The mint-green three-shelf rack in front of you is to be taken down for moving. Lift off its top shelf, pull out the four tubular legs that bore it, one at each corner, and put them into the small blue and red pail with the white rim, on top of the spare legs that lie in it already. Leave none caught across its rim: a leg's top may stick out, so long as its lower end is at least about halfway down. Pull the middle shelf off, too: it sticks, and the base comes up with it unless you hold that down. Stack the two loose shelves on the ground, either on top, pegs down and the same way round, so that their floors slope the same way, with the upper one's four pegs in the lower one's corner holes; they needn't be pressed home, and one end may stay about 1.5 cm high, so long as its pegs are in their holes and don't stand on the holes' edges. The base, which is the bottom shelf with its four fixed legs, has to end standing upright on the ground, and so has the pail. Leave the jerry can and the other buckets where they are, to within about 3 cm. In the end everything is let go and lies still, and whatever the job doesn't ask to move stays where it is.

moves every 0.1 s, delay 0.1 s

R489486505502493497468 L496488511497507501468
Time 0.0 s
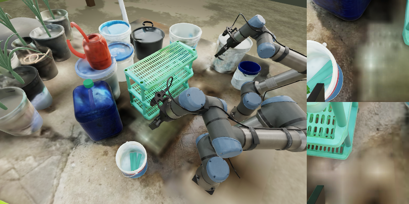C552 R618666492463588529563501578088 L502665349461588528562502579087

R477472509504486494468 L493475521494515502468
R468461513505481491468 L490465530492521502468
R468463513505481491483 L490465529492521502482
R468463513505481491500 L490466530492520502500
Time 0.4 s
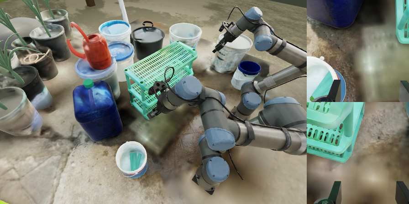C552 R611656495465590527549493587056 L500657356465589528575509566057

R468463513506480491500 L490465529491520502500
R480475508504487494500 L494478519494513501500
R491489504502494497500 L497490508497506501500
hold
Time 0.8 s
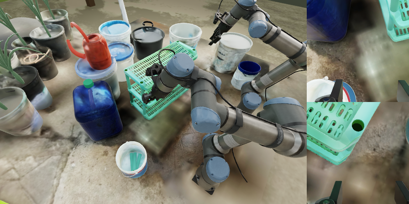C552 R601645499468591525530484594055 L497647365469591527586515548055

hold
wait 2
L499499501499502500500
L497498503498505500500
L496497505497509501500
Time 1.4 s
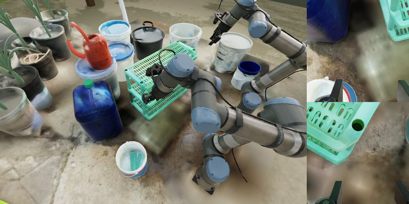C552 R601645499468591525530484594055 L497647365468591527587516547055

L495496506496512501500
L494495507494515502500
L493494509493518502500
L492495510493520502500
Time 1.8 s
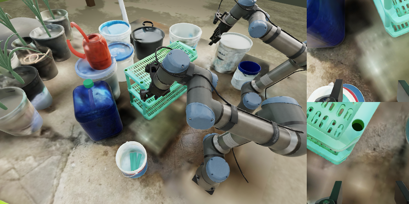C552 R601645499468591525530484594055 L495645367471592527593520532055

L491494512492522502500
L490495513492524502500
L489494515491527503500
L489495516491529503500
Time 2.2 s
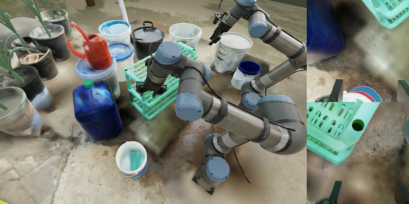C552 R601645499468591525530484594055 L492643371476594525597524503055

L488495518490530503500
L488497519490531502500
L488498521491533502500
L488499522491534502500
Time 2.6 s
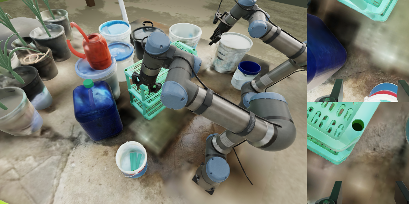C552 R601645499468591525530484594055 L487641378481596522590526464055

L489499523491535502500
L489500524491536502500
L489502526492537502500
L490504526492536502500
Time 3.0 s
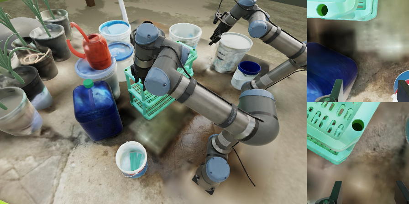C552 R601645499468591525530484594055 L483641386488598518564522426055

L491504527492536502500
L492505527492536501500
L492506527493536500500
L494508527494535500500
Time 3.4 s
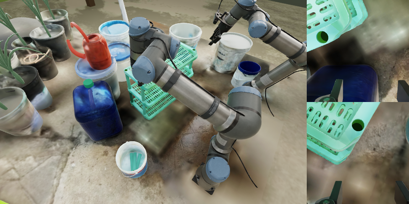C552 R601645499468591525530484594055 L480642396493599513524514404055

L495508527494534500500
L496509526494533500500
L497510525495532500500
L498510524496530499500
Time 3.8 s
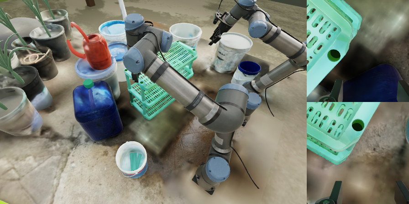C552 R601645499468591525530484594055 L478645405497600508482507402055

L499510523496528499500
L499509521496526499500
L500510519496524499500
L501509518497522499500
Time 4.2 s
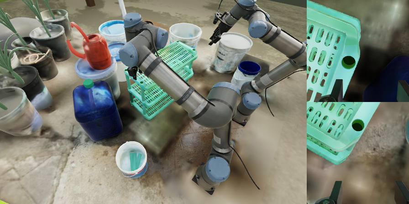C552 R601645499468591525530484594055 L478648413500600504450503414055

L501509516497519498500
L501507513498516499500
L501506510498512499500
L501505507499509499500
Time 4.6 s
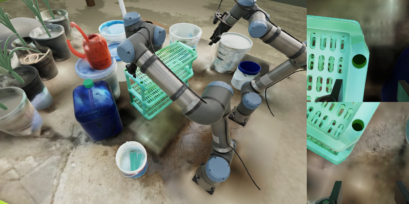C552 R601645499468591525530484594055 L478651418502600500431501427055

L500503505499506499500
L500502503
hold
hold
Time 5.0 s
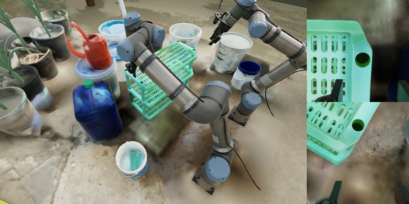C552 R601645499468591525530484594055 L478652420502600499426501432055

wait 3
R499500500500498500500
R498500500501496498500
R497500501502493497500
R497499502502491496500
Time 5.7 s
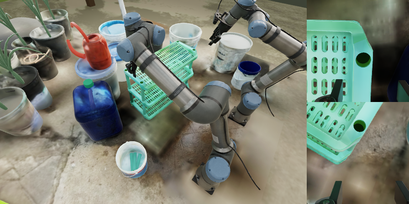C552 R601645499468592525526483595055 L478652420502600499426501432055

R496499502503488495500
R495499502503486494500
R494500503504484494500
R493499503503483493500
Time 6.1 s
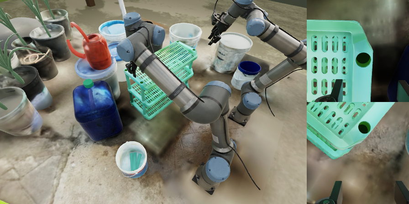C552 R599645499471593524510478597055 L478652420502600499426501432055

R493499503503481493500
R492499503504479492500
R492500504504477492500
R491500505504476491500
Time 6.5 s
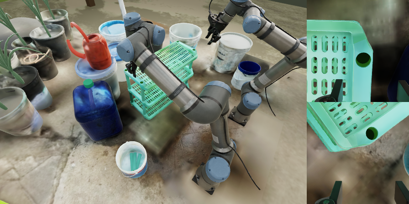C552 R596644500474594521484474595055 L478652420502600499426501432055

R490500505504475491500
R490500505504474491500
R490500504504473491500
R490501504503472491500
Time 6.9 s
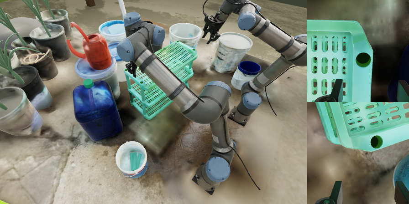C552 R593644502478596518452473584055 L478652420502600499426501432055

R490502504503471491500
R489502505502471491500
R489502505502471491500
R489502505501471491500
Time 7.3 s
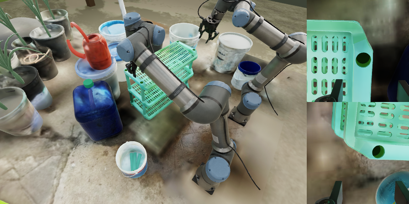C552 R589645504483597515423478560055 L478652420502600499426501432055

R490503505501470492500
R489503505501470492500
R490504505501470493500
R490503504500471493500
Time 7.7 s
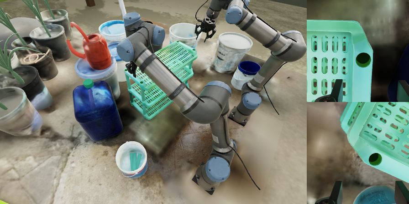C552 R585646505488599511405486527055 L478652420502600499426501432055

R490504504499471494500
R490504504499472494500
R491505505499473494500
R492504504499474495500
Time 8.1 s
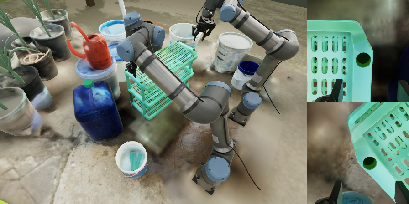C552 R581647507493600507401494491055 L478652420502600499426501432055

R492504504498475495500
R493504503498477496500
R493504504498479496500
R494504503498480497500
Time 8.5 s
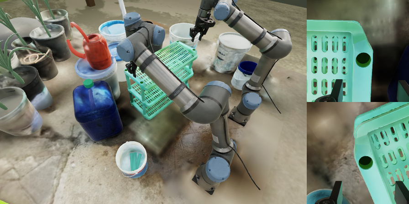C552 R578648508498600503408499461055 L478652420502600499426501432055

R495504503498482497500
R496504502498484497500
R496504502498486498500
R496503502499488498500
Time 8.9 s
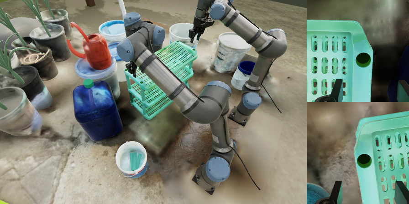C552 R576650509501600501419501442055 L478652420502600499426501432055

R498502502499490499500
R499501502499493499500
R499501501499496500500
hold
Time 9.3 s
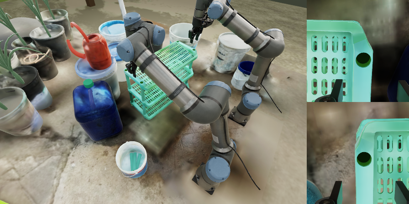C552 R575650509502600499426501432055 L478652420502600499426501432055

hold
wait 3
R500506501 L500505501
R500512502 L500511503
R499516502 L499515504
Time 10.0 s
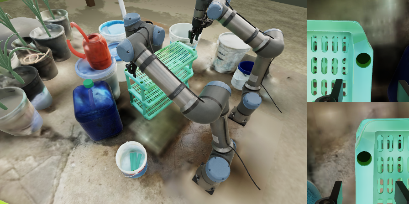C552 R575652509502600499427501432055 L478653420503600499426501432055

R499516502 L500513504
R499516502 L500513503
R500516503 L500512504
R500515503 L500512504
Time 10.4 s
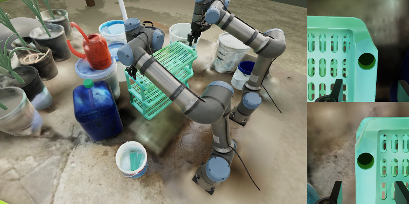C552 R574658510502600499426501432055 L478659421503600499426501432055

R500510502 L500507503
R500510500 L500508501
R500511500 L500509500
R500516500 L500514500
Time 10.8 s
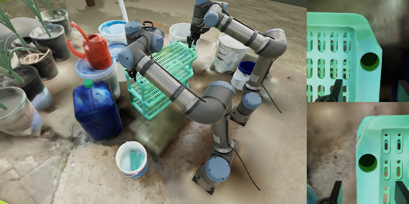C552 R574662511502600499426501432055 L478663422503600499426501432055

R500516500 L500513500
R500516500 L500513501
R500515500 L500512501
R500514501 L501512501
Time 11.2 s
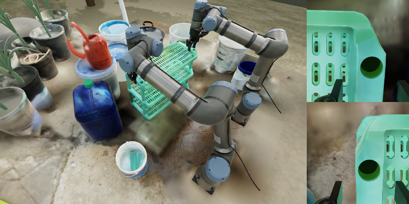C552 R574668511502600499427501432055 L478669423503600499426501432055

R500510500 L500507500
R500504500500500500460 L501502500501500501460
R500500500500500500460 L500498500501500501460
R500499500500500500460 L500498499501500500460
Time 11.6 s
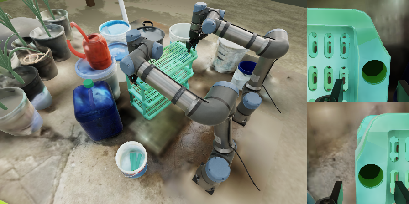C552 R574671511502600499426501432047 L478672423503600499426501432048

R500500500500500500461 L500498500500500500460
R499500499500500500472 L501498501500500500472
R499500499500500500472 L500499501500500500471
R500500499500500500472 L501499501500500500471
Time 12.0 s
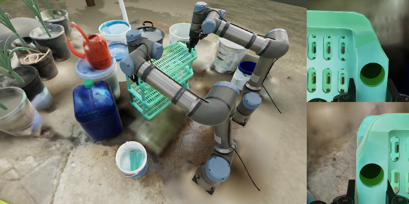C552 R574671511502600499426501432028 L478672422502600499426501432029

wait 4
R499492499 L500491501
R499484499 L500483501
R498473499 L499472501
R498468499 L500467501
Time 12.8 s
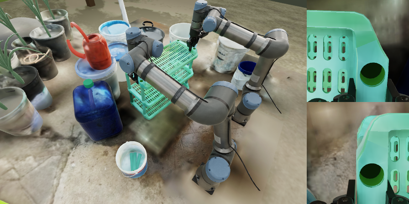C552 R575668511502600499426501432028 L478668423503600499427501432029

R498477499 L500476501
R498490499 L500489500
hold
hold
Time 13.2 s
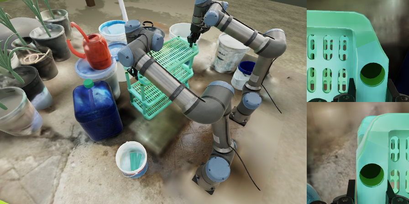C552 R574661511502600499426501432028 L478661423503600499427501432029

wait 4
R503500495 L504499496
R507500491 L508499492
R511500487 L512499488
R510499487 L511497487
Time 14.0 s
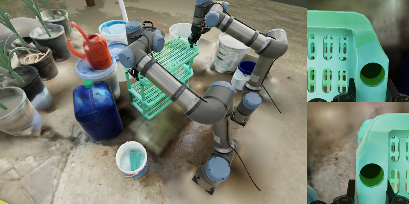C552 R576661510502600499426501432028 L479662421503600498427501432029

R511499487 L511498487
R510499487 L511497487
R511499487 L511498487
R511499487 L511498487
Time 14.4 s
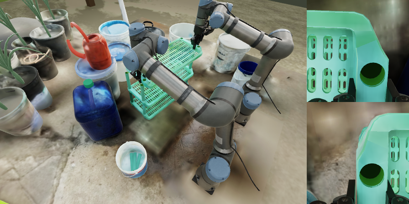C552 R580661505502600499426501432028 L483662417503600498426501432029

R511499487 L511498487
R511499487 L511498487
R510499487 L510497487
R510499487 L511498487
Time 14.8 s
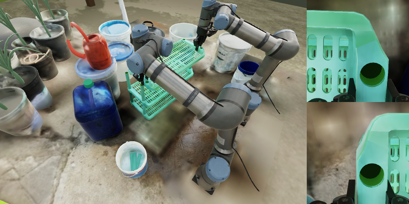C552 R584661501502600499426501432028 L488662412503600499426501432029

R510499487 L511497487
R511499487 L511498487
R511499487 L511498488
R511500487 L511498488
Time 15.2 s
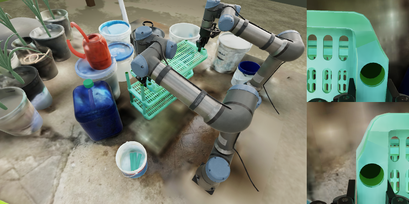C552 R588661497502600499426501432028 L492662408503600498426501432029

R511500487 L511498487
R511500487 L511498487
R510499487 L511498487
R511499487 L511497488
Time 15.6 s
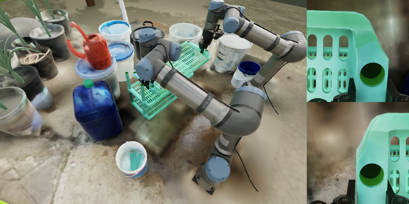C552 R592661492502600499426501432028 L496662403503600498427501432029

R511499487 L511497487
R511500487 L511498487
R511500486 L511498487
R511500487 L510498488
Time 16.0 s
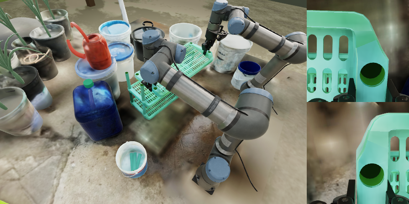C552 R596661488502600499426501432028 L500662399503600498426501432029

R511500487 L511498488
R511500487 L511498488
R511500487 L511498487
R511499487 L511498487
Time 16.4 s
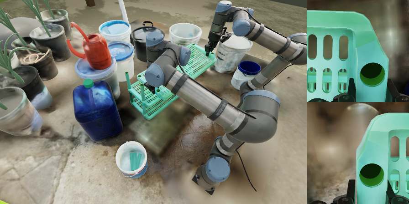C552 R600661483502600499426501432028 L504661395503600498426501432029

R511500487 L511499487
R511500487 L511498488
R511500487 L511498488
R511500487 L511498488
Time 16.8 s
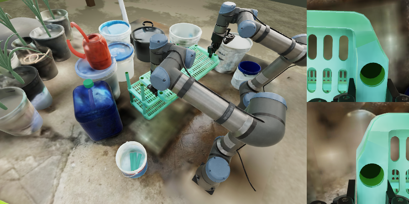C552 R604661479502600499426501432028 L507661390503600499426501432029

R511500487 L512499487
R511500487 L511499487
R511500487 L512499487
R511501487 L511499488
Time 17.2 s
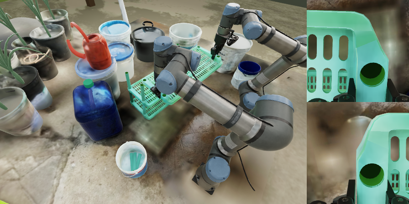C552 R608661475502600499426501432028 L511661386503600499426501432029

R511501487 L512499487
R511501487 L512499487
R511500487 L512499487
R511501487 L511499488
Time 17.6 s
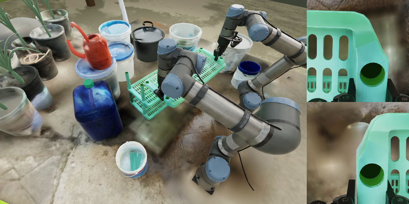C552 R612661470502600499426501432028 L516662381503600499427501432029

R510504488 L510503489
R510508489 L510506489
R509510490 L510509490
R509510489 L509508490
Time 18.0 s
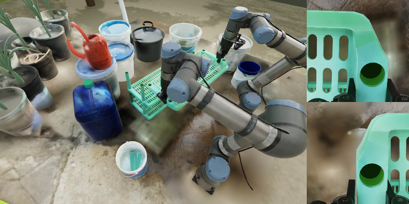C552 R616663466502600499426501432028 L519663377503600498426501432029

R508510490 L509509490
R508510490 L509508490
R508510490 L509509491
R508510490 L509508491
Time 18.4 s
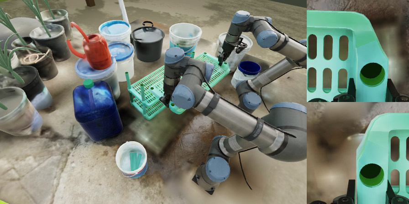C552 R619667463502600499426501432028 L523667374503600499426501432029

R507512491 L507511492
R505513493 L506512494
R504515494 L505514495
R504515495 L505513495
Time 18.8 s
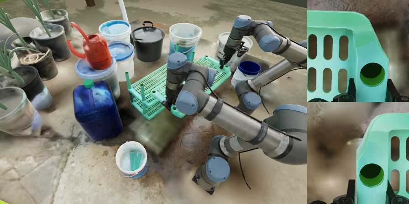C552 R622671460502600499426501432028 L525671371503600498426501432029

R504515494 L505514495
R505515494 L505513495
R504515494 L504514495
R504514495 L505513495
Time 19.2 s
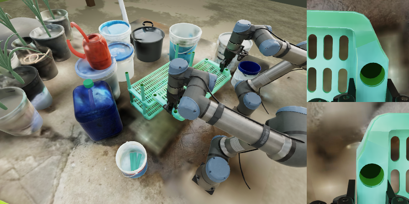C552 R624677458502600499426501432028 L527676369503600498426501432029

R503515496 L503514497500500501490
R502516497 L502514498
R501517498 L501515499
R501516498 L502515498
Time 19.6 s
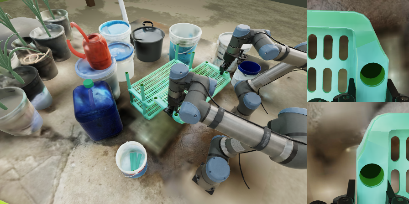C552 R625682457502600499426501432028 L528682368502600498426500432029

R501516498 L501515498
R501516498 L501516498
R500516498 L501516499
R501516498 L501515499
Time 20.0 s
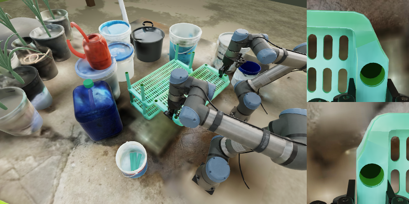C552 R625688456502600499426501432028 L528688367502600498426500432029

R500516499 L500514499
R500516499 L500515500
R499516500 L500516500
R500516500 L500516500
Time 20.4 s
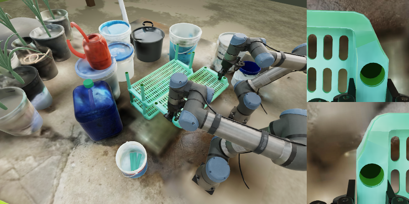C552 R625694456502600499426501432028 L529694367502600498427500432029

R499516500 L500515500
R500517500 L500515500
R500517500 L500515500
R500516500 L500515501
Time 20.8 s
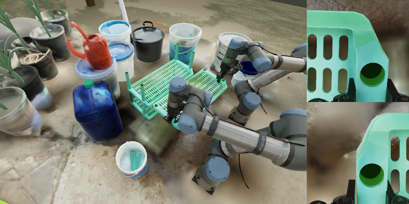C552 R625700456502600499426501432028 L529700367502600498427500432029

R500516500 L500515501
R500516500 L500516501
R500517500 L500516500
R500516500 L500516500
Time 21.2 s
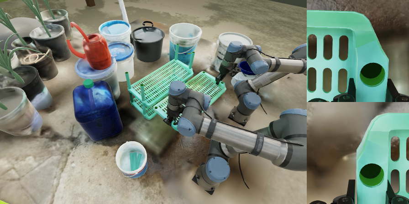C552 R625706456502600499426501432028 L529705367502600498427500432029

R499516500 L500516500
R500516500 L500516501
R499517500 L499516501
R500516500 L499515501
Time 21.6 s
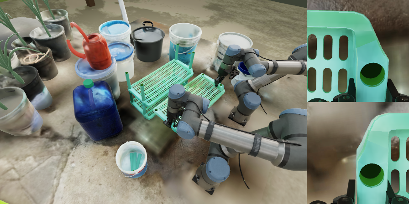C552 R625712456502600499426501432028 L529711367502600498427500432029

R500516500 L500516500
R500516500 L500516500
R500517500 L500516500
R499517500 L499515500
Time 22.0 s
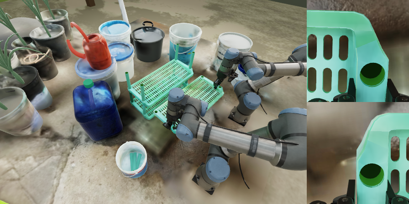C552 R626718456502600499426501432028 L529717367502600498427500432029

R499517500 L500516500
R499517500 L500516500
R500517500 L500516501
R500516500 L500515501
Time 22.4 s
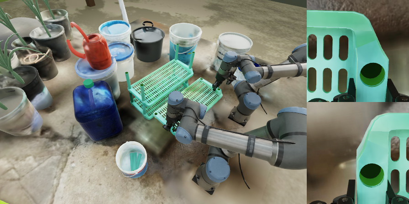C552 R625724456502600499426501432028 L529723367502600498427500432029

R500516500 L500516501
R500516500 L500516500
R500517500 L500516500
R500517500499500501490 L500516500
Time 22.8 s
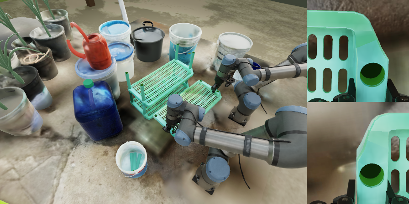C552 R625730456502600499426501432028 L529729367502600498426500432029

R500517500 L500516501
R500517500 L499517501
R500517500 L499516501
R500516500 L499516500
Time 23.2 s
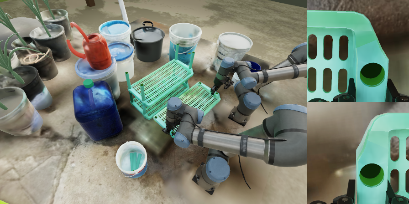C552 R625736456501600498426500432028 L529735367502600498426500432029

R500516500 L500515500
R500516500 L500516500
R499517500 L499516500
R500517500 L499516500
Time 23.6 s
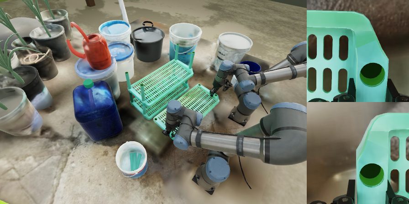C552 R625742456501600498426500432028 L529741367502600498426500432029

R500517500 L499516500
R500517500 L500516500
R500517500 L500517500
R500516500 L500516500
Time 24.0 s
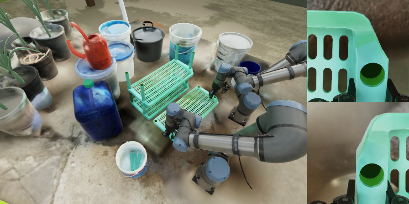C552 R625748456501600498426500432028 L529747367502600498426500432029

R500516500 L499516500
R499515500 L499514500
R499514500 L499514500
R500513500 L500512500
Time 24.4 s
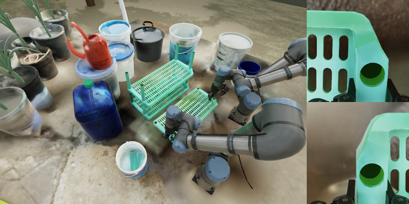C552 R625753456501600498426500432028 L529752367502600498426500432029

R500511500 L499511501
R500510500 L499510501
R500509500 L499509501
R500509500 L500508500
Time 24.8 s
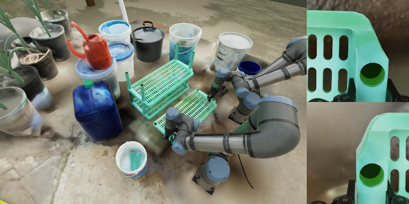C552 R625757456501600498426500432028 L529757367502600498426500432029

R500508500 L500507500
R500507500 L500507500
R500506500 L499506500
R500506500 L499505500
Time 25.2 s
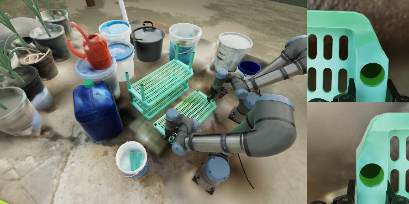C552 R625760456501600498426500432028 L529759367502600498426500432029

R500505500 L499504500
R500505500 L499504500
R500504500 L499504500
R500504500 L499503500
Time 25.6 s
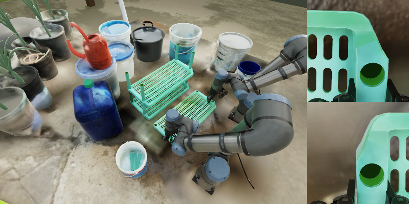C552 R625762456501600498426500432028 L529761367502600498426500432029

R500503500 L499503500
R500502500
R500502500 L499502500
R499502500 L499501500
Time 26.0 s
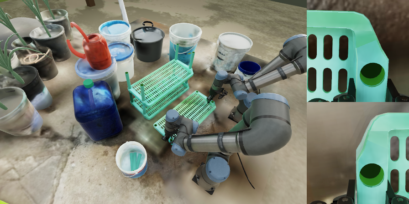C552 R625763456501600498426500432028 L529762367502600498426500432029

R499503500 L499502500
R500503500 L499502500
R500503500 L500503500
R500503500 L500502500
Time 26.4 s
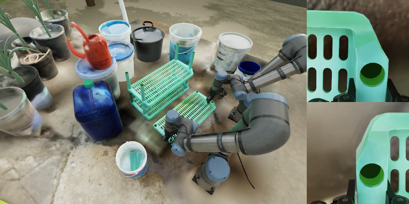C552 R625764456501600498426500432028 L529763367502600498426500432029

R500503500 L499502500
R500503500 L499502501
R500503500 L499503501
R500503500 L499502500
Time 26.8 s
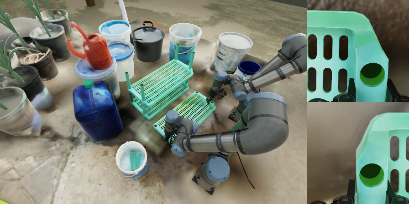C552 R625765456501600498426500432028 L529764367502600498426500432029

R500501500500500500527 L500501500499500500526
R500500500500500500527 L500500500499500500526
R500500500500500500527 L499500500500500500526
R500500500500500500520 L499499500501500501520
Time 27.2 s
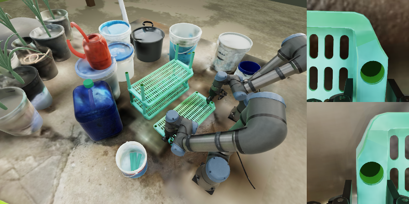C552 R625765456501600498426500432042 L529764367502600497426500432041

R500500500500500500508 L499499500500500501509
hold
hold
hold
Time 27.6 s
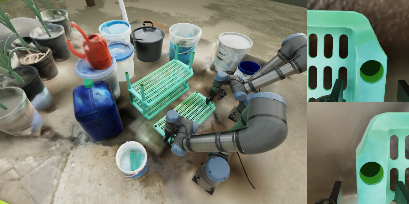C552 R625765456501600498426500432056 L529764367501600497426499432055

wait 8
R500478500 L500478501
R500455500 L500455501
R499442516501493505500 L498443502502492500500
R502448532501486509500 L497450502504484501500
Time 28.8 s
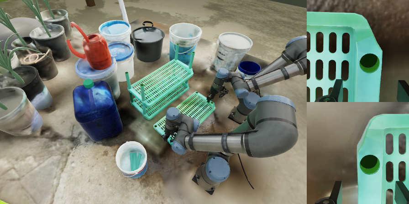C552 R626756456501600498427499432056 L529755367502600497427499432055

R502453545501481512460 L496455504505478501500
R500452545500481512460 L495455506504478502500
R497453545501481512460 L494455507504478501500
R496454545501481512461 L493455507504478501500
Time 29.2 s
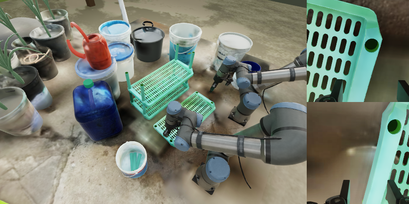C552 R626738471487599498444491418032 L527738369500600503446502416055

R494455545501481512476 L493455508505478501500
R492455546500481512485 L492455508504478501500
R489455546500481512495 L492455509504477501500
R488456546500481512500 L491455509504478501500
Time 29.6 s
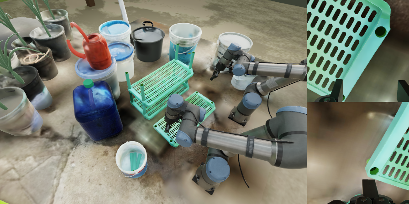C552 R624722487473596494467485407001 L525722371497600508471507404055

R485456546501482513500 L491455510505478502500
R485457546501482513500 L491455511505478502500
R482458546501481512500 L490455512504478501500
R482459546500481512500 L490455512504478501500
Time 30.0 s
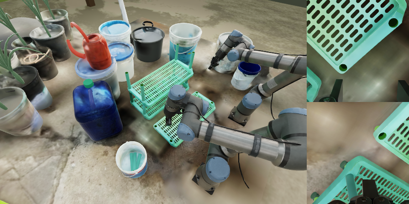C552 R618706504461591487492483402001 L521706375492599512499512401055

R479459546500481512500 L489456512504478501500
R479460546500481512500 L489456512504478501500
R476460545501481512500 L489455513504478501500
R476461545501481512500 L488455513504478501500
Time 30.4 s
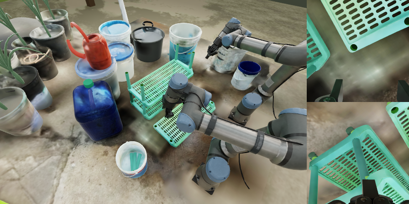C552 R611691520452584477519484403001 L517690379488598514526517405055

R484476529501488508500 L493472508503486501500
R494491513500495504500 L497488504501494500500
R501502500
hold
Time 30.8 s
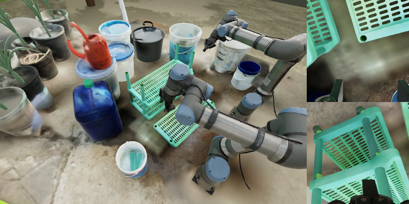C552 R606683529448580471533487406001 L515681382484598515540520411055

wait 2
R498502501
R492509504500499501500
R484520507501499502500
R475532509500499504500
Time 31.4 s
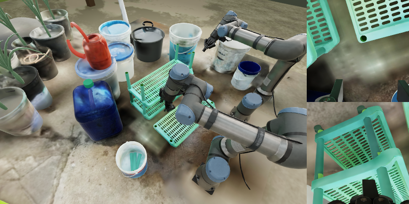C552 R605684530447580471533487406001 L515681382485598515540520411055

R468541510500499505500
R464548509500499506500
R461555506501498507500
R461559501500498507500
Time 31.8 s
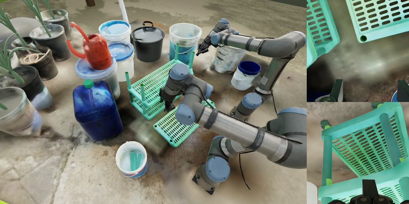C552 R593699534442576471535491407001 L515681382485598515540520411055

R461562496500497508500
R464563491499498508500
R468562485500497508500
R472559481499497508500
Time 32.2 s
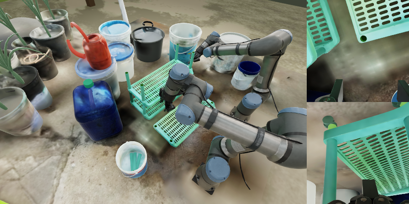C552 R580720533436570469538495408001 L515681382485598515540520411055

R476554476499497508500
R481550474499497507500
R486543473499497506500
R490536475499497506500
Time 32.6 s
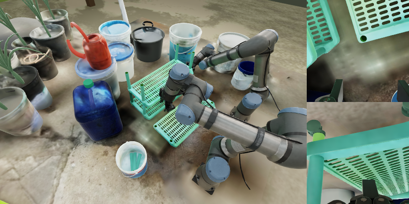C552 R572739525430564467542498409001 L515681382485598515540520411055

R494529477499498505500
R496521481499498503500
R498513487
R499506494
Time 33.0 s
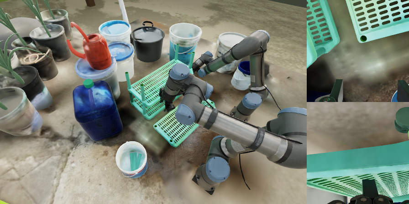C552 R570749518428559464544500410001 L515681382485598515540520411055

R500503498
hold
hold
hold
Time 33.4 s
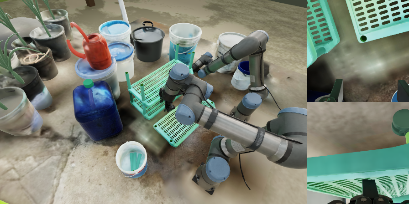C552 R570750517428559464545500410001 L515681382485598515540520411055

hold
L499500500
L498500501501497500500
L496499503502494500500
L493497506504490500500
L491497508504488500500
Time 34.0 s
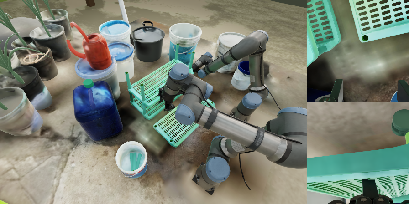C552 R570750517428559464545499410001 L514681383484598515544521413055

L489496510505485500500
L488496511506482499500
L487495512507480499500
L485494514508478498500
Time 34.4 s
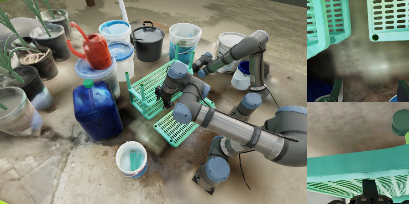C552 R570750517428559464545499410001 L511679386481597518560526424055

L484493515509477498500
L483493516510475498500
L483493517510474498500
L482493518510473497500
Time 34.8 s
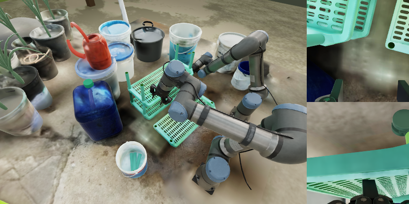C552 R570750517428559464545499410001 L505677391478595523580531449055

L483492519511473496500
L482492518512473496500
L483492519513473496500
L482492519513473496500
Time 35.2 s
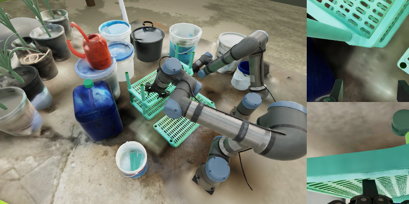C552 R570750517428559464545499410001 L499674398473592528593532483055

L483492519513473495500
L483492519513474494500
L484493518514475494500
L485493518513477494500
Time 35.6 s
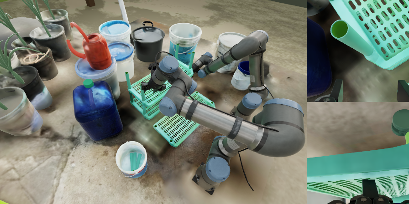C552 R570750517428559464545499410001 L492672405469589533595525520055

L486493516513478494500
L487494516512480494500
L488494514511481495500
L489495513510483495500
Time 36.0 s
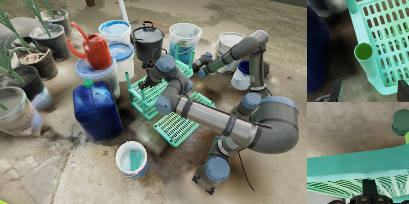C552 R570750517428559464545499410001 L488669411466586538587513548055

L491495511509485495500
L492496510508488496500
L494496508506490497500
L495497506505493498500
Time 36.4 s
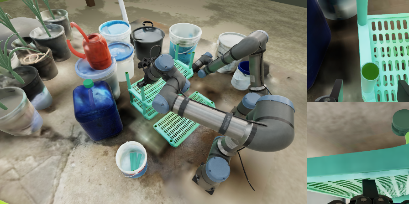C552 R570750517428559464545499410001 L484668414464584541577502563055

L497498504503495499500
L498499502
hold
hold
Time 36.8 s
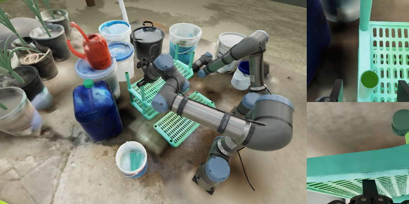C552 R570750517428559464545499410001 L484667416463583542573499568055

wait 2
L499506501
L498512503
L497517504
L497517505
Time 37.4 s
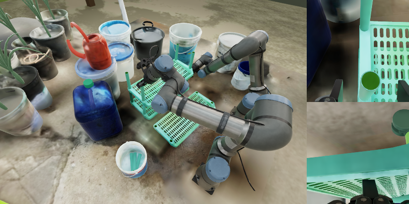C552 R570750517428559464545499410001 L483669416462583542574499568055

L497517504
L497517504
L497517504
L497517505
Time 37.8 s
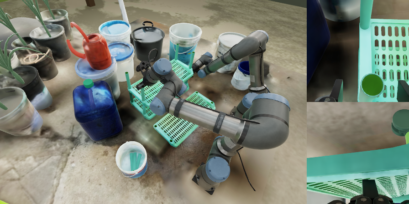C552 R570750517428559464545499410001 L482675418462583542574499568055

L498512503
L500507501500500499460
L501502500500500499460
L501502500500500499460
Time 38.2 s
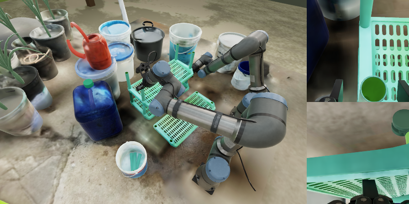C552 R570750517428559464545499410001 L481678419463583542574499568048

L500501500500500500460
L500501500500500500474
L500501500500500500478
L500501499500500500478
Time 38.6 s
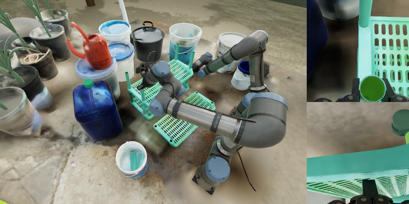C552 R570750517428559464545499410001 L481679419463583542574499568022

L500501499500500500478
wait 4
L500488500
L500477500
L499462500
L500457500
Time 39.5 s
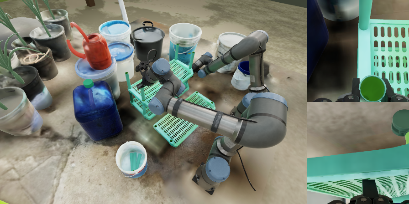C552 R570750517428559464545499410001 L481674419463583542574498568022

L500469500
L500486500
hold
hold
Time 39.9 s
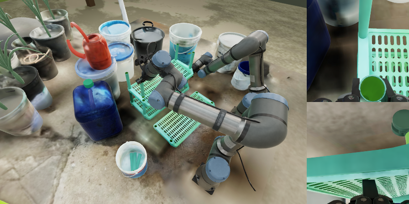C552 R570750517428559464545499410001 L481665419463583542574499568022

L493502491498498499490
L474510464495492495490
L452522425490483489490
L438531386487476484490
L441535360485471480490
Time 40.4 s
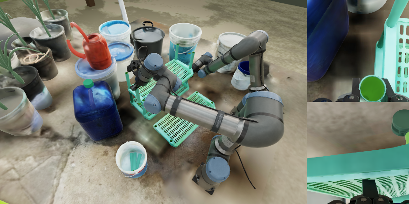C552 R570750517428559464545499410001 L470670402466589531564498577022

L465522403491481486490
L477520398491480484490
L488519390492480482490
L491521359491473477490
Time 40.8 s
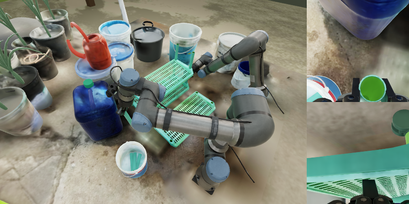C552 R570750517428559464545499410001 L457679362480597510540499591022

L504515389494479481490
L507508429497486488490
L505504468498494494490
L501501493
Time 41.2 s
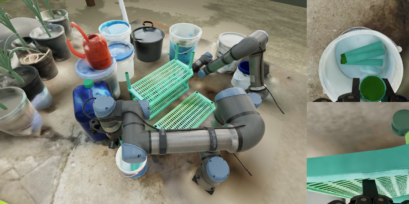C552 R570750517428559464545499410001 L457684326499600500517500599022

hold
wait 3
L499502500500500501490
L497506500500501502490
L493513499500502504490
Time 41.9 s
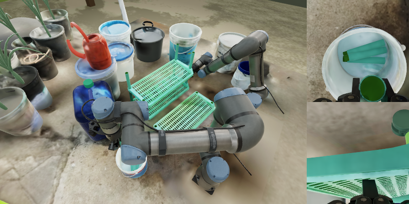C552 R570750517428559464545499410001 L457685325500600500517500599022

L490519499499502505490
L487525498498503507490
L486529498498503509490
L486533499498504510490
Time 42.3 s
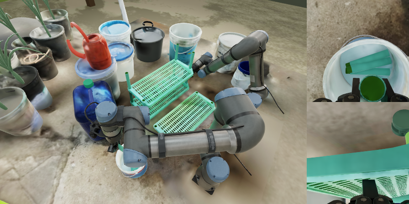C552 R570750517428559464545499410001 L453692324493600498519503598022

L487535499497504511490
L488537499496504512490
L491537499496504513490
L495536500497504513490
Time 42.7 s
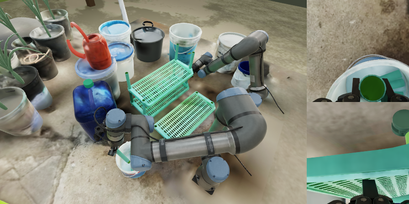C552 R570750517428559464545499410001 L448705324479598495523510597022

L499535500496505512490
L503533500496504512490
L506530500496504512490
L509526500496504513490
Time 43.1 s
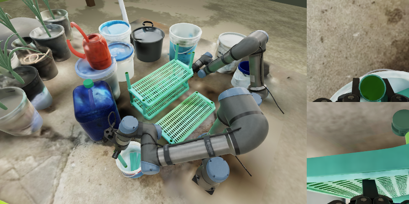C552 R570750517428559464545499410001 L448718324464593492526518595022

L512522501496504512490
L514519501496503511490
L515515501497502509490
L514512500497502508490
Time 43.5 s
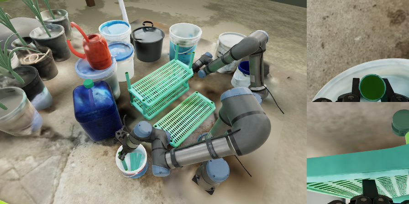C552 R570750517428559464545499410001 L452726324451586490526526593022

L512509500498502507490
L510506500498502505490
L506503501499501503490
L503501500
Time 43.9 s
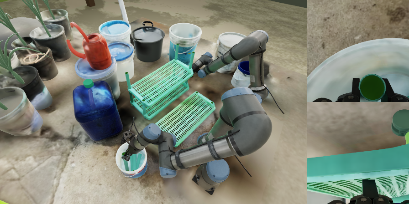C552 R570750517428559464545499410001 L456729324444582489526531592022

hold
hold
hold
hold
L500500500500500500518
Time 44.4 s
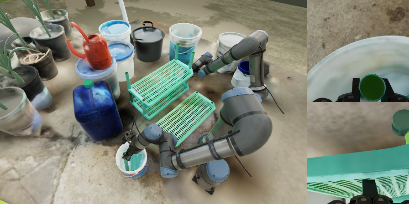C552 R570750517428559464545499410001 L457729324443582489526531591022

L500500500500500500518
L500500500500500500518
L500500500500500500512
hold
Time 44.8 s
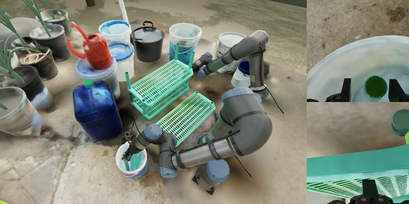C552 R570750517428559464545499410001 L457729324443582489526531591040

hold
hold
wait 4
L500475500
L500451500
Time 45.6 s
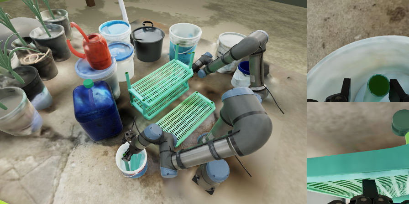C552 R570750517428559464545499410001 L457729324443582489526531591040

L500430500500500501515
L500431500500500500515
L500431500500500500515
L499431500
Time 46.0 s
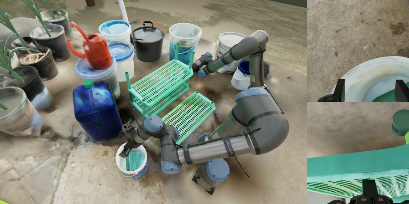C552 R570750517428559464545499410001 L457707324443582489526531591053

L500431500
L500431500
L501455500
L500480500
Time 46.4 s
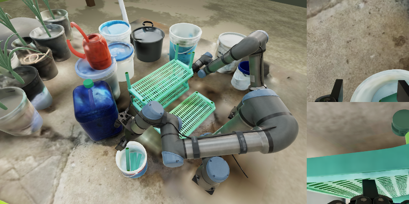C552 R570750517428559464545499410001 L457683324443582489526531591055

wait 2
L496498507501501500500
L486492529503505500500
L474484563506510500500
L466478599508515499500
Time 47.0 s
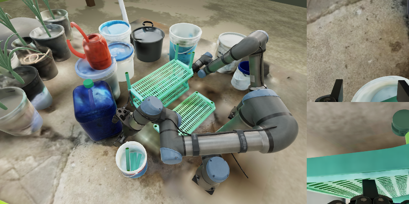C552 R570750517428559464545499410001 L454678330443582492529529591055

L467477629510518498500
L475479653512521496500
L488488605508514497500
L498491612508514496500
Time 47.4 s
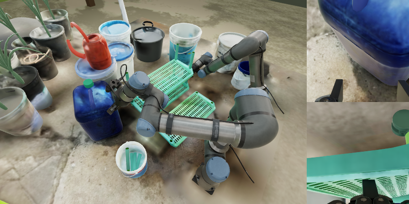C552 R570750517428559464545499410001 L443671375446583515550517585055

L510493624508515496500
L510493612507514496500
L520498602506512496500
L527500598505512495500
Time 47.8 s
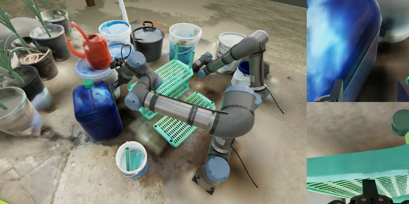C552 R570750517428559464545499410001 L445668413453583531564507577055

L536500616506514494500
L527503572504509496500
L513502532502504498500
L504501509
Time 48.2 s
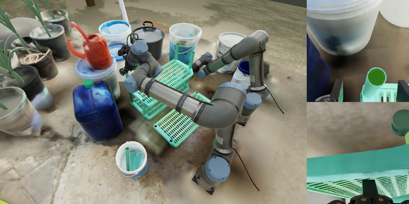C552 R570750517428559464545499410001 L455668445463583541573499568055

hold
hold
hold
L499506502
L498512503
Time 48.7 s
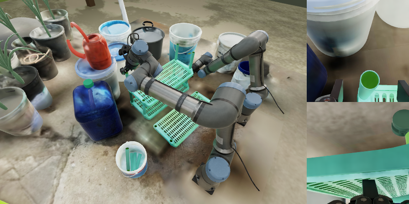C552 R570750517428559464545499410001 L456668446463583542574499567055

L497516504
L497517505
L497516505
L497517505
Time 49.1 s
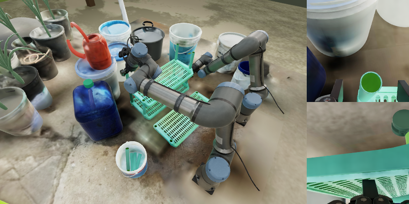C552 R570750517428559464545499410001 L454673447463583542574499567055

L497517504
L497517504
L498511503
L499506502500500500460
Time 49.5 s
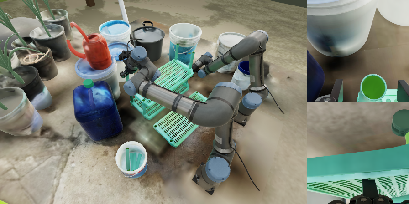C552 R570750517428559464545499410001 L453679449463583542574499567055

L500502500500500500460
L500501500500500500460
L501501500500500500460
L500499500500500500474
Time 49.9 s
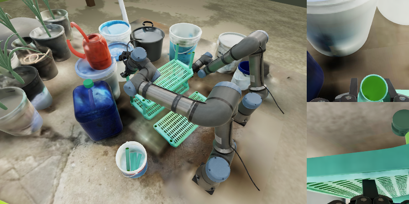C552 R570750517428559464545499410001 L453680449463583542574499567024

L500499500500500500478
L500499500500500500478
L500500500500500500478
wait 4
L500489500
L500477500
L500463500
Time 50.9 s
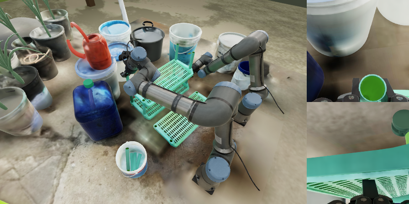C552 R570750517428559464545499410001 L453678449464583542574499567022

L500457500
L505449487
L510445474
L517448458
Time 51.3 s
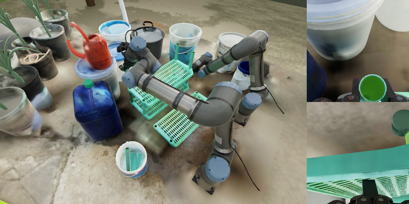C552 R570750517428559464545499410001 L454663447464583542574499567022

L519453454
L513473467
L505488486
hold
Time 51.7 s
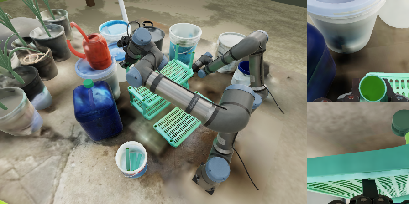C552 R570750517428559464545499410001 L459648434463583542574499567022

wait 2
L494505487498497499490
L479518452495491495490
L463536402490483490490
L459550357487476484490
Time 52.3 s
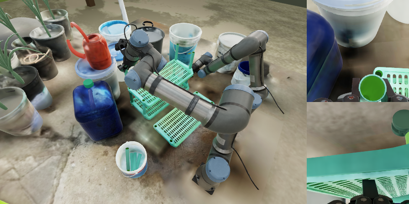C552 R570750517428559464545499410001 L455652424464586536569499572022

L475535396491483488490
L486537383491480486490
L500541366490478483490
L501537380491480485490
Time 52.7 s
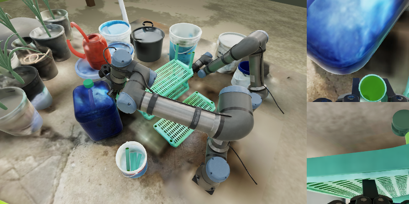C552 R570750517428559464545499410001 L446667381474595516549499587022

L516532392493482485490
L526530399495482484490
L536534381494479481490
L528521427497487488490
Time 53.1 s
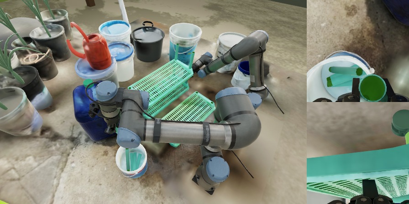C552 R570750517428559464545499410001 L452680338492600502525499597022

L515509468498494495490
L504502492
hold
hold
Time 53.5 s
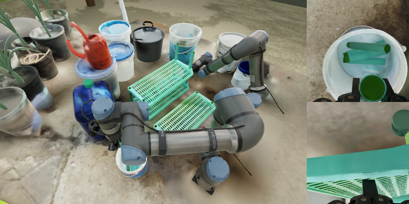C552 R570750517428559464545499410001 L457684324500600500517500599022

hold
L500505500
L498520497501500501490
L496542493501500502490
L497562490502500504490
L501574488501500505490
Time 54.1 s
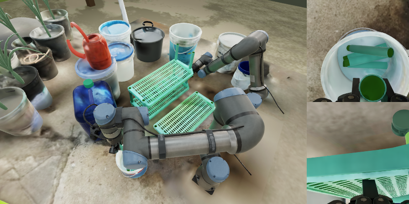C552 R570750517428559464545499410001 L456694323498600501517500599022

L507578488502499505490
L513576489501499505490
L517567492501499504490
L518553494500500504490
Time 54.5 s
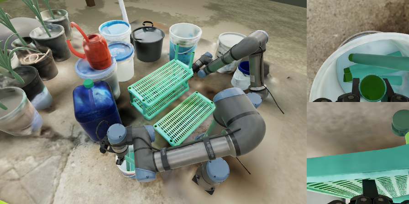C552 R570750517428559464545499410001 L459721319492600502516499599022

L513533496
L506515498
L501503499
hold
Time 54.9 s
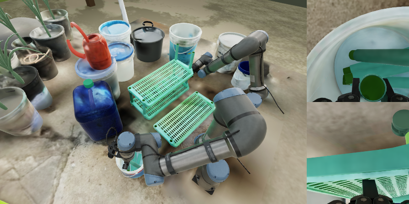C552 R570750517428559464545499410001 L463732318490599502516499599022

hold
hold
L500500500501500500518
L500500500501500500518
L500500500500500500518
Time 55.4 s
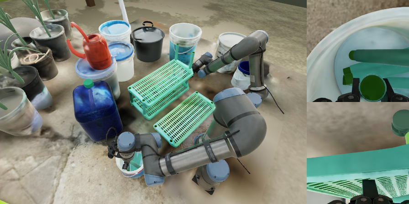C552 R570750517428559464545499410001 L463732318490599503516499599025

L500500500500500500512
hold
hold
hold
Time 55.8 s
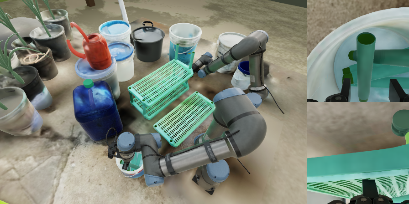C552 R570750517428559464545499410001 L463732318490599503516499599040

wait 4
L500476500
L500451500
L500431500500500500515
L500431500500500500515
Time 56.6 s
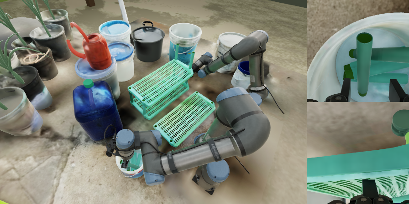C552 R570750517428559464545499410001 L463722318490599503516498599040

L500432500500500500515
L500432500
L500457500
L500480500
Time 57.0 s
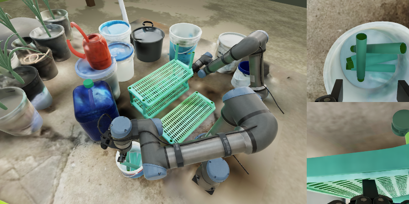C552 R570750517428559464545499410001 L463698318490599503516498599055

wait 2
L498499505500502500500
L493496519501507501500
L487491542502514502500
L483486567504521502500
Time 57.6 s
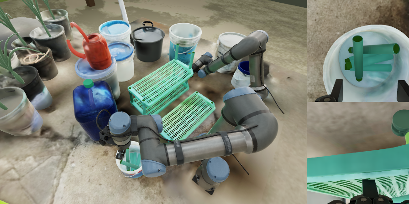C552 R570750517428559464545499410001 L462695322489599504521498598055

L483482591506528503500
L488480613507534503500
L497478633508540503500
L511476650509543503500
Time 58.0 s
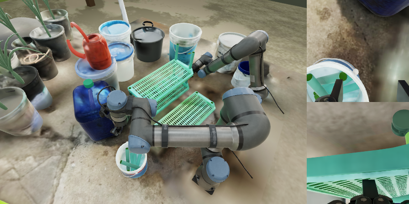C552 R570750517428559464545499410001 L456688355489598515554493584055

L512485601506529502500
L525485608507530502500
L542483624508536503500
L539485613507532502500
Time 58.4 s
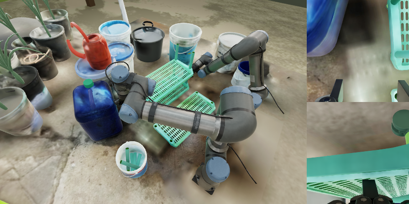C552 R570750517428559464545499410001 L462681398495596528584489554055

L554487611507532502500
L574485620509535501500
L568486607508532502500
L580488598508531501500
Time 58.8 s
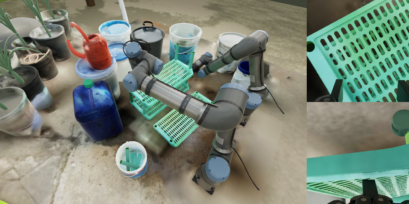C552 R570750517428559464545499410001 L484675442507592538599488510055

L598488599509534501500
L590489589508530500500
L593492574508528500500
L604491570508529500500
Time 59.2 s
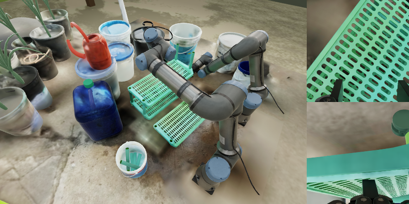C552 R570750517428559464545499410001 L514671474521588542596490473055

L595492563508526500500
L589494548506522500500
L589495540506521499500
L612492547508527499500
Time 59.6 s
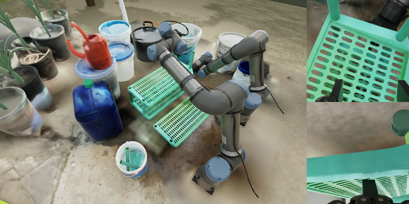C552 R570750517428559464545499411001 L547668494534585541583494445055

L585496531506520499500
L553498517504512500500
L524500507502505500500
L507501502
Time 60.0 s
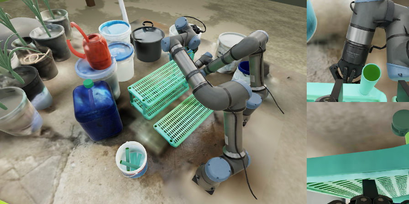C552 R570750517428559464545499411001 L575666505543582538568498427055

L501502501
hold
hold
L503506502
L505511503
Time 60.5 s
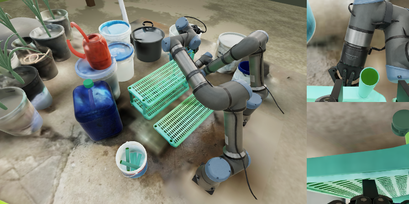C552 R570750517428559464545499411001 L576666505544581538568498426055

L506516504
L505515504
L505515504
L506516504
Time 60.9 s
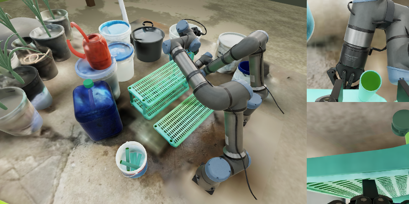C552 R570750517428559464545499411001 L578671506544581539567499426055

L506517504
L506517504
L504513503
L502508501499500500460
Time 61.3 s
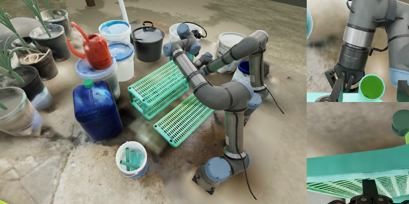C552 R570750517428559464545499411001 L580676508544581539567499426055

L500503500499500500460
L500502500499500500460
L500501500500500500460
L500501500500500500474
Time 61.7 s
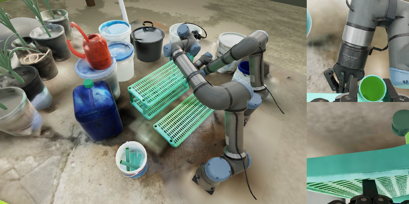C552 R570750517428559464545499411001 L580677508544581538567498426024

L500501500500500500478
L500500500500500500478
L500500500500500500478
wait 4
L500489500
L499478500
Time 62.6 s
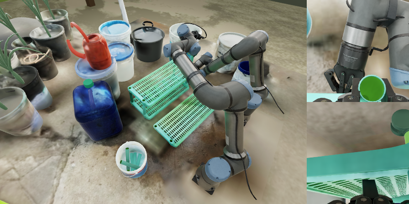C552 R570750517428559464545499411001 L580677508544581538567498426022

L499463500
L499459500
L500451487
L500448473
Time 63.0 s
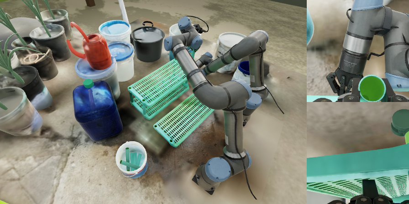C552 R570750517428559464545499411001 L580664508544581538567498426022

L500464476
L500480489
L500498500
hold
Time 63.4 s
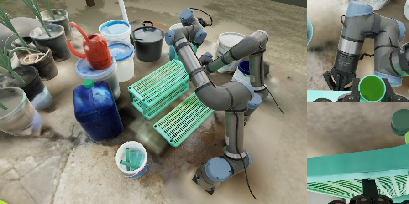C552 R570750517428559464545499411001 L580654501544581538567498426022

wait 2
L491499498499498500490
L467502492497492500490
L432506480494484500490
L397512465491475500490
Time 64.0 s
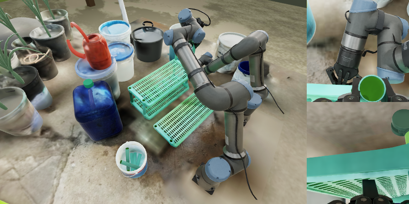C552 R570750517428559464545499411001 L574654500542582539571496430022

L370515446488468501490
L351518425486461500490
L401512445490473500490
L398513429490470499490
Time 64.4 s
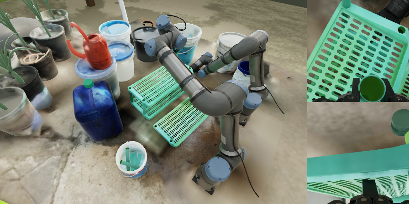C552 R570750517428559464545499411001 L529660480526588540593489464022

L389517405487464499490
L399516413489467499490
L409516401489466498490
L411519378488461497490
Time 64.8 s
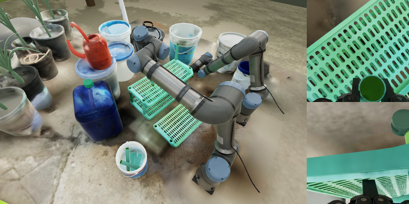C552 R570750517428559464545499411001 L494665452512593535599485504022

L421517389489465497490
L438516385490465498490
L446519370489462497490
L453517382490466497490
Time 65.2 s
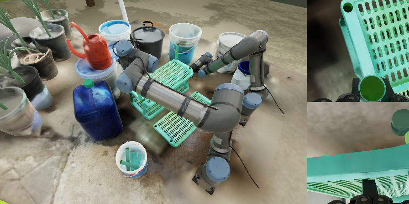C552 R570750517428559464545499411001 L467672411502597525587486548022

L470515388491468497490
L481517383490466497490
L484515394491469497490
L495512408492473497490
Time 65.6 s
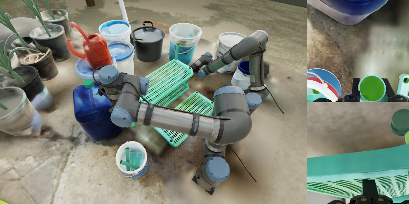C552 R570750517428559464545499411001 L455678366498599512556491582022

L503513412493474497490
L507517392492468496490
L510512422494476498490
L508507453496486498490
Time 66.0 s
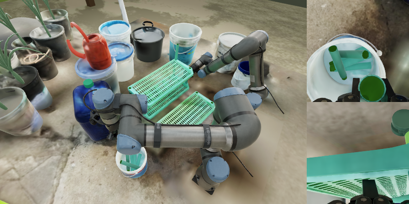C552 R570750517428559464545499411001 L455683333499600502525498597022

L505503480498494500490
L501501495
hold
hold
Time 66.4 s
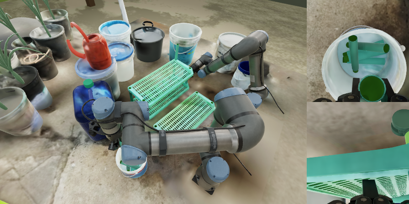C552 R570750517428559464545499411001 L457684325500600500517500599022

hold
L500504499
L499515498501499501490
L498532497502499502490
L499548497502499504490
L502559497502499505490
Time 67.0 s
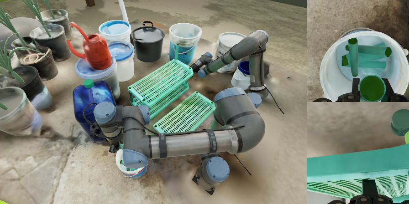C552 R570750517428559464545499411001 L456691324498600501516499599022

L507566497502499506490
L512568497503499506490
L517566498503499507490
L520560499503499506490
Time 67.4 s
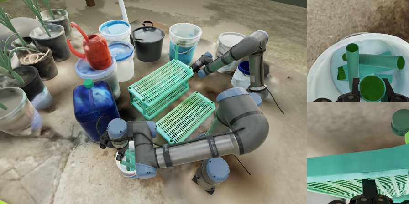C552 R570750517428559464545499411001 L459715323491599504515497599022

L521550500502499506490
L518538500501500504490
L513524500
L506511500
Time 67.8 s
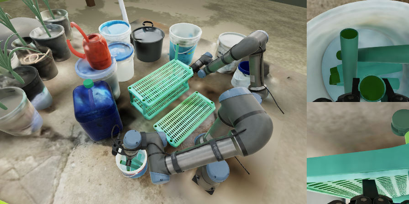C552 R570750517428559464545499411001 L466732323484599506514496599022

L502503500
hold
hold
hold
L500500500501500500518
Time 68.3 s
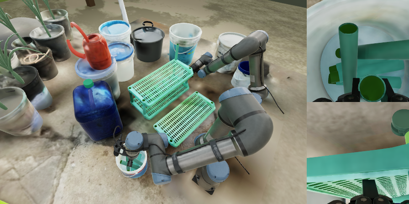C552 R570750517428559464545499411001 L467734323484598506514496599022

L500500500501500500518
L500500500500500500518
L501500501500500500512
hold
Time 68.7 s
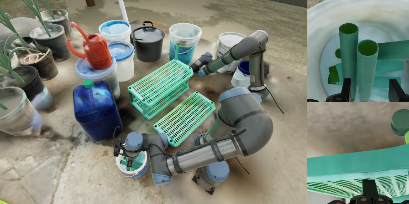C552 R570750517428559464545499411001 L467734323484598507514495599040

hold
hold
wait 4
L500476500
L500451500
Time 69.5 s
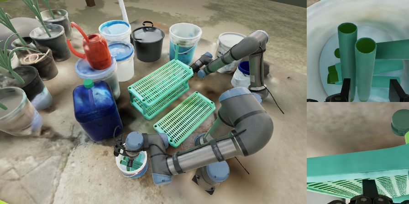C552 R570750517428559464545499411001 L467733323484598507514495599040

L499431500500500500515
L500431500500500500515
L500432500500500500515
L500431500
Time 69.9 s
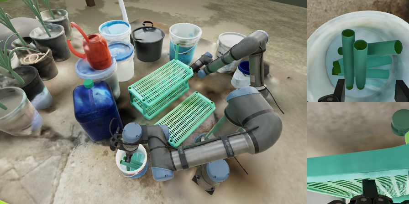C552 R570750517428559464545499411001 L467711323484598507514495599053

L499432500
L499431500
L500456500
L500480500
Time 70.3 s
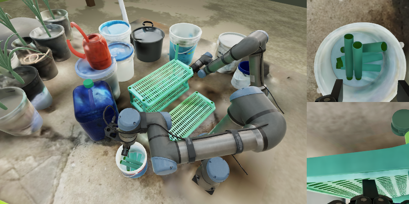C552 R570750517428559464545499411001 L467687323484598507514495599055

L501501500
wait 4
L498499502499500501500
L492496510498502502500
L484492524498504503500
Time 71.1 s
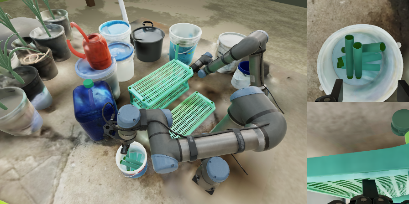C552 R570750517428559464545499411001 L466684324483598507514496599055

L475488540497506504500
L469485555496508505500
L465483572495509507500
L465482590496511508500
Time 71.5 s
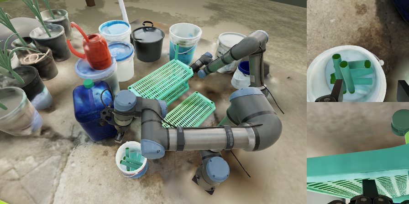C552 R570750517428559464545499411001 L458680338478598504522501598055

L469481609497512510500
L476481626498513511500
L488481643499513512500
L503483658501514513500
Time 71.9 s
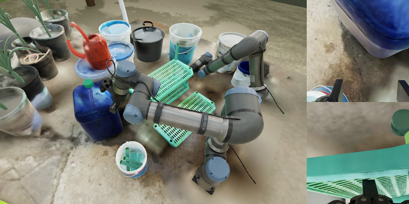C552 R570750517428559464545499411001 L447673378467594504536508593055

L508490606501509509500
L520492611503509509500
L537491626504510509500
L535492615504510508500
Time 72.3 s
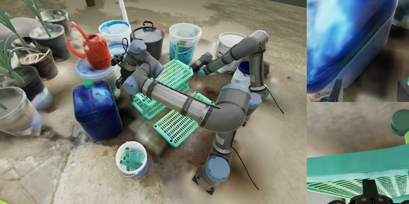C552 R570750517428559464545499411001 L451668422456589511546512588055

L549495612505509508500
L568495621507510508500
L564495610506509507500
L573498600506509506500
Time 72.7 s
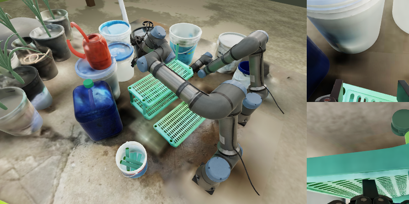C552 R570750517428559464545499411001 L471665467448582524556511582055

L589499601508509506500
L582499591508509505500
L586501578508508504500
L595501574508508503500
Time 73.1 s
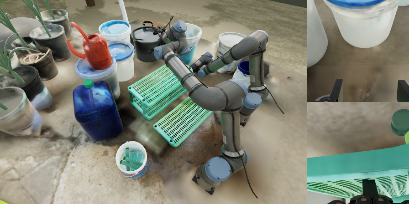C552 R570750517428559464545499411001 L498664499446576537563508577055

L587501566507507503500
L580503551506506502500
L580503545507506502500
L601503553508507502500
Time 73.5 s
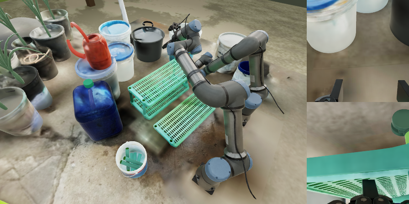C552 R570750517428559464545499411001 L528664521447570548569503572055

L576504536506505501500
L547503521503503500500
L522503510
L507502503
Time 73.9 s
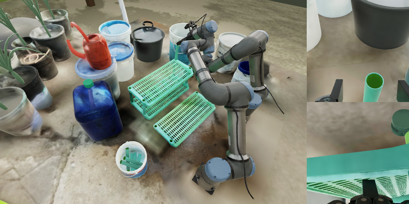C552 R570750517428559464545499411001 L553664533449566556574499568055

L502503501
L501502500
L501502500
L501502500
hold
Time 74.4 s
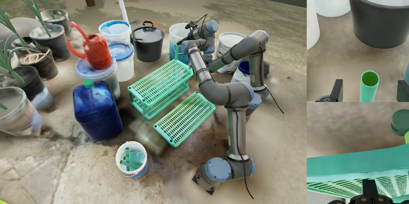C552 R570750517428559464545499411001 L554665533450566556574499568055

hold
L499506503
L497511505
L495515507
L493516506
L493516506
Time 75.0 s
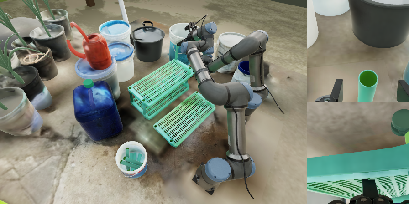C552 R570750517428559464545499411001 L554668535450566556574499568055

L493516506
L493515507
L493516507
L493516507
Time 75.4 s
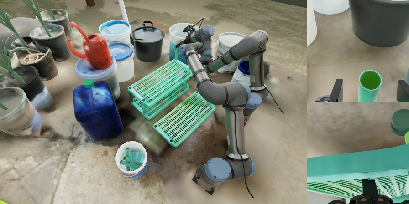C552 R570750517428559464545499411001 L552674537450566556574499568055

L494514506
L495510504500500500460
L497505502500500500460
L498502500500500500460
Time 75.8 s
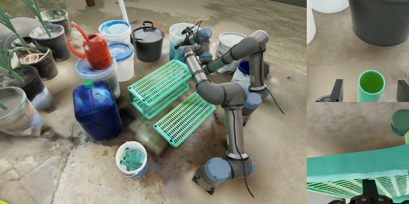C552 R570750517428559464545499411001 L550677539450566556574499568048

L499502500500500500460
L499501500500500500474
L499500500500500500478
L499500499500500500478
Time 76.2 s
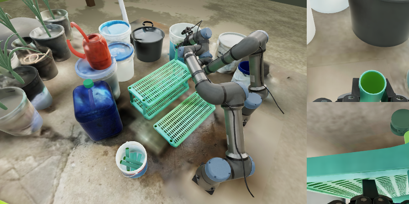C552 R570750517428559464545499411001 L550678539450566556574499568022

L499500499500500500478
hold
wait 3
L499489500
L499478500
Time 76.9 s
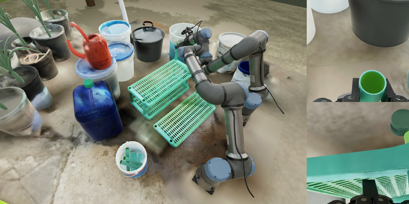C552 R570750517428559464545499411001 L550678539450566556574499568022

L498463500
L498460500
L497452487
L496448473
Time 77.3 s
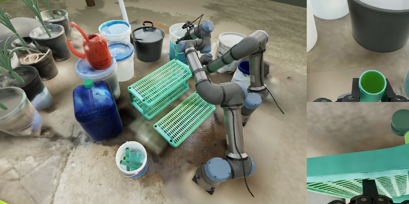C552 R570750517428559464545499411001 L550665539450566556574499567022

L493449456
L492450449
L495470465
L498484484
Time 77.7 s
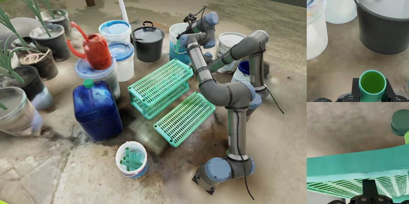C552 R570750517428559464545499411001 L548649525450566556574499568022

L500497500
hold
hold
hold
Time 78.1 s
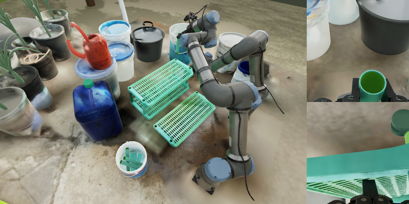C552 R570750517428559464545499411001 L548647523450566556574499568022

L493500497
L473502489498498500490
L445504475495496500490
L416506457492493499490
L394509439491491498490
L378512419490490496490
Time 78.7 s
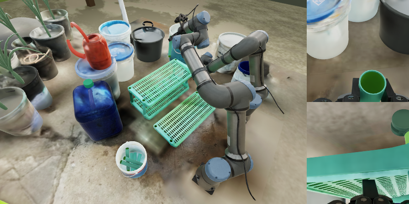C552 R570750517428559464545499411001 L526649513447570548570503572022

L371515399489488495490
L416510428492492496490
L418511415492491496490
L414516394491490493490
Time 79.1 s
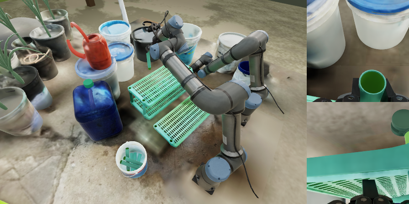C552 R570750517428559464545499411001 L488653483446577533561509579022

L423515403493491494490
L434515396494491493490
L438519377494490492490
L444516388494490492490
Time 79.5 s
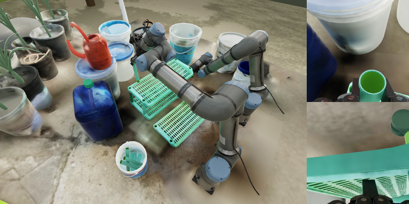C552 R570750517428559464545499411001 L461659447450584520552511584022

L460517388496490492490
L470522377496489490490
L474520388497490491490
L487518395498491491490
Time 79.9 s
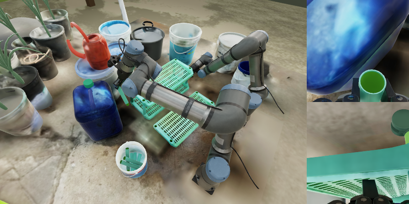C552 R570750517428559464545499411001 L445667402458590508541511590022

L497522391500490491490
L498520401500491492490
L508518414501492493490
L515520415501491492490
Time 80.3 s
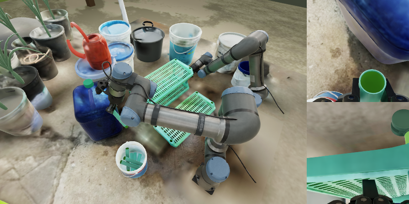C552 R570750517428559464545499411001 L443674367467594503532508594022

L523527392502488490490
L526523413503490492490
L525520433504492494490
L521515452503494496490
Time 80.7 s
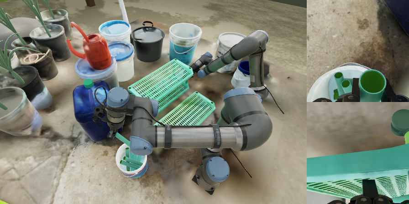C552 R570750517428559464545499411001 L450682335477597502521503598022

L514509472502496497490
L507504488
L502501497
hold
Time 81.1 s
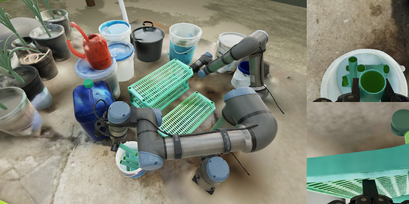C552 R570750517428559464545499411001 L455685325480598503517500599022

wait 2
L500503500
L499513500501499502490
L498527499502498504490
L499541499504497505490
L502550499504497506490
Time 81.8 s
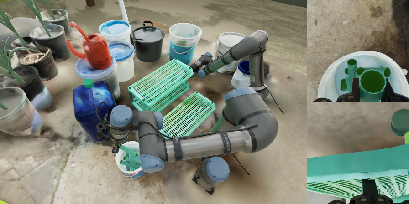C552 R570750517428559464545499411001 L455691325477597505515499599022

L506556499505496507490
L511559500505496508490
L516558501505496508490
L521554503505497508490
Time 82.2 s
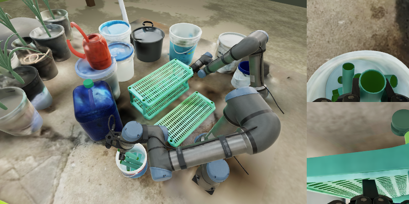C552 R570750517428559464545499411001 L457711325468594509511494599022

L523548503504497508490
L522539504504497507490
L519529504503498505490
L513517503502499503490
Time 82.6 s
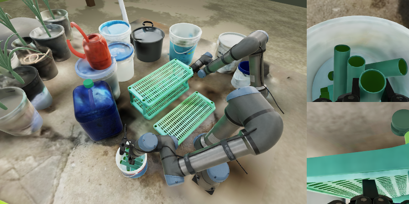C552 R570750517428559464545499411001 L465728326459590513508490599022

L506508501
L501502500
hold
hold
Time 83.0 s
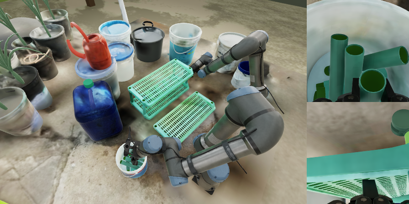C552 R570750517428559464545499411001 L467731327458590514508489599022

hold
L500500500500500500518
L500500500500500500518
L500500500500500500518
L500500500500500500512
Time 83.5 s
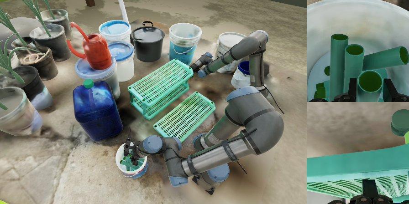C552 R570750517428559464545499411001 L467731327458589514508489599034

hold
hold
hold
hold
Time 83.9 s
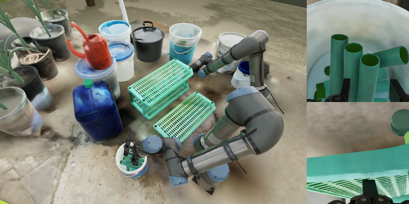C552 R570750517428559464545499411001 L467731327458589514508489599040

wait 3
L500476500
L500451500
L500430500500500500515
L500431500500500500515
L500456500500500500515
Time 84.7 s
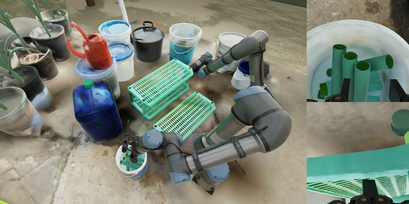C552 R570750517428559464545499411001 L467715327458590514508489599046

L500480500
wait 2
L499499501
L498498505499503500500
L495496512497508500500
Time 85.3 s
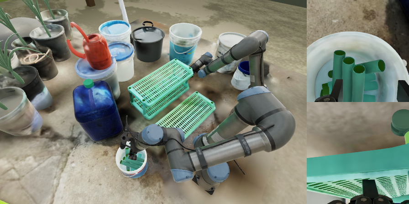C552 R570750517428559464545499411001 L467707327458590514508489599055

L493494519495513500500
L491491527494517500500
L490490533493521500500
L489489541492526500500
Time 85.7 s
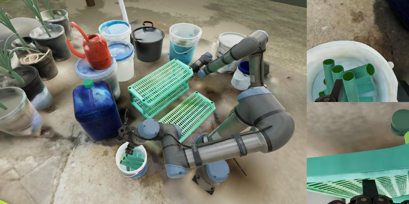C552 R570750517428559464545499411001 L465704334460590515524494597055

L489488548491529501500
L490487556490532501500
L491487562490535502500
L493488569489538502500
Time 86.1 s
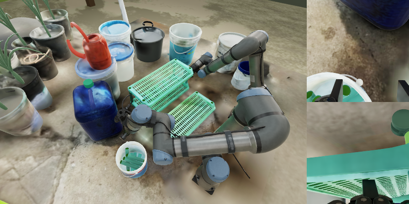C552 R570750517428559464545499411001 L461700351465592519558505582055

L497488575489541502500
L502489583488543503500
L507490588488545503500
L514491593488546504500
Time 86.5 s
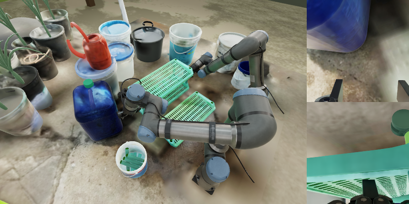C552 R570750517428559464545499411001 L460696379473594521590517541055

L521492596488548504500
L529494600489549505500
L537497602489550505500
L546498602489550505500
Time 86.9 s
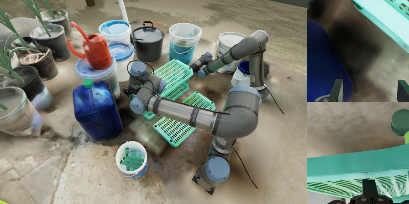C552 R570750517428559464545499411001 L468693413481596522595524480055

L555500600489550505500
L563502598490550506500
L570504594491550506500
L577505589491549506500
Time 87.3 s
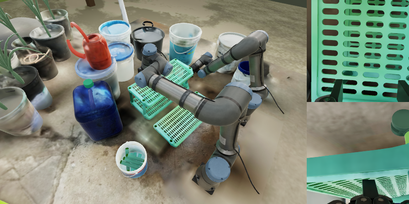C552 R570750517428559464545499411001 L488693449487597519563523426055

L582506583492547505500
L587508576492546505500
L589510568493544505500
L590510560493542506500
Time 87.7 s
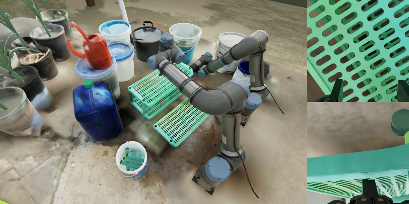C552 R570750517428559464545499411001 L517695479491598516509517402055

L589511552494539505500
L586510545494537505500
L582511537495534504500
L575510530496531504500
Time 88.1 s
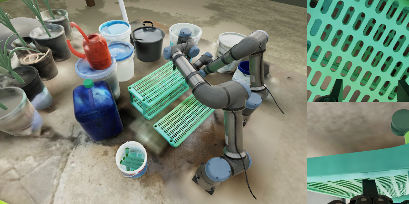C552 R570750517428559464545499411001 L548699497491599513460508409055

L567509523496526503500
L558508518497522502500
L547507513497517502500
L535506509498513501500
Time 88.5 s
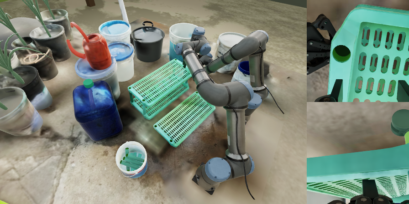C552 R570750517428559464545499411001 L572702505492599511433503426055

L521503506499508501500
L510502502500504501500
L504501501
L501500500
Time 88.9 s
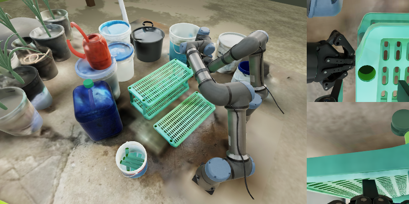C552 R570750517428559464545499411001 L579703507492599511426501432055

L501497500
hold
R500501500
R500502500
R500503500
R500503500
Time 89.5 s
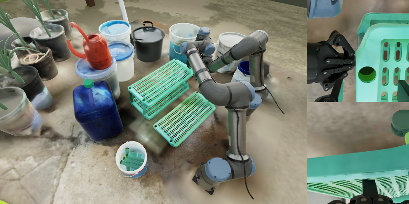C552 R570750517428559464545500411001 L579703507491599511426501432055

R500503500
R500503500
R500504501
R500504501
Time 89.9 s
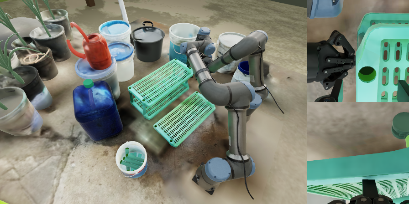C552 R570751517428559464545499411001 L579703507491599511426501432055

R500503501
hold
R501503500
R501504500
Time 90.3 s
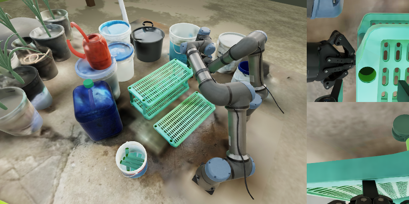C552 R569752517428559464545500411001 L579703507491599511426501433055

R501504500
R500500500
hold
R500499500
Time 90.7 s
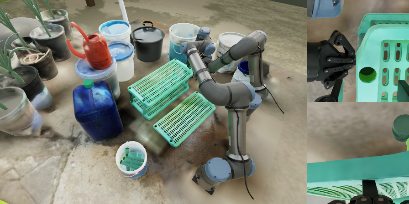C552 R569752517428559464545500411001 L579703507491599511426501433055

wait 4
L500506501
L499512502
L499517503
L499517503
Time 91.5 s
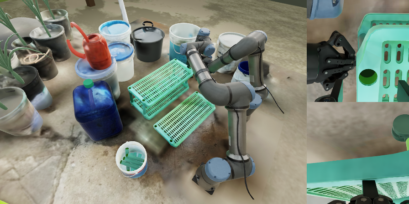C552 R569752517428559464545499411001 L579705507491599511426501433055

L499518502
L499517502
L498516502
L498513502
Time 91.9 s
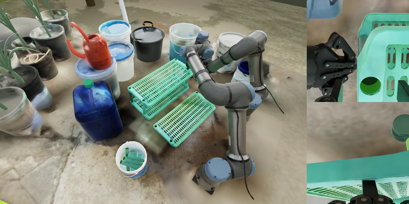C552 R569752517428559464545499410001 L579710508491599511426501433055

L499513502
L499510501
L499507501499500499460
L499504501499500499460
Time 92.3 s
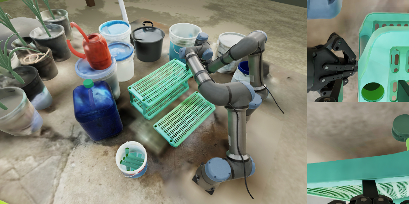C552 R569752517428559464545499410001 L579712508491599511426501433055

L499502501499500500460
L498503501500500500460
L498503500500500500470
L500503500500500500470
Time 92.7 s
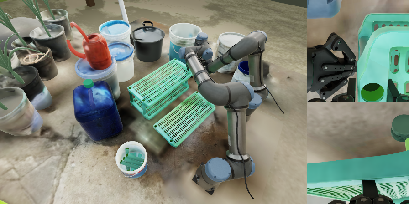C552 R569752517428559464545499410001 L578713509491599511426501433030

L500501499499500500470
hold
hold
hold
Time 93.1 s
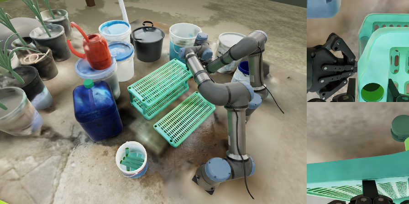C552 R569752517428559464545499410001 L578713509492599511426501433030

hold
L500498500
L500495500
L500493500
L500491501
L500489501
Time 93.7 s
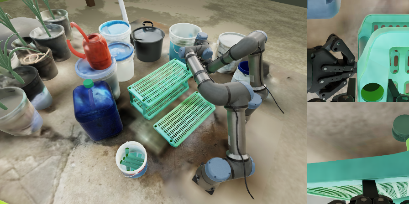C552 R569751517428559464545500411000 L578712508492599510426500433030

L500488501
R501502500 L500487501
R501503500 L500486502
R501503500 L500500500500500500490
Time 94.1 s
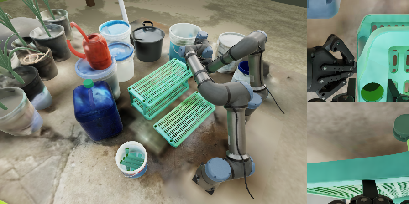C552 R569751517428559464545500411000 L578711508492599509426500433030

R501504500 L500500500
R501506500 L500499500
R501506500
hold
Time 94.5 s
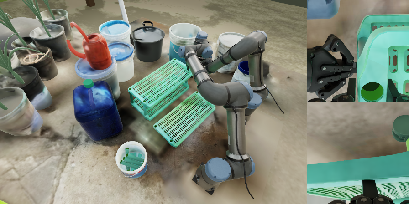C552 R569751517428559464545500411000 L578712508492599509426500433030

hold
hold
L500498500500500500514
L500499500500500500512
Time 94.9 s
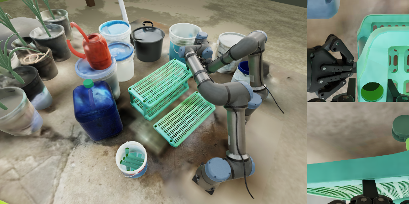C552 R569751517428559464545500411000 L578712508492599509426500433030

L500499500500500500512
L500499500500500500508
hold
hold
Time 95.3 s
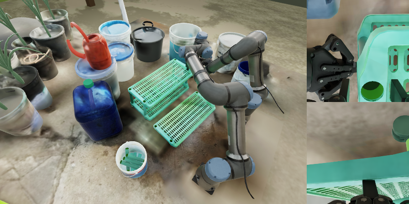C552 R569752517428559464545499411000 L578711508492599509426500433042

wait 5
R501499499 L500503500
R501499498 L500505501501499500500
R502498497 L500506501
R501498497 L500505500501498500500
R501497497 L500504500
R501497498 L500505500501499500500
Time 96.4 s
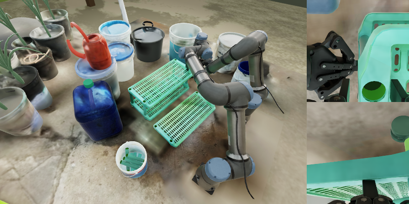C552 R570751516428559464545499410000 L578713508492599509427500432042

R501497498 L500504500
R501498498 L500505500501499500500
R500498498 L499502500
R500498498
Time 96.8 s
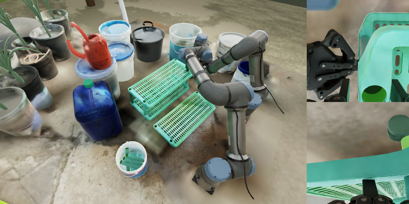C552 R570751515428559464545499410000 L578714508491599510428501431042

R500498498
R501499498
R501499498
R501500498
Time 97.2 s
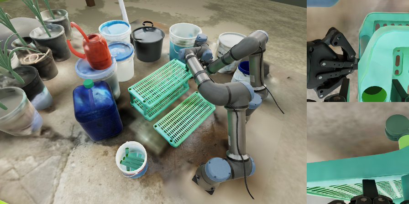C552 R571751515428559464545499410000 L578715508491599511428501431042

R501499498
R501500497
R501500497
R500499497
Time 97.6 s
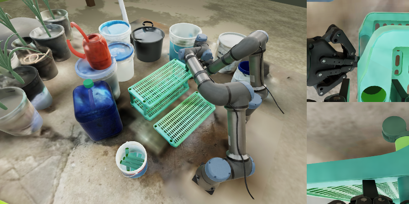C552 R571751514428559464545499410000 L578715508491599511428501431042

R500499499 L500500500500500500460
L500500500500500500460
L500500500500500500460
L501500500500500500471
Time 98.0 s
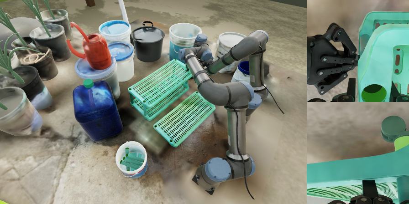C552 R571752513428559464545499411000 L578715508491599511428501431030

L501500500500500500470
L501500500500500500470
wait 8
R500501500
R500502500
R500503500
R500503499
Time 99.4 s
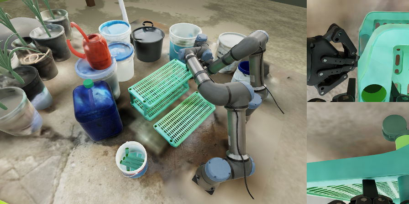C552 R571751513428559464545500411000 L578715508491599511428501431030

R500503499
R501503499
R501503499
R501503499
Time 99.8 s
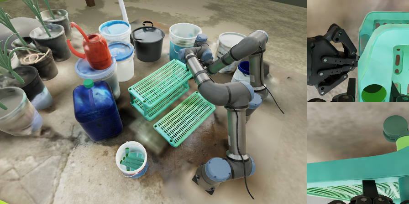C552 R571752513428559464545500411000 L578715508491599511428501431030

R501503499
R501503499
R501503499
R501503499
R501503499
R501504499
R501505499
R501505499
R501506499
R501507499
R501507499
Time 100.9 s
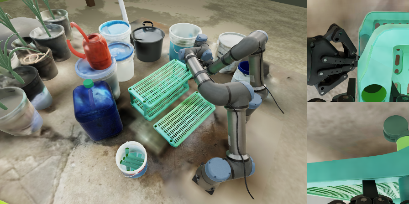C552 R571752513427559464545500411000 L578715508491599511428501431030

R502507499
R502507499
R502507499
R502507499
R502507499
R502506499
R502506499
R502506499
R502506499 L500498501
R502506499 L500496501
R502506499 L500495501
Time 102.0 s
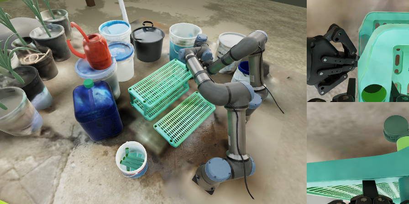C552 R571752513427558464545501411000 L578715508491599510428501431030

R502507499 L500494501
R502507500 L500495501
R502507500 L500500500
R502508499
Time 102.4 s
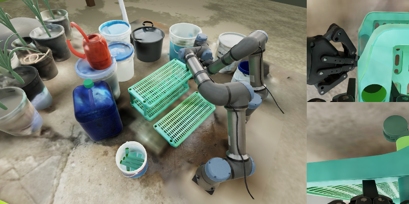C552 R571752513427559464545501411000 L578714508491599510428501431030

R502508499 L500505501
R502509499 L501504500
R502506500 L501503501
R502509499 L501502500
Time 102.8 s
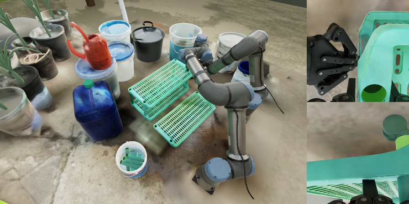C552 R571752513427558464545501411000 L578715508491599511428501431030

R502506500 L500502500
R502507500
R502507500 L501501500
R502506500 L501500500
R502506500 L501499500
R502506500 L501498500
R502506500
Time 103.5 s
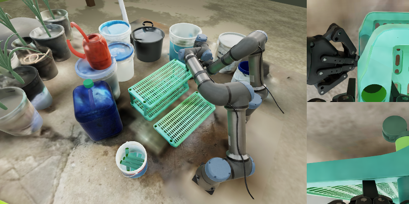C552 R571752513427558464545500411000 L578715508491599511428501431030

R502507500
R502507500
R502507500
R502507500
R502507500
R502507500
R502507500
R502507500
R502507500
R502507500 L500498500
R502507500 L500498500
R502507500
R502507500
R502507500
R502507500
R502507500
R502507500
R502507500
R502507500
R502507500 L501498500
R502507500 L501498500
R502507500 L501497500
R502507500 L500497500
R502507500 L500497500
R502507500 L500498501
R502507500 L500498501
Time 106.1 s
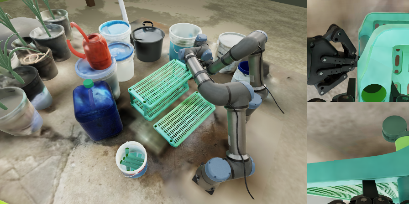C552 R571752513427558464545501411000 L578714508491599510428501431030

R502507500 L500498501
R502507500
R502507500
R502507500
R502507500
R502507500 L501498500
R502507500 L501498500
R502507500 L501498500
R502507499 L501498500
R502507499 L501498500
R502507500 L501498500
R502507500 L501498500
R502507500 L501498500
R502507499 L501498500
R502507499 L501498500
R502507499 L501498500
R502507500 L501498500
R502507500 L501497500
R502507499 L501497500
R502507499 L501496500
R503507499 L500496501
R503507500 L500496501
R503507500 L500496501
R502507500 L501497500
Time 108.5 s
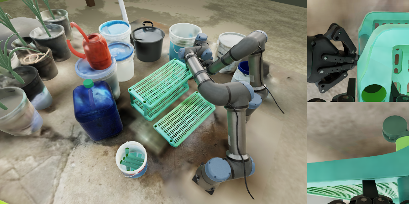C552 R571752513427558464545501411000 L578713508491599510428501431030

R502506499 L500497500
R502506499 L500497500
R502506500 L500496500
R502506500 L500496500
R502506500 L500496500
R502506500 L500497500
R502506500 L500497500
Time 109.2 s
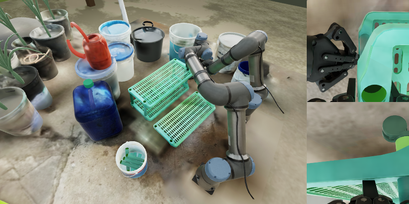C552 R571752513427558464545500411000 L578713508491599510428501431030

R502506499 L500497500
R502506499 L500497501
R502506500 L500496501
R502507500 L500497500
R502506500 L500499500
R502506499
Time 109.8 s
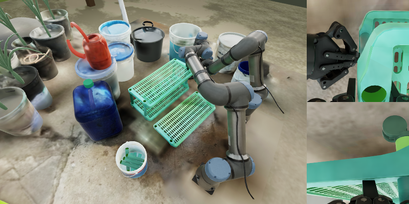C552 R571752513427558464545500411000 L578711508491599511428501431030

R502506499 L500498500
R502506500
R502506500 L500499500
R502506500 L500499500
R502506499
R502506500
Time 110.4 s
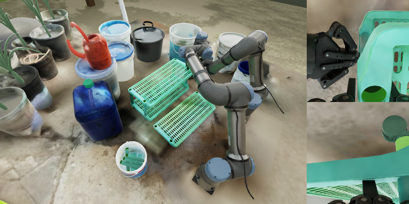C552 R571752513427558464545500411000 L578711508491599511428501431030

R502506500
R502507500
R502507499
R502506499
R502506499
R502507499
R502507500 L500499500
R502507500 L500498500
R502507499 L500497500
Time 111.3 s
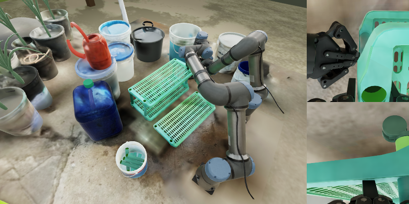C552 R571752513427558464545501411000 L578710508491599511428501431030

R503507499 L500497500
R503507499 L500496500
R502507499 L500496501
R502507499 L500497501
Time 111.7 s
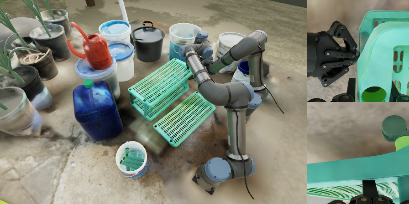C552 R571752513427558464545501411000 L578709508491599511428501431030

R502507500 L500497501
R502507500 L500499500
R502507500
R503507499
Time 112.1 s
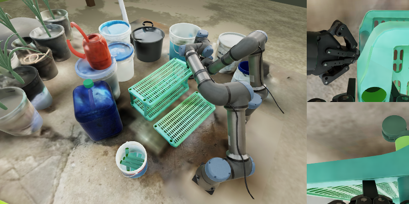C552 R571752513427558464545501411000 L578708508491599511428501431030

R503507499
R503507499
R502507499
R502507499
R502507500
R502507500 L499501500
R502507499 L499501501
R502507499
R503507499 L499501501501500501490
R502507499 L499501501502500502490
R502507499 L499500500503500504490
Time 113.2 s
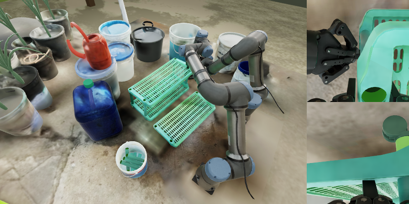C552 R571752513427558464545501411000 L577708509491599511428501431030

R502506499 L499498500504500504490
R502507499 L499498500504500504490
R502507499 L499498501504500503490
R502507499 L499498501502500503490
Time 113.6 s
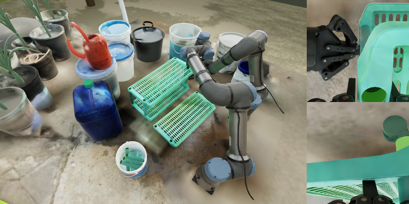C552 R571752513427558464545501411000 L577708509487598516428501431030

R502506499 L499499500
R502506499
R502506499
R502506499
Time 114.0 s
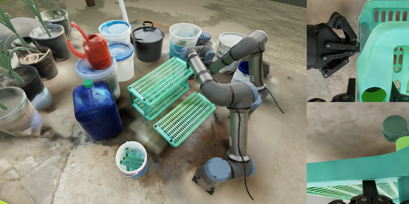C552 R571752513427558464545501411000 L577708509485597517428501431030

R502506499
R502506499
R502506499
R502506499 L504500496500501500490
R502506499 L509500491500502500490
R502506499 L510499490500503500490
R502506499 L506504495
R502506499 L502510499
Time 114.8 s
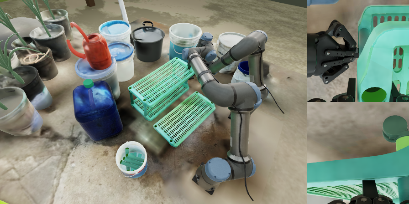C552 R571752513427558464545501411000 L579708506485597517426500432030

R502506499 L501509500501500499525
R502506499 L501505500500500499525
R502506499 L501500501500500499525
R502506499 L500500500500500500519
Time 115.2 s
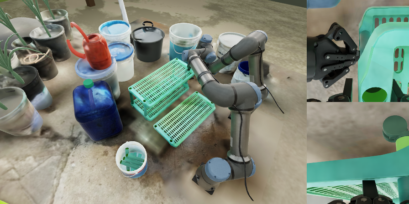C552 R571752513427558464545501411000 L580710506486597518426501433042

R502506499 L500502500500500500508
R502506499 L500502500
R502506499
R502506499
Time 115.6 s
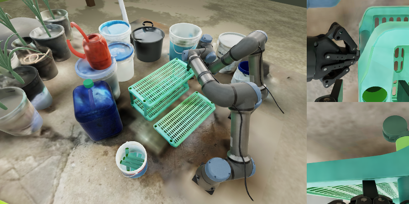C552 R571752513427558464545501411000 L580710506486597518426501433055

R502506499
R502506499
R502506499
R502506499
R502503499 L500495500
R502500499 L500489500
R502498499 L500483500
R501496499 L500482500
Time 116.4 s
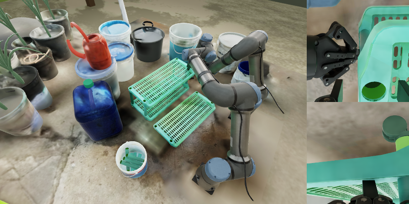C552 R571752513428559464545500411000 L580708506486597517426501433055

R501493499 L500482500
R500495500 L500487500
R510484506 L500477500
R519472513 L500466500
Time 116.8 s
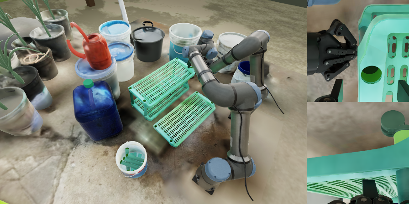C552 R571750513428559464545499411000 L580703506486597517426501433055

R527460518 L485455488
R526460519 L471459475
R527461518 L459459464
R527460518 L459457464
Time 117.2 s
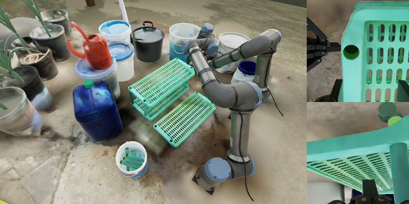C552 R580737519428559464545499411000 L573690501486597517426501433055

R517451512500506496540 L459458463
R507442506499512490540 L459458463
R500436501498517486540 L460458463
R499436501498517485540 L459458464
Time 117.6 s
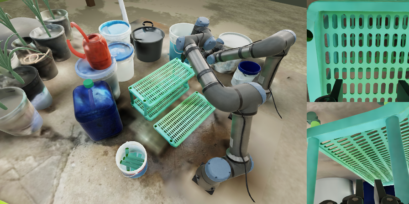C552 R586719523430564470536496407019 L559675488486597517426501433055

R499436501498516486530 L459458464
R499435501498516486518 L459457464
R500459500498510491505 L474471476
R500482499499505496500 L489485489
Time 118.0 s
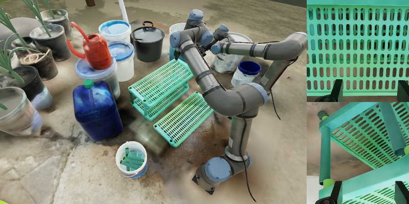C552 R586696524437575481515489402055 L544661476486597517426501433055

L500497499
L500498500
hold
hold
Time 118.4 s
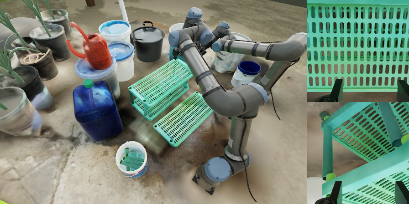C552 R586694524438576482513488402055 L543660475486597517426501433055

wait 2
L489504495499500500500
L459518480496500499500
L420539457493499497500
L391556431490498495500
L424540448493499496500
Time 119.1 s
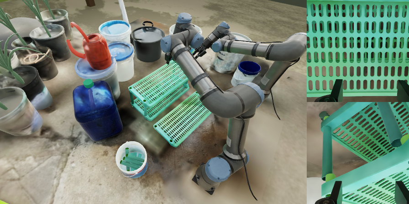C552 R586694523438576482513488402055 L525668465488599512426499432055

L424543436493499495500
L424549422494499493500
L432544429495498494500
L448538433497499494500
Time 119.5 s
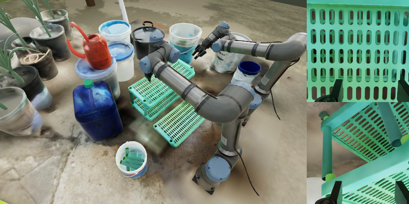C552 R586694523438576482513488402055 L495686440495600502427498431055

L460532440498499494500
L459534436497499494500
L483515471499499497500
L496504492
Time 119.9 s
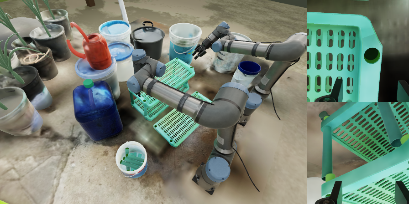C552 R586694523438576482513488402055 L481697419502600499428501430055

hold
hold
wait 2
R499501500500501499500
R497502499498502497500
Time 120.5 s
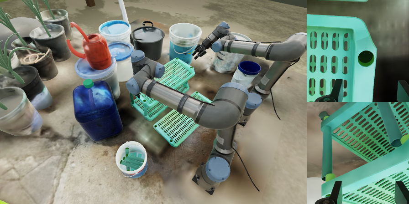C552 R586694523438576482513488402055 L481697418502600499428501430055

R495505497496505493500
R493506494493508490500
R491507492492512486500
R490508490491514484500
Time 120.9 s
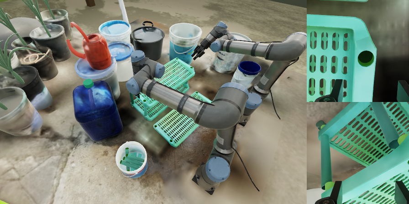C552 R584696522444581482504481402055 L481697418502600499428501430055

R490508488492516481500
R491508487493517480500
R491506486494519479500
R492504486496520479500
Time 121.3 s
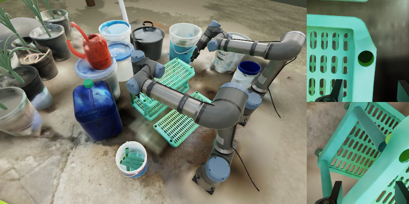C552 R580699517461590483479473406055 L481697418502600499428501430055

R494502486498520480500
R496500487501519480500
R497498487502519482500
R497496488504518483500
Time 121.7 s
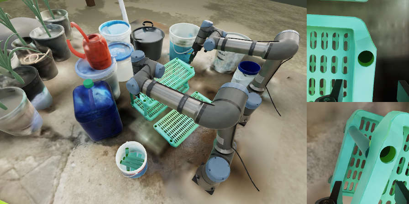C552 R578700512481598488451480415055 L481697418502600499428501430055

R498494490505516486500
R498494492505514488500
R499494494505511491500
R499495495504509493500
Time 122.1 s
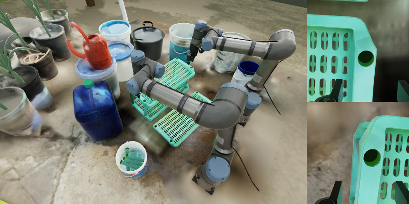C552 R578698509497600496433495426055 L481697418502600499428501430055

R500496497503505496500
R500497499501502498500
hold
hold
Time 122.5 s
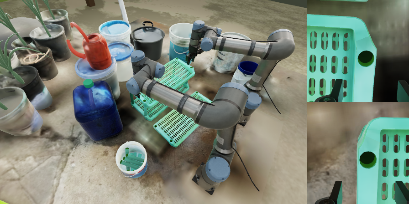C552 R578697508502600499428501430055 L481697418502600499428501430055

hold
hold
R499505501501501500500 L500506501
R499511501 L500512502500502500500
R499516500500502500500 L500517503
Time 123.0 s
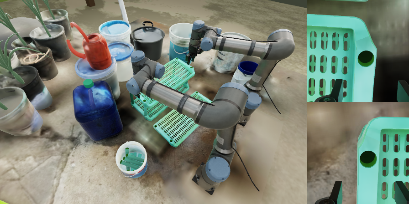C552 R577698508502600499428501430055 L481698418502600499428501430055

R500516499 L500518503
R500516499500502500500 L501518503500502500500
R500512501 L501514503
R500512501 L501514502
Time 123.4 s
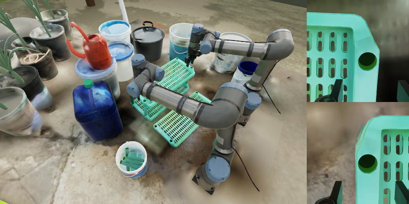C552 R577703508502600500427501432055 L481704419502600500427501432055

R500512500 L500515502
R501515499 L501517501
R500514500 L500516501
R500513500 L501514501
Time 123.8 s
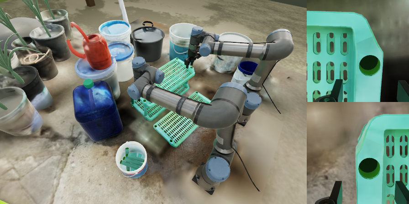C552 R577708508502600500427501432055 L481708419502600500426501432055

R500512500 L500514501
R501509499 L501511501
R500505500499501500460 L501507501499500499460
R500502500499501500460 L501503501499500499460
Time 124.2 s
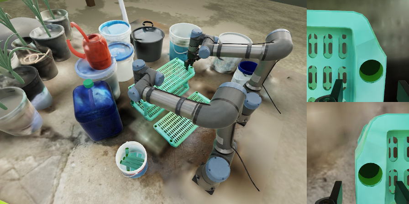C552 R577711508502600500427501432055 L481712419502600500426501432055

R500500500500500500460 L500501501499500499460
R501500500500500500461 L500501500500500500460
R500500499500500500471 L501501501500500500471
R500500499500500500471 L501501501500500500471
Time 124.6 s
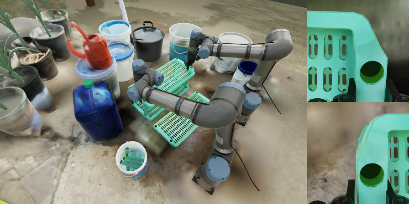C552 R577711508502600499426501432029 L481712419502600499427501432029

R499500499500500500471 L501501500500500500471
hold
hold
hold
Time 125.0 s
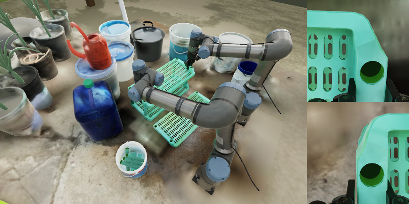C552 R577712508502600499426501433029 L481713419502600499427501432029

hold
R499494499 L501495500
R499489499 L501489500
R499479499 L500480501
R498473500 L500473501
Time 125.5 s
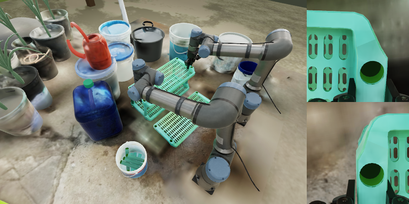C552 R577710508503600499426502433029 L481711419502600499427501432029

R498479500 L500480501
R499490499 L501490500
R499498499
R499498499
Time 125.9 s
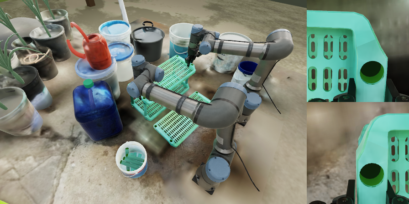C552 R577704508503600499426502433029 L481705419502600499427501432029

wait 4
R503499495 L505499496
R507499491 L509499491
R511500487 L512499488
R511500487 L511499488
R511500487 L511499488
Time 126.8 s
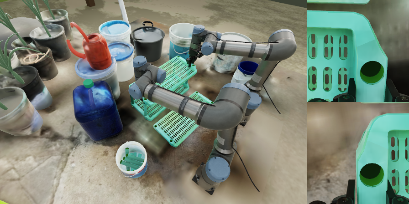C552 R580704505503600499426502433029 L483705417502600499427501432029

R511499487 L511499487
R511499487499500500490 L511499487
R511499487 L511499488
R511500487 L510499488
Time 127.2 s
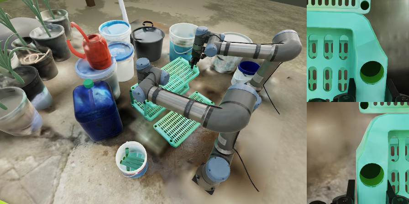C552 R584704501503600499426501433029 L488705412502600499427501432029

R511500487 L510499487499500500490
R511500487 L511499487
R511499487 L511499487
R511499487 L511499487
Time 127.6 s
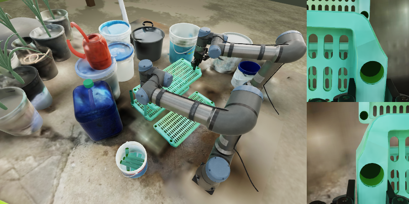C552 R588704497503600498426501433029 L492705408502600499427501432029

R510499487 L511499487
R511500487 L511499487
R511500487499500500490 L511499487
R511500487 L511499488
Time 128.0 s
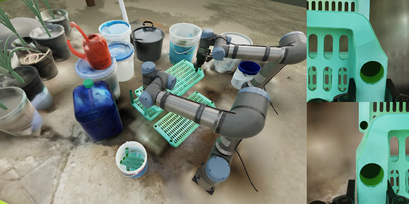C552 R592704492503600498426501433029 L496705403502600498427501432029

R510499487 L511499487499500500490
R511499487 L511499487
R511499487 L511499487
R511500487 L511499487
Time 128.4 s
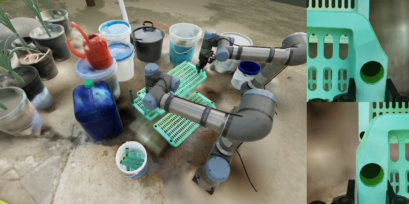C552 R596704488503600498426501433029 L500705399502600498427500432029

R511500487 L511499487
R511500487 L511499487
R511500487500500499490 L511499487
R511500487 L511499487499500499490
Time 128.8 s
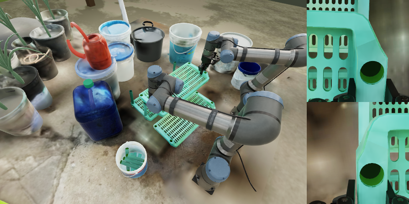C552 R600704483503600498426501433029 L504705395502600498427500432029

R511500487 L512499487
R512500487 L512499487
R511500487 L512499487
R511500487499499500490 L511499487
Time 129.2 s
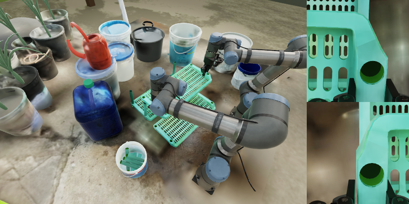C552 R605704479504600497426501433029 L508705390503600497427500432029

R511500488 L512499487
R511500487 L512499487
R511500487 L511500488
R511500487 L511500488
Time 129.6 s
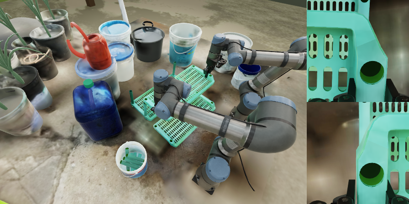C552 R609705475504600497426501432028 L512705386503600497427500432029

R511501487 L511500488
R511501487 L512500487
R511501487 L512500487499500500490
R511501487 L512500487
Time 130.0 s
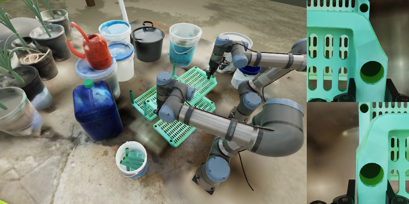C552 R613705470504600497426501432028 L516705382503600497427500432029

R511501487 L511500487
R511501487499500500490 L511501487
R511501488 L511500487
R510505489 L510505489499500499490
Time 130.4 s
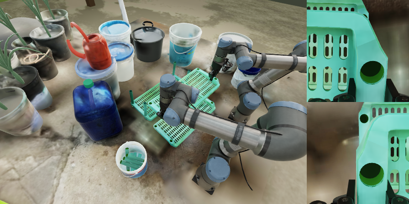C552 R617705466504600496426501432028 L520705377503600496427500432029

R508510491 L508509491
R507513492 L507513492
R506513492 L507512492
R507513492 L507512492
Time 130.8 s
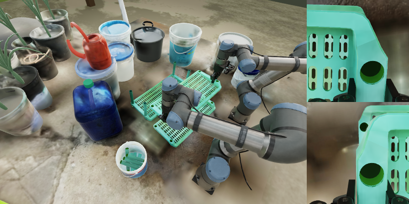C552 R620709463505600496426501432028 L523708374504600495427500432029

R506513492 L507512492
R506513492499500500490 L506512492
R506512492 L506512492
R505514494 L505513494
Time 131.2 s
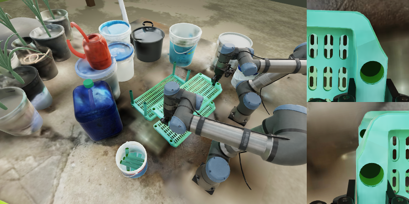C552 R622713460505600495426500432028 L525713371504600495427500432029

R503515496 L504514496
R502516497 L503515497
R502516497 L503515496499500500490
R503516496 L503515496
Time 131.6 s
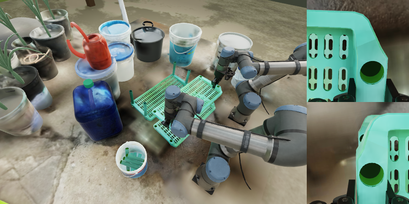C552 R624719459505600495426500433028 L527718370504600495427500432029

R502516496 L502515496
R503516497 L502516497
R502516497499500500490 L502515497
R502516498 L502516497
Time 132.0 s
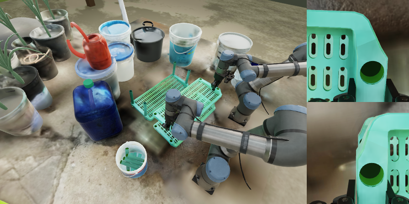C552 R625725457505600495426500433028 L528724369504600495427499432029

R501516498 L501516498
R500516499 L500517499499500499490
R500517499 L500516499
R500517499 L500516498
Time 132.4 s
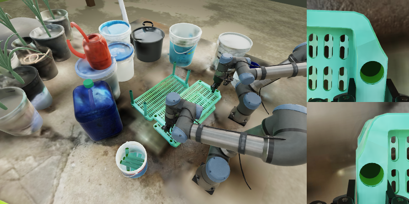C552 R625730457505600494426500433028 L528729368504600494427499432029

R501517499 L501516498
R501517499 L501517499
R501516499 L501516499
R500516500 L500516499
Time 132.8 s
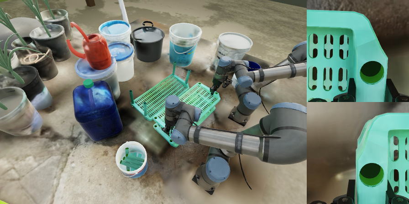C552 R625736456505600494426500433028 L528735368505600494427499432029

R500516500 L500516499
R499517500 L499517500
R500517500 L500517500
R500516500 L500515500
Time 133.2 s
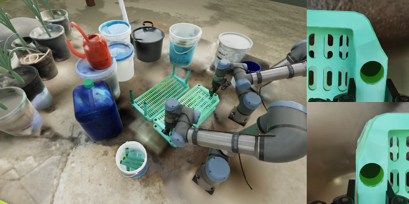C552 R625742456505600494426500433028 L528741368505600494427499432029

R500514500 L500514499
R500512500 L500512499
R500511500 L500512499
R500510500 L500510500
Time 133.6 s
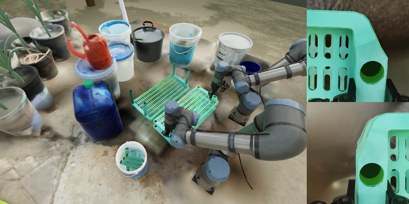C552 R625747456505600494426500433028 L529746368505600494427499432029

R500510500 L500509500
R499507500 L499506500
R500506500 L500506499
R500505500 L500506499
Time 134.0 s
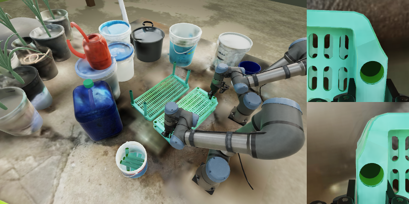C552 R625750456505600494426500433028 L529749368505600494427499432029

R500506500 L500507499
R499506500 L499506500
R499506500 L499505500
R500505500 L500505500
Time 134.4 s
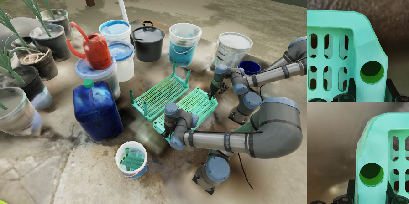C552 R625752456505600494426500433028 L528751368505600494427499432029

R500504500 L500504499
R500504500 L500504499
R500504500 L500503499
R500504500 L500504500
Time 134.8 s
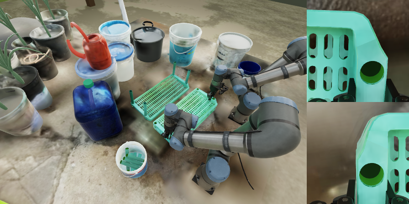C552 R625754456505600494426500433028 L529752368505600494427499432029

R500503500 L500503500
R500503500 L499503500
R500503500 L500503499
R500503500 L500503499
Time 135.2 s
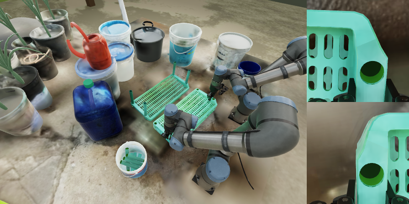C552 R625755456505600494426500433028 L529753368505600494427499432029

R500503500 L500503499
R500503500 L500503500
R500503500 L500503500
R500503500 L499503500
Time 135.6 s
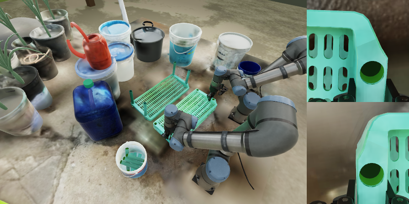C552 R625756456505600494426500433028 L529754368505600494427499432029

R500503500 L500503499
L500502499
hold
hold
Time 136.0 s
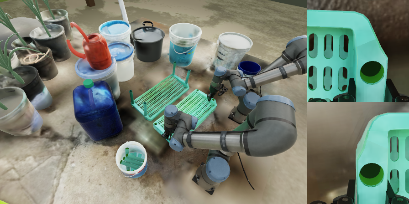C552 R625757456505600494426500433028 L529755368505600494427499432029

hold
hold
R499500500500500500527 L499500500500500500526
R500500500500500500527 L499500500500500500526
R500500501500500500527 L499500500500500500526
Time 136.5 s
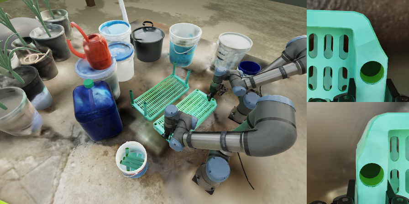C552 R625757456505600494426500433032 L529755367505600494427499432032

R500499500500500500520 L500500500500500500520
R500500500500500500508 L500500500500500500509
hold
hold
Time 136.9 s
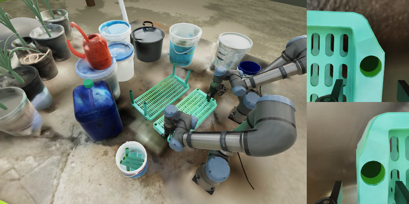C552 R625757456505600494426500433055 L528755367505600494427499432055

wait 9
R500500500500500500460
R500500500500500500460
R500500500500500500460
R500500500500500500461
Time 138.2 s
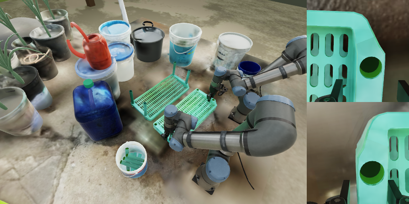C552 R625757456505600494426500433034 L528755367505600494427499432055

R500500500500500500472
R500500500500500500472
R500500500500500500472
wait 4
R500501500
hold
R500502500
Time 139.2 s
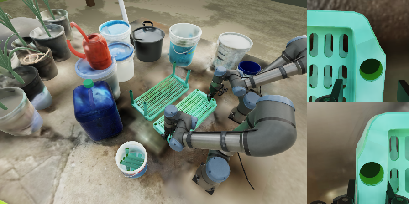C552 R625757456505600494426500433028 L528755367505600494427499432055

R500502500
R500503500
R500503500499500500490
R500503500
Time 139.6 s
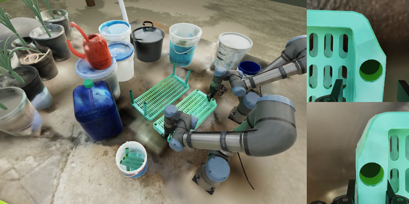C552 R625757456505600494426500433028 L528755367505600494427499432055

R500500500
R500500500
R500499500
hold
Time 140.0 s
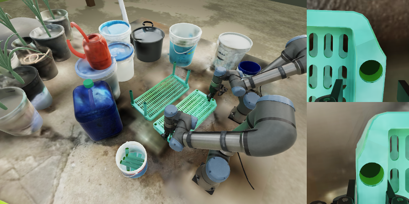C552 R625758456505600493426499433028 L528755367505600494427499432055

hold
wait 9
R500500500500500500527
R501500500500500500527
R500500500500500500527
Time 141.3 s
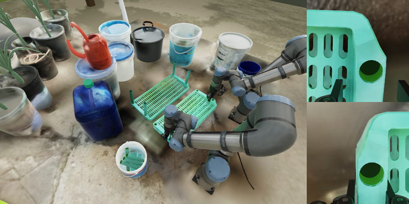C552 R625758457505600493426499433032 L528755367505600494427499432055

R500500499500500500520
R500500500500500500508
R500500500
hold
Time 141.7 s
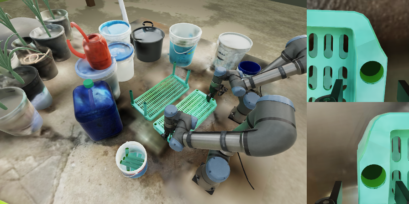C552 R626758456505600494426499432056 L528755367505600494427499432055

hold
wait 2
R500482500 L500482500
R500465500 L500465500
R498443500 L499443501
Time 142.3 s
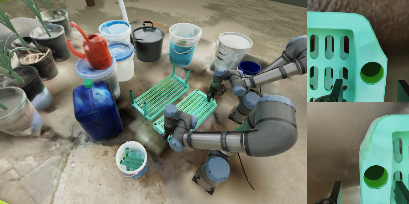C552 R626755457505600493426500432056 L529752367505600494427499432055

R499438500 L499437501
R499432500 L499432501
R499433500 L499432500
R499432500 L500432500
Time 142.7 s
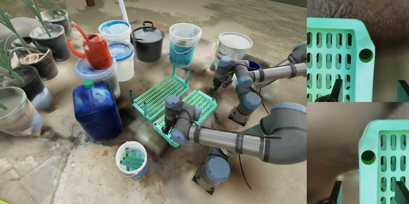C552 R626732457505600494426500432056 L529730367505600494427500432055

R499432500 L500432500
R499456500 L500457500
R499481500 L499481500
hold
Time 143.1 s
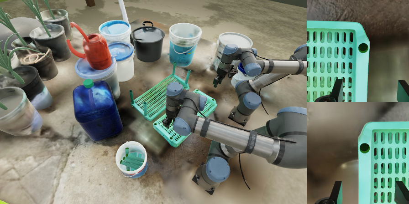C552 R626712457505600494426499432056 L529710367505600494427499432055

hold
hold
hold
hold
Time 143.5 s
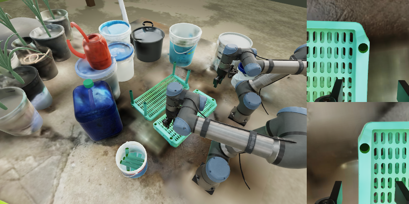C552 R626712457505600494426499432056 L528710367505600494427499432055

hold
hold
hold
hold
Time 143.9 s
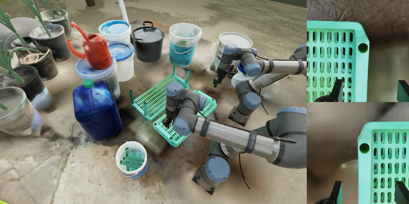C552 R626712457505600494426499432056 L528710367505600494427499432055

hold
hold
hold
hold
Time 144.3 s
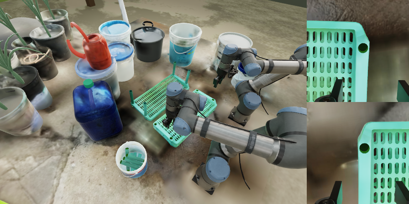C552 R626712457505600494426499432056 L528710367505600494427499432055

done
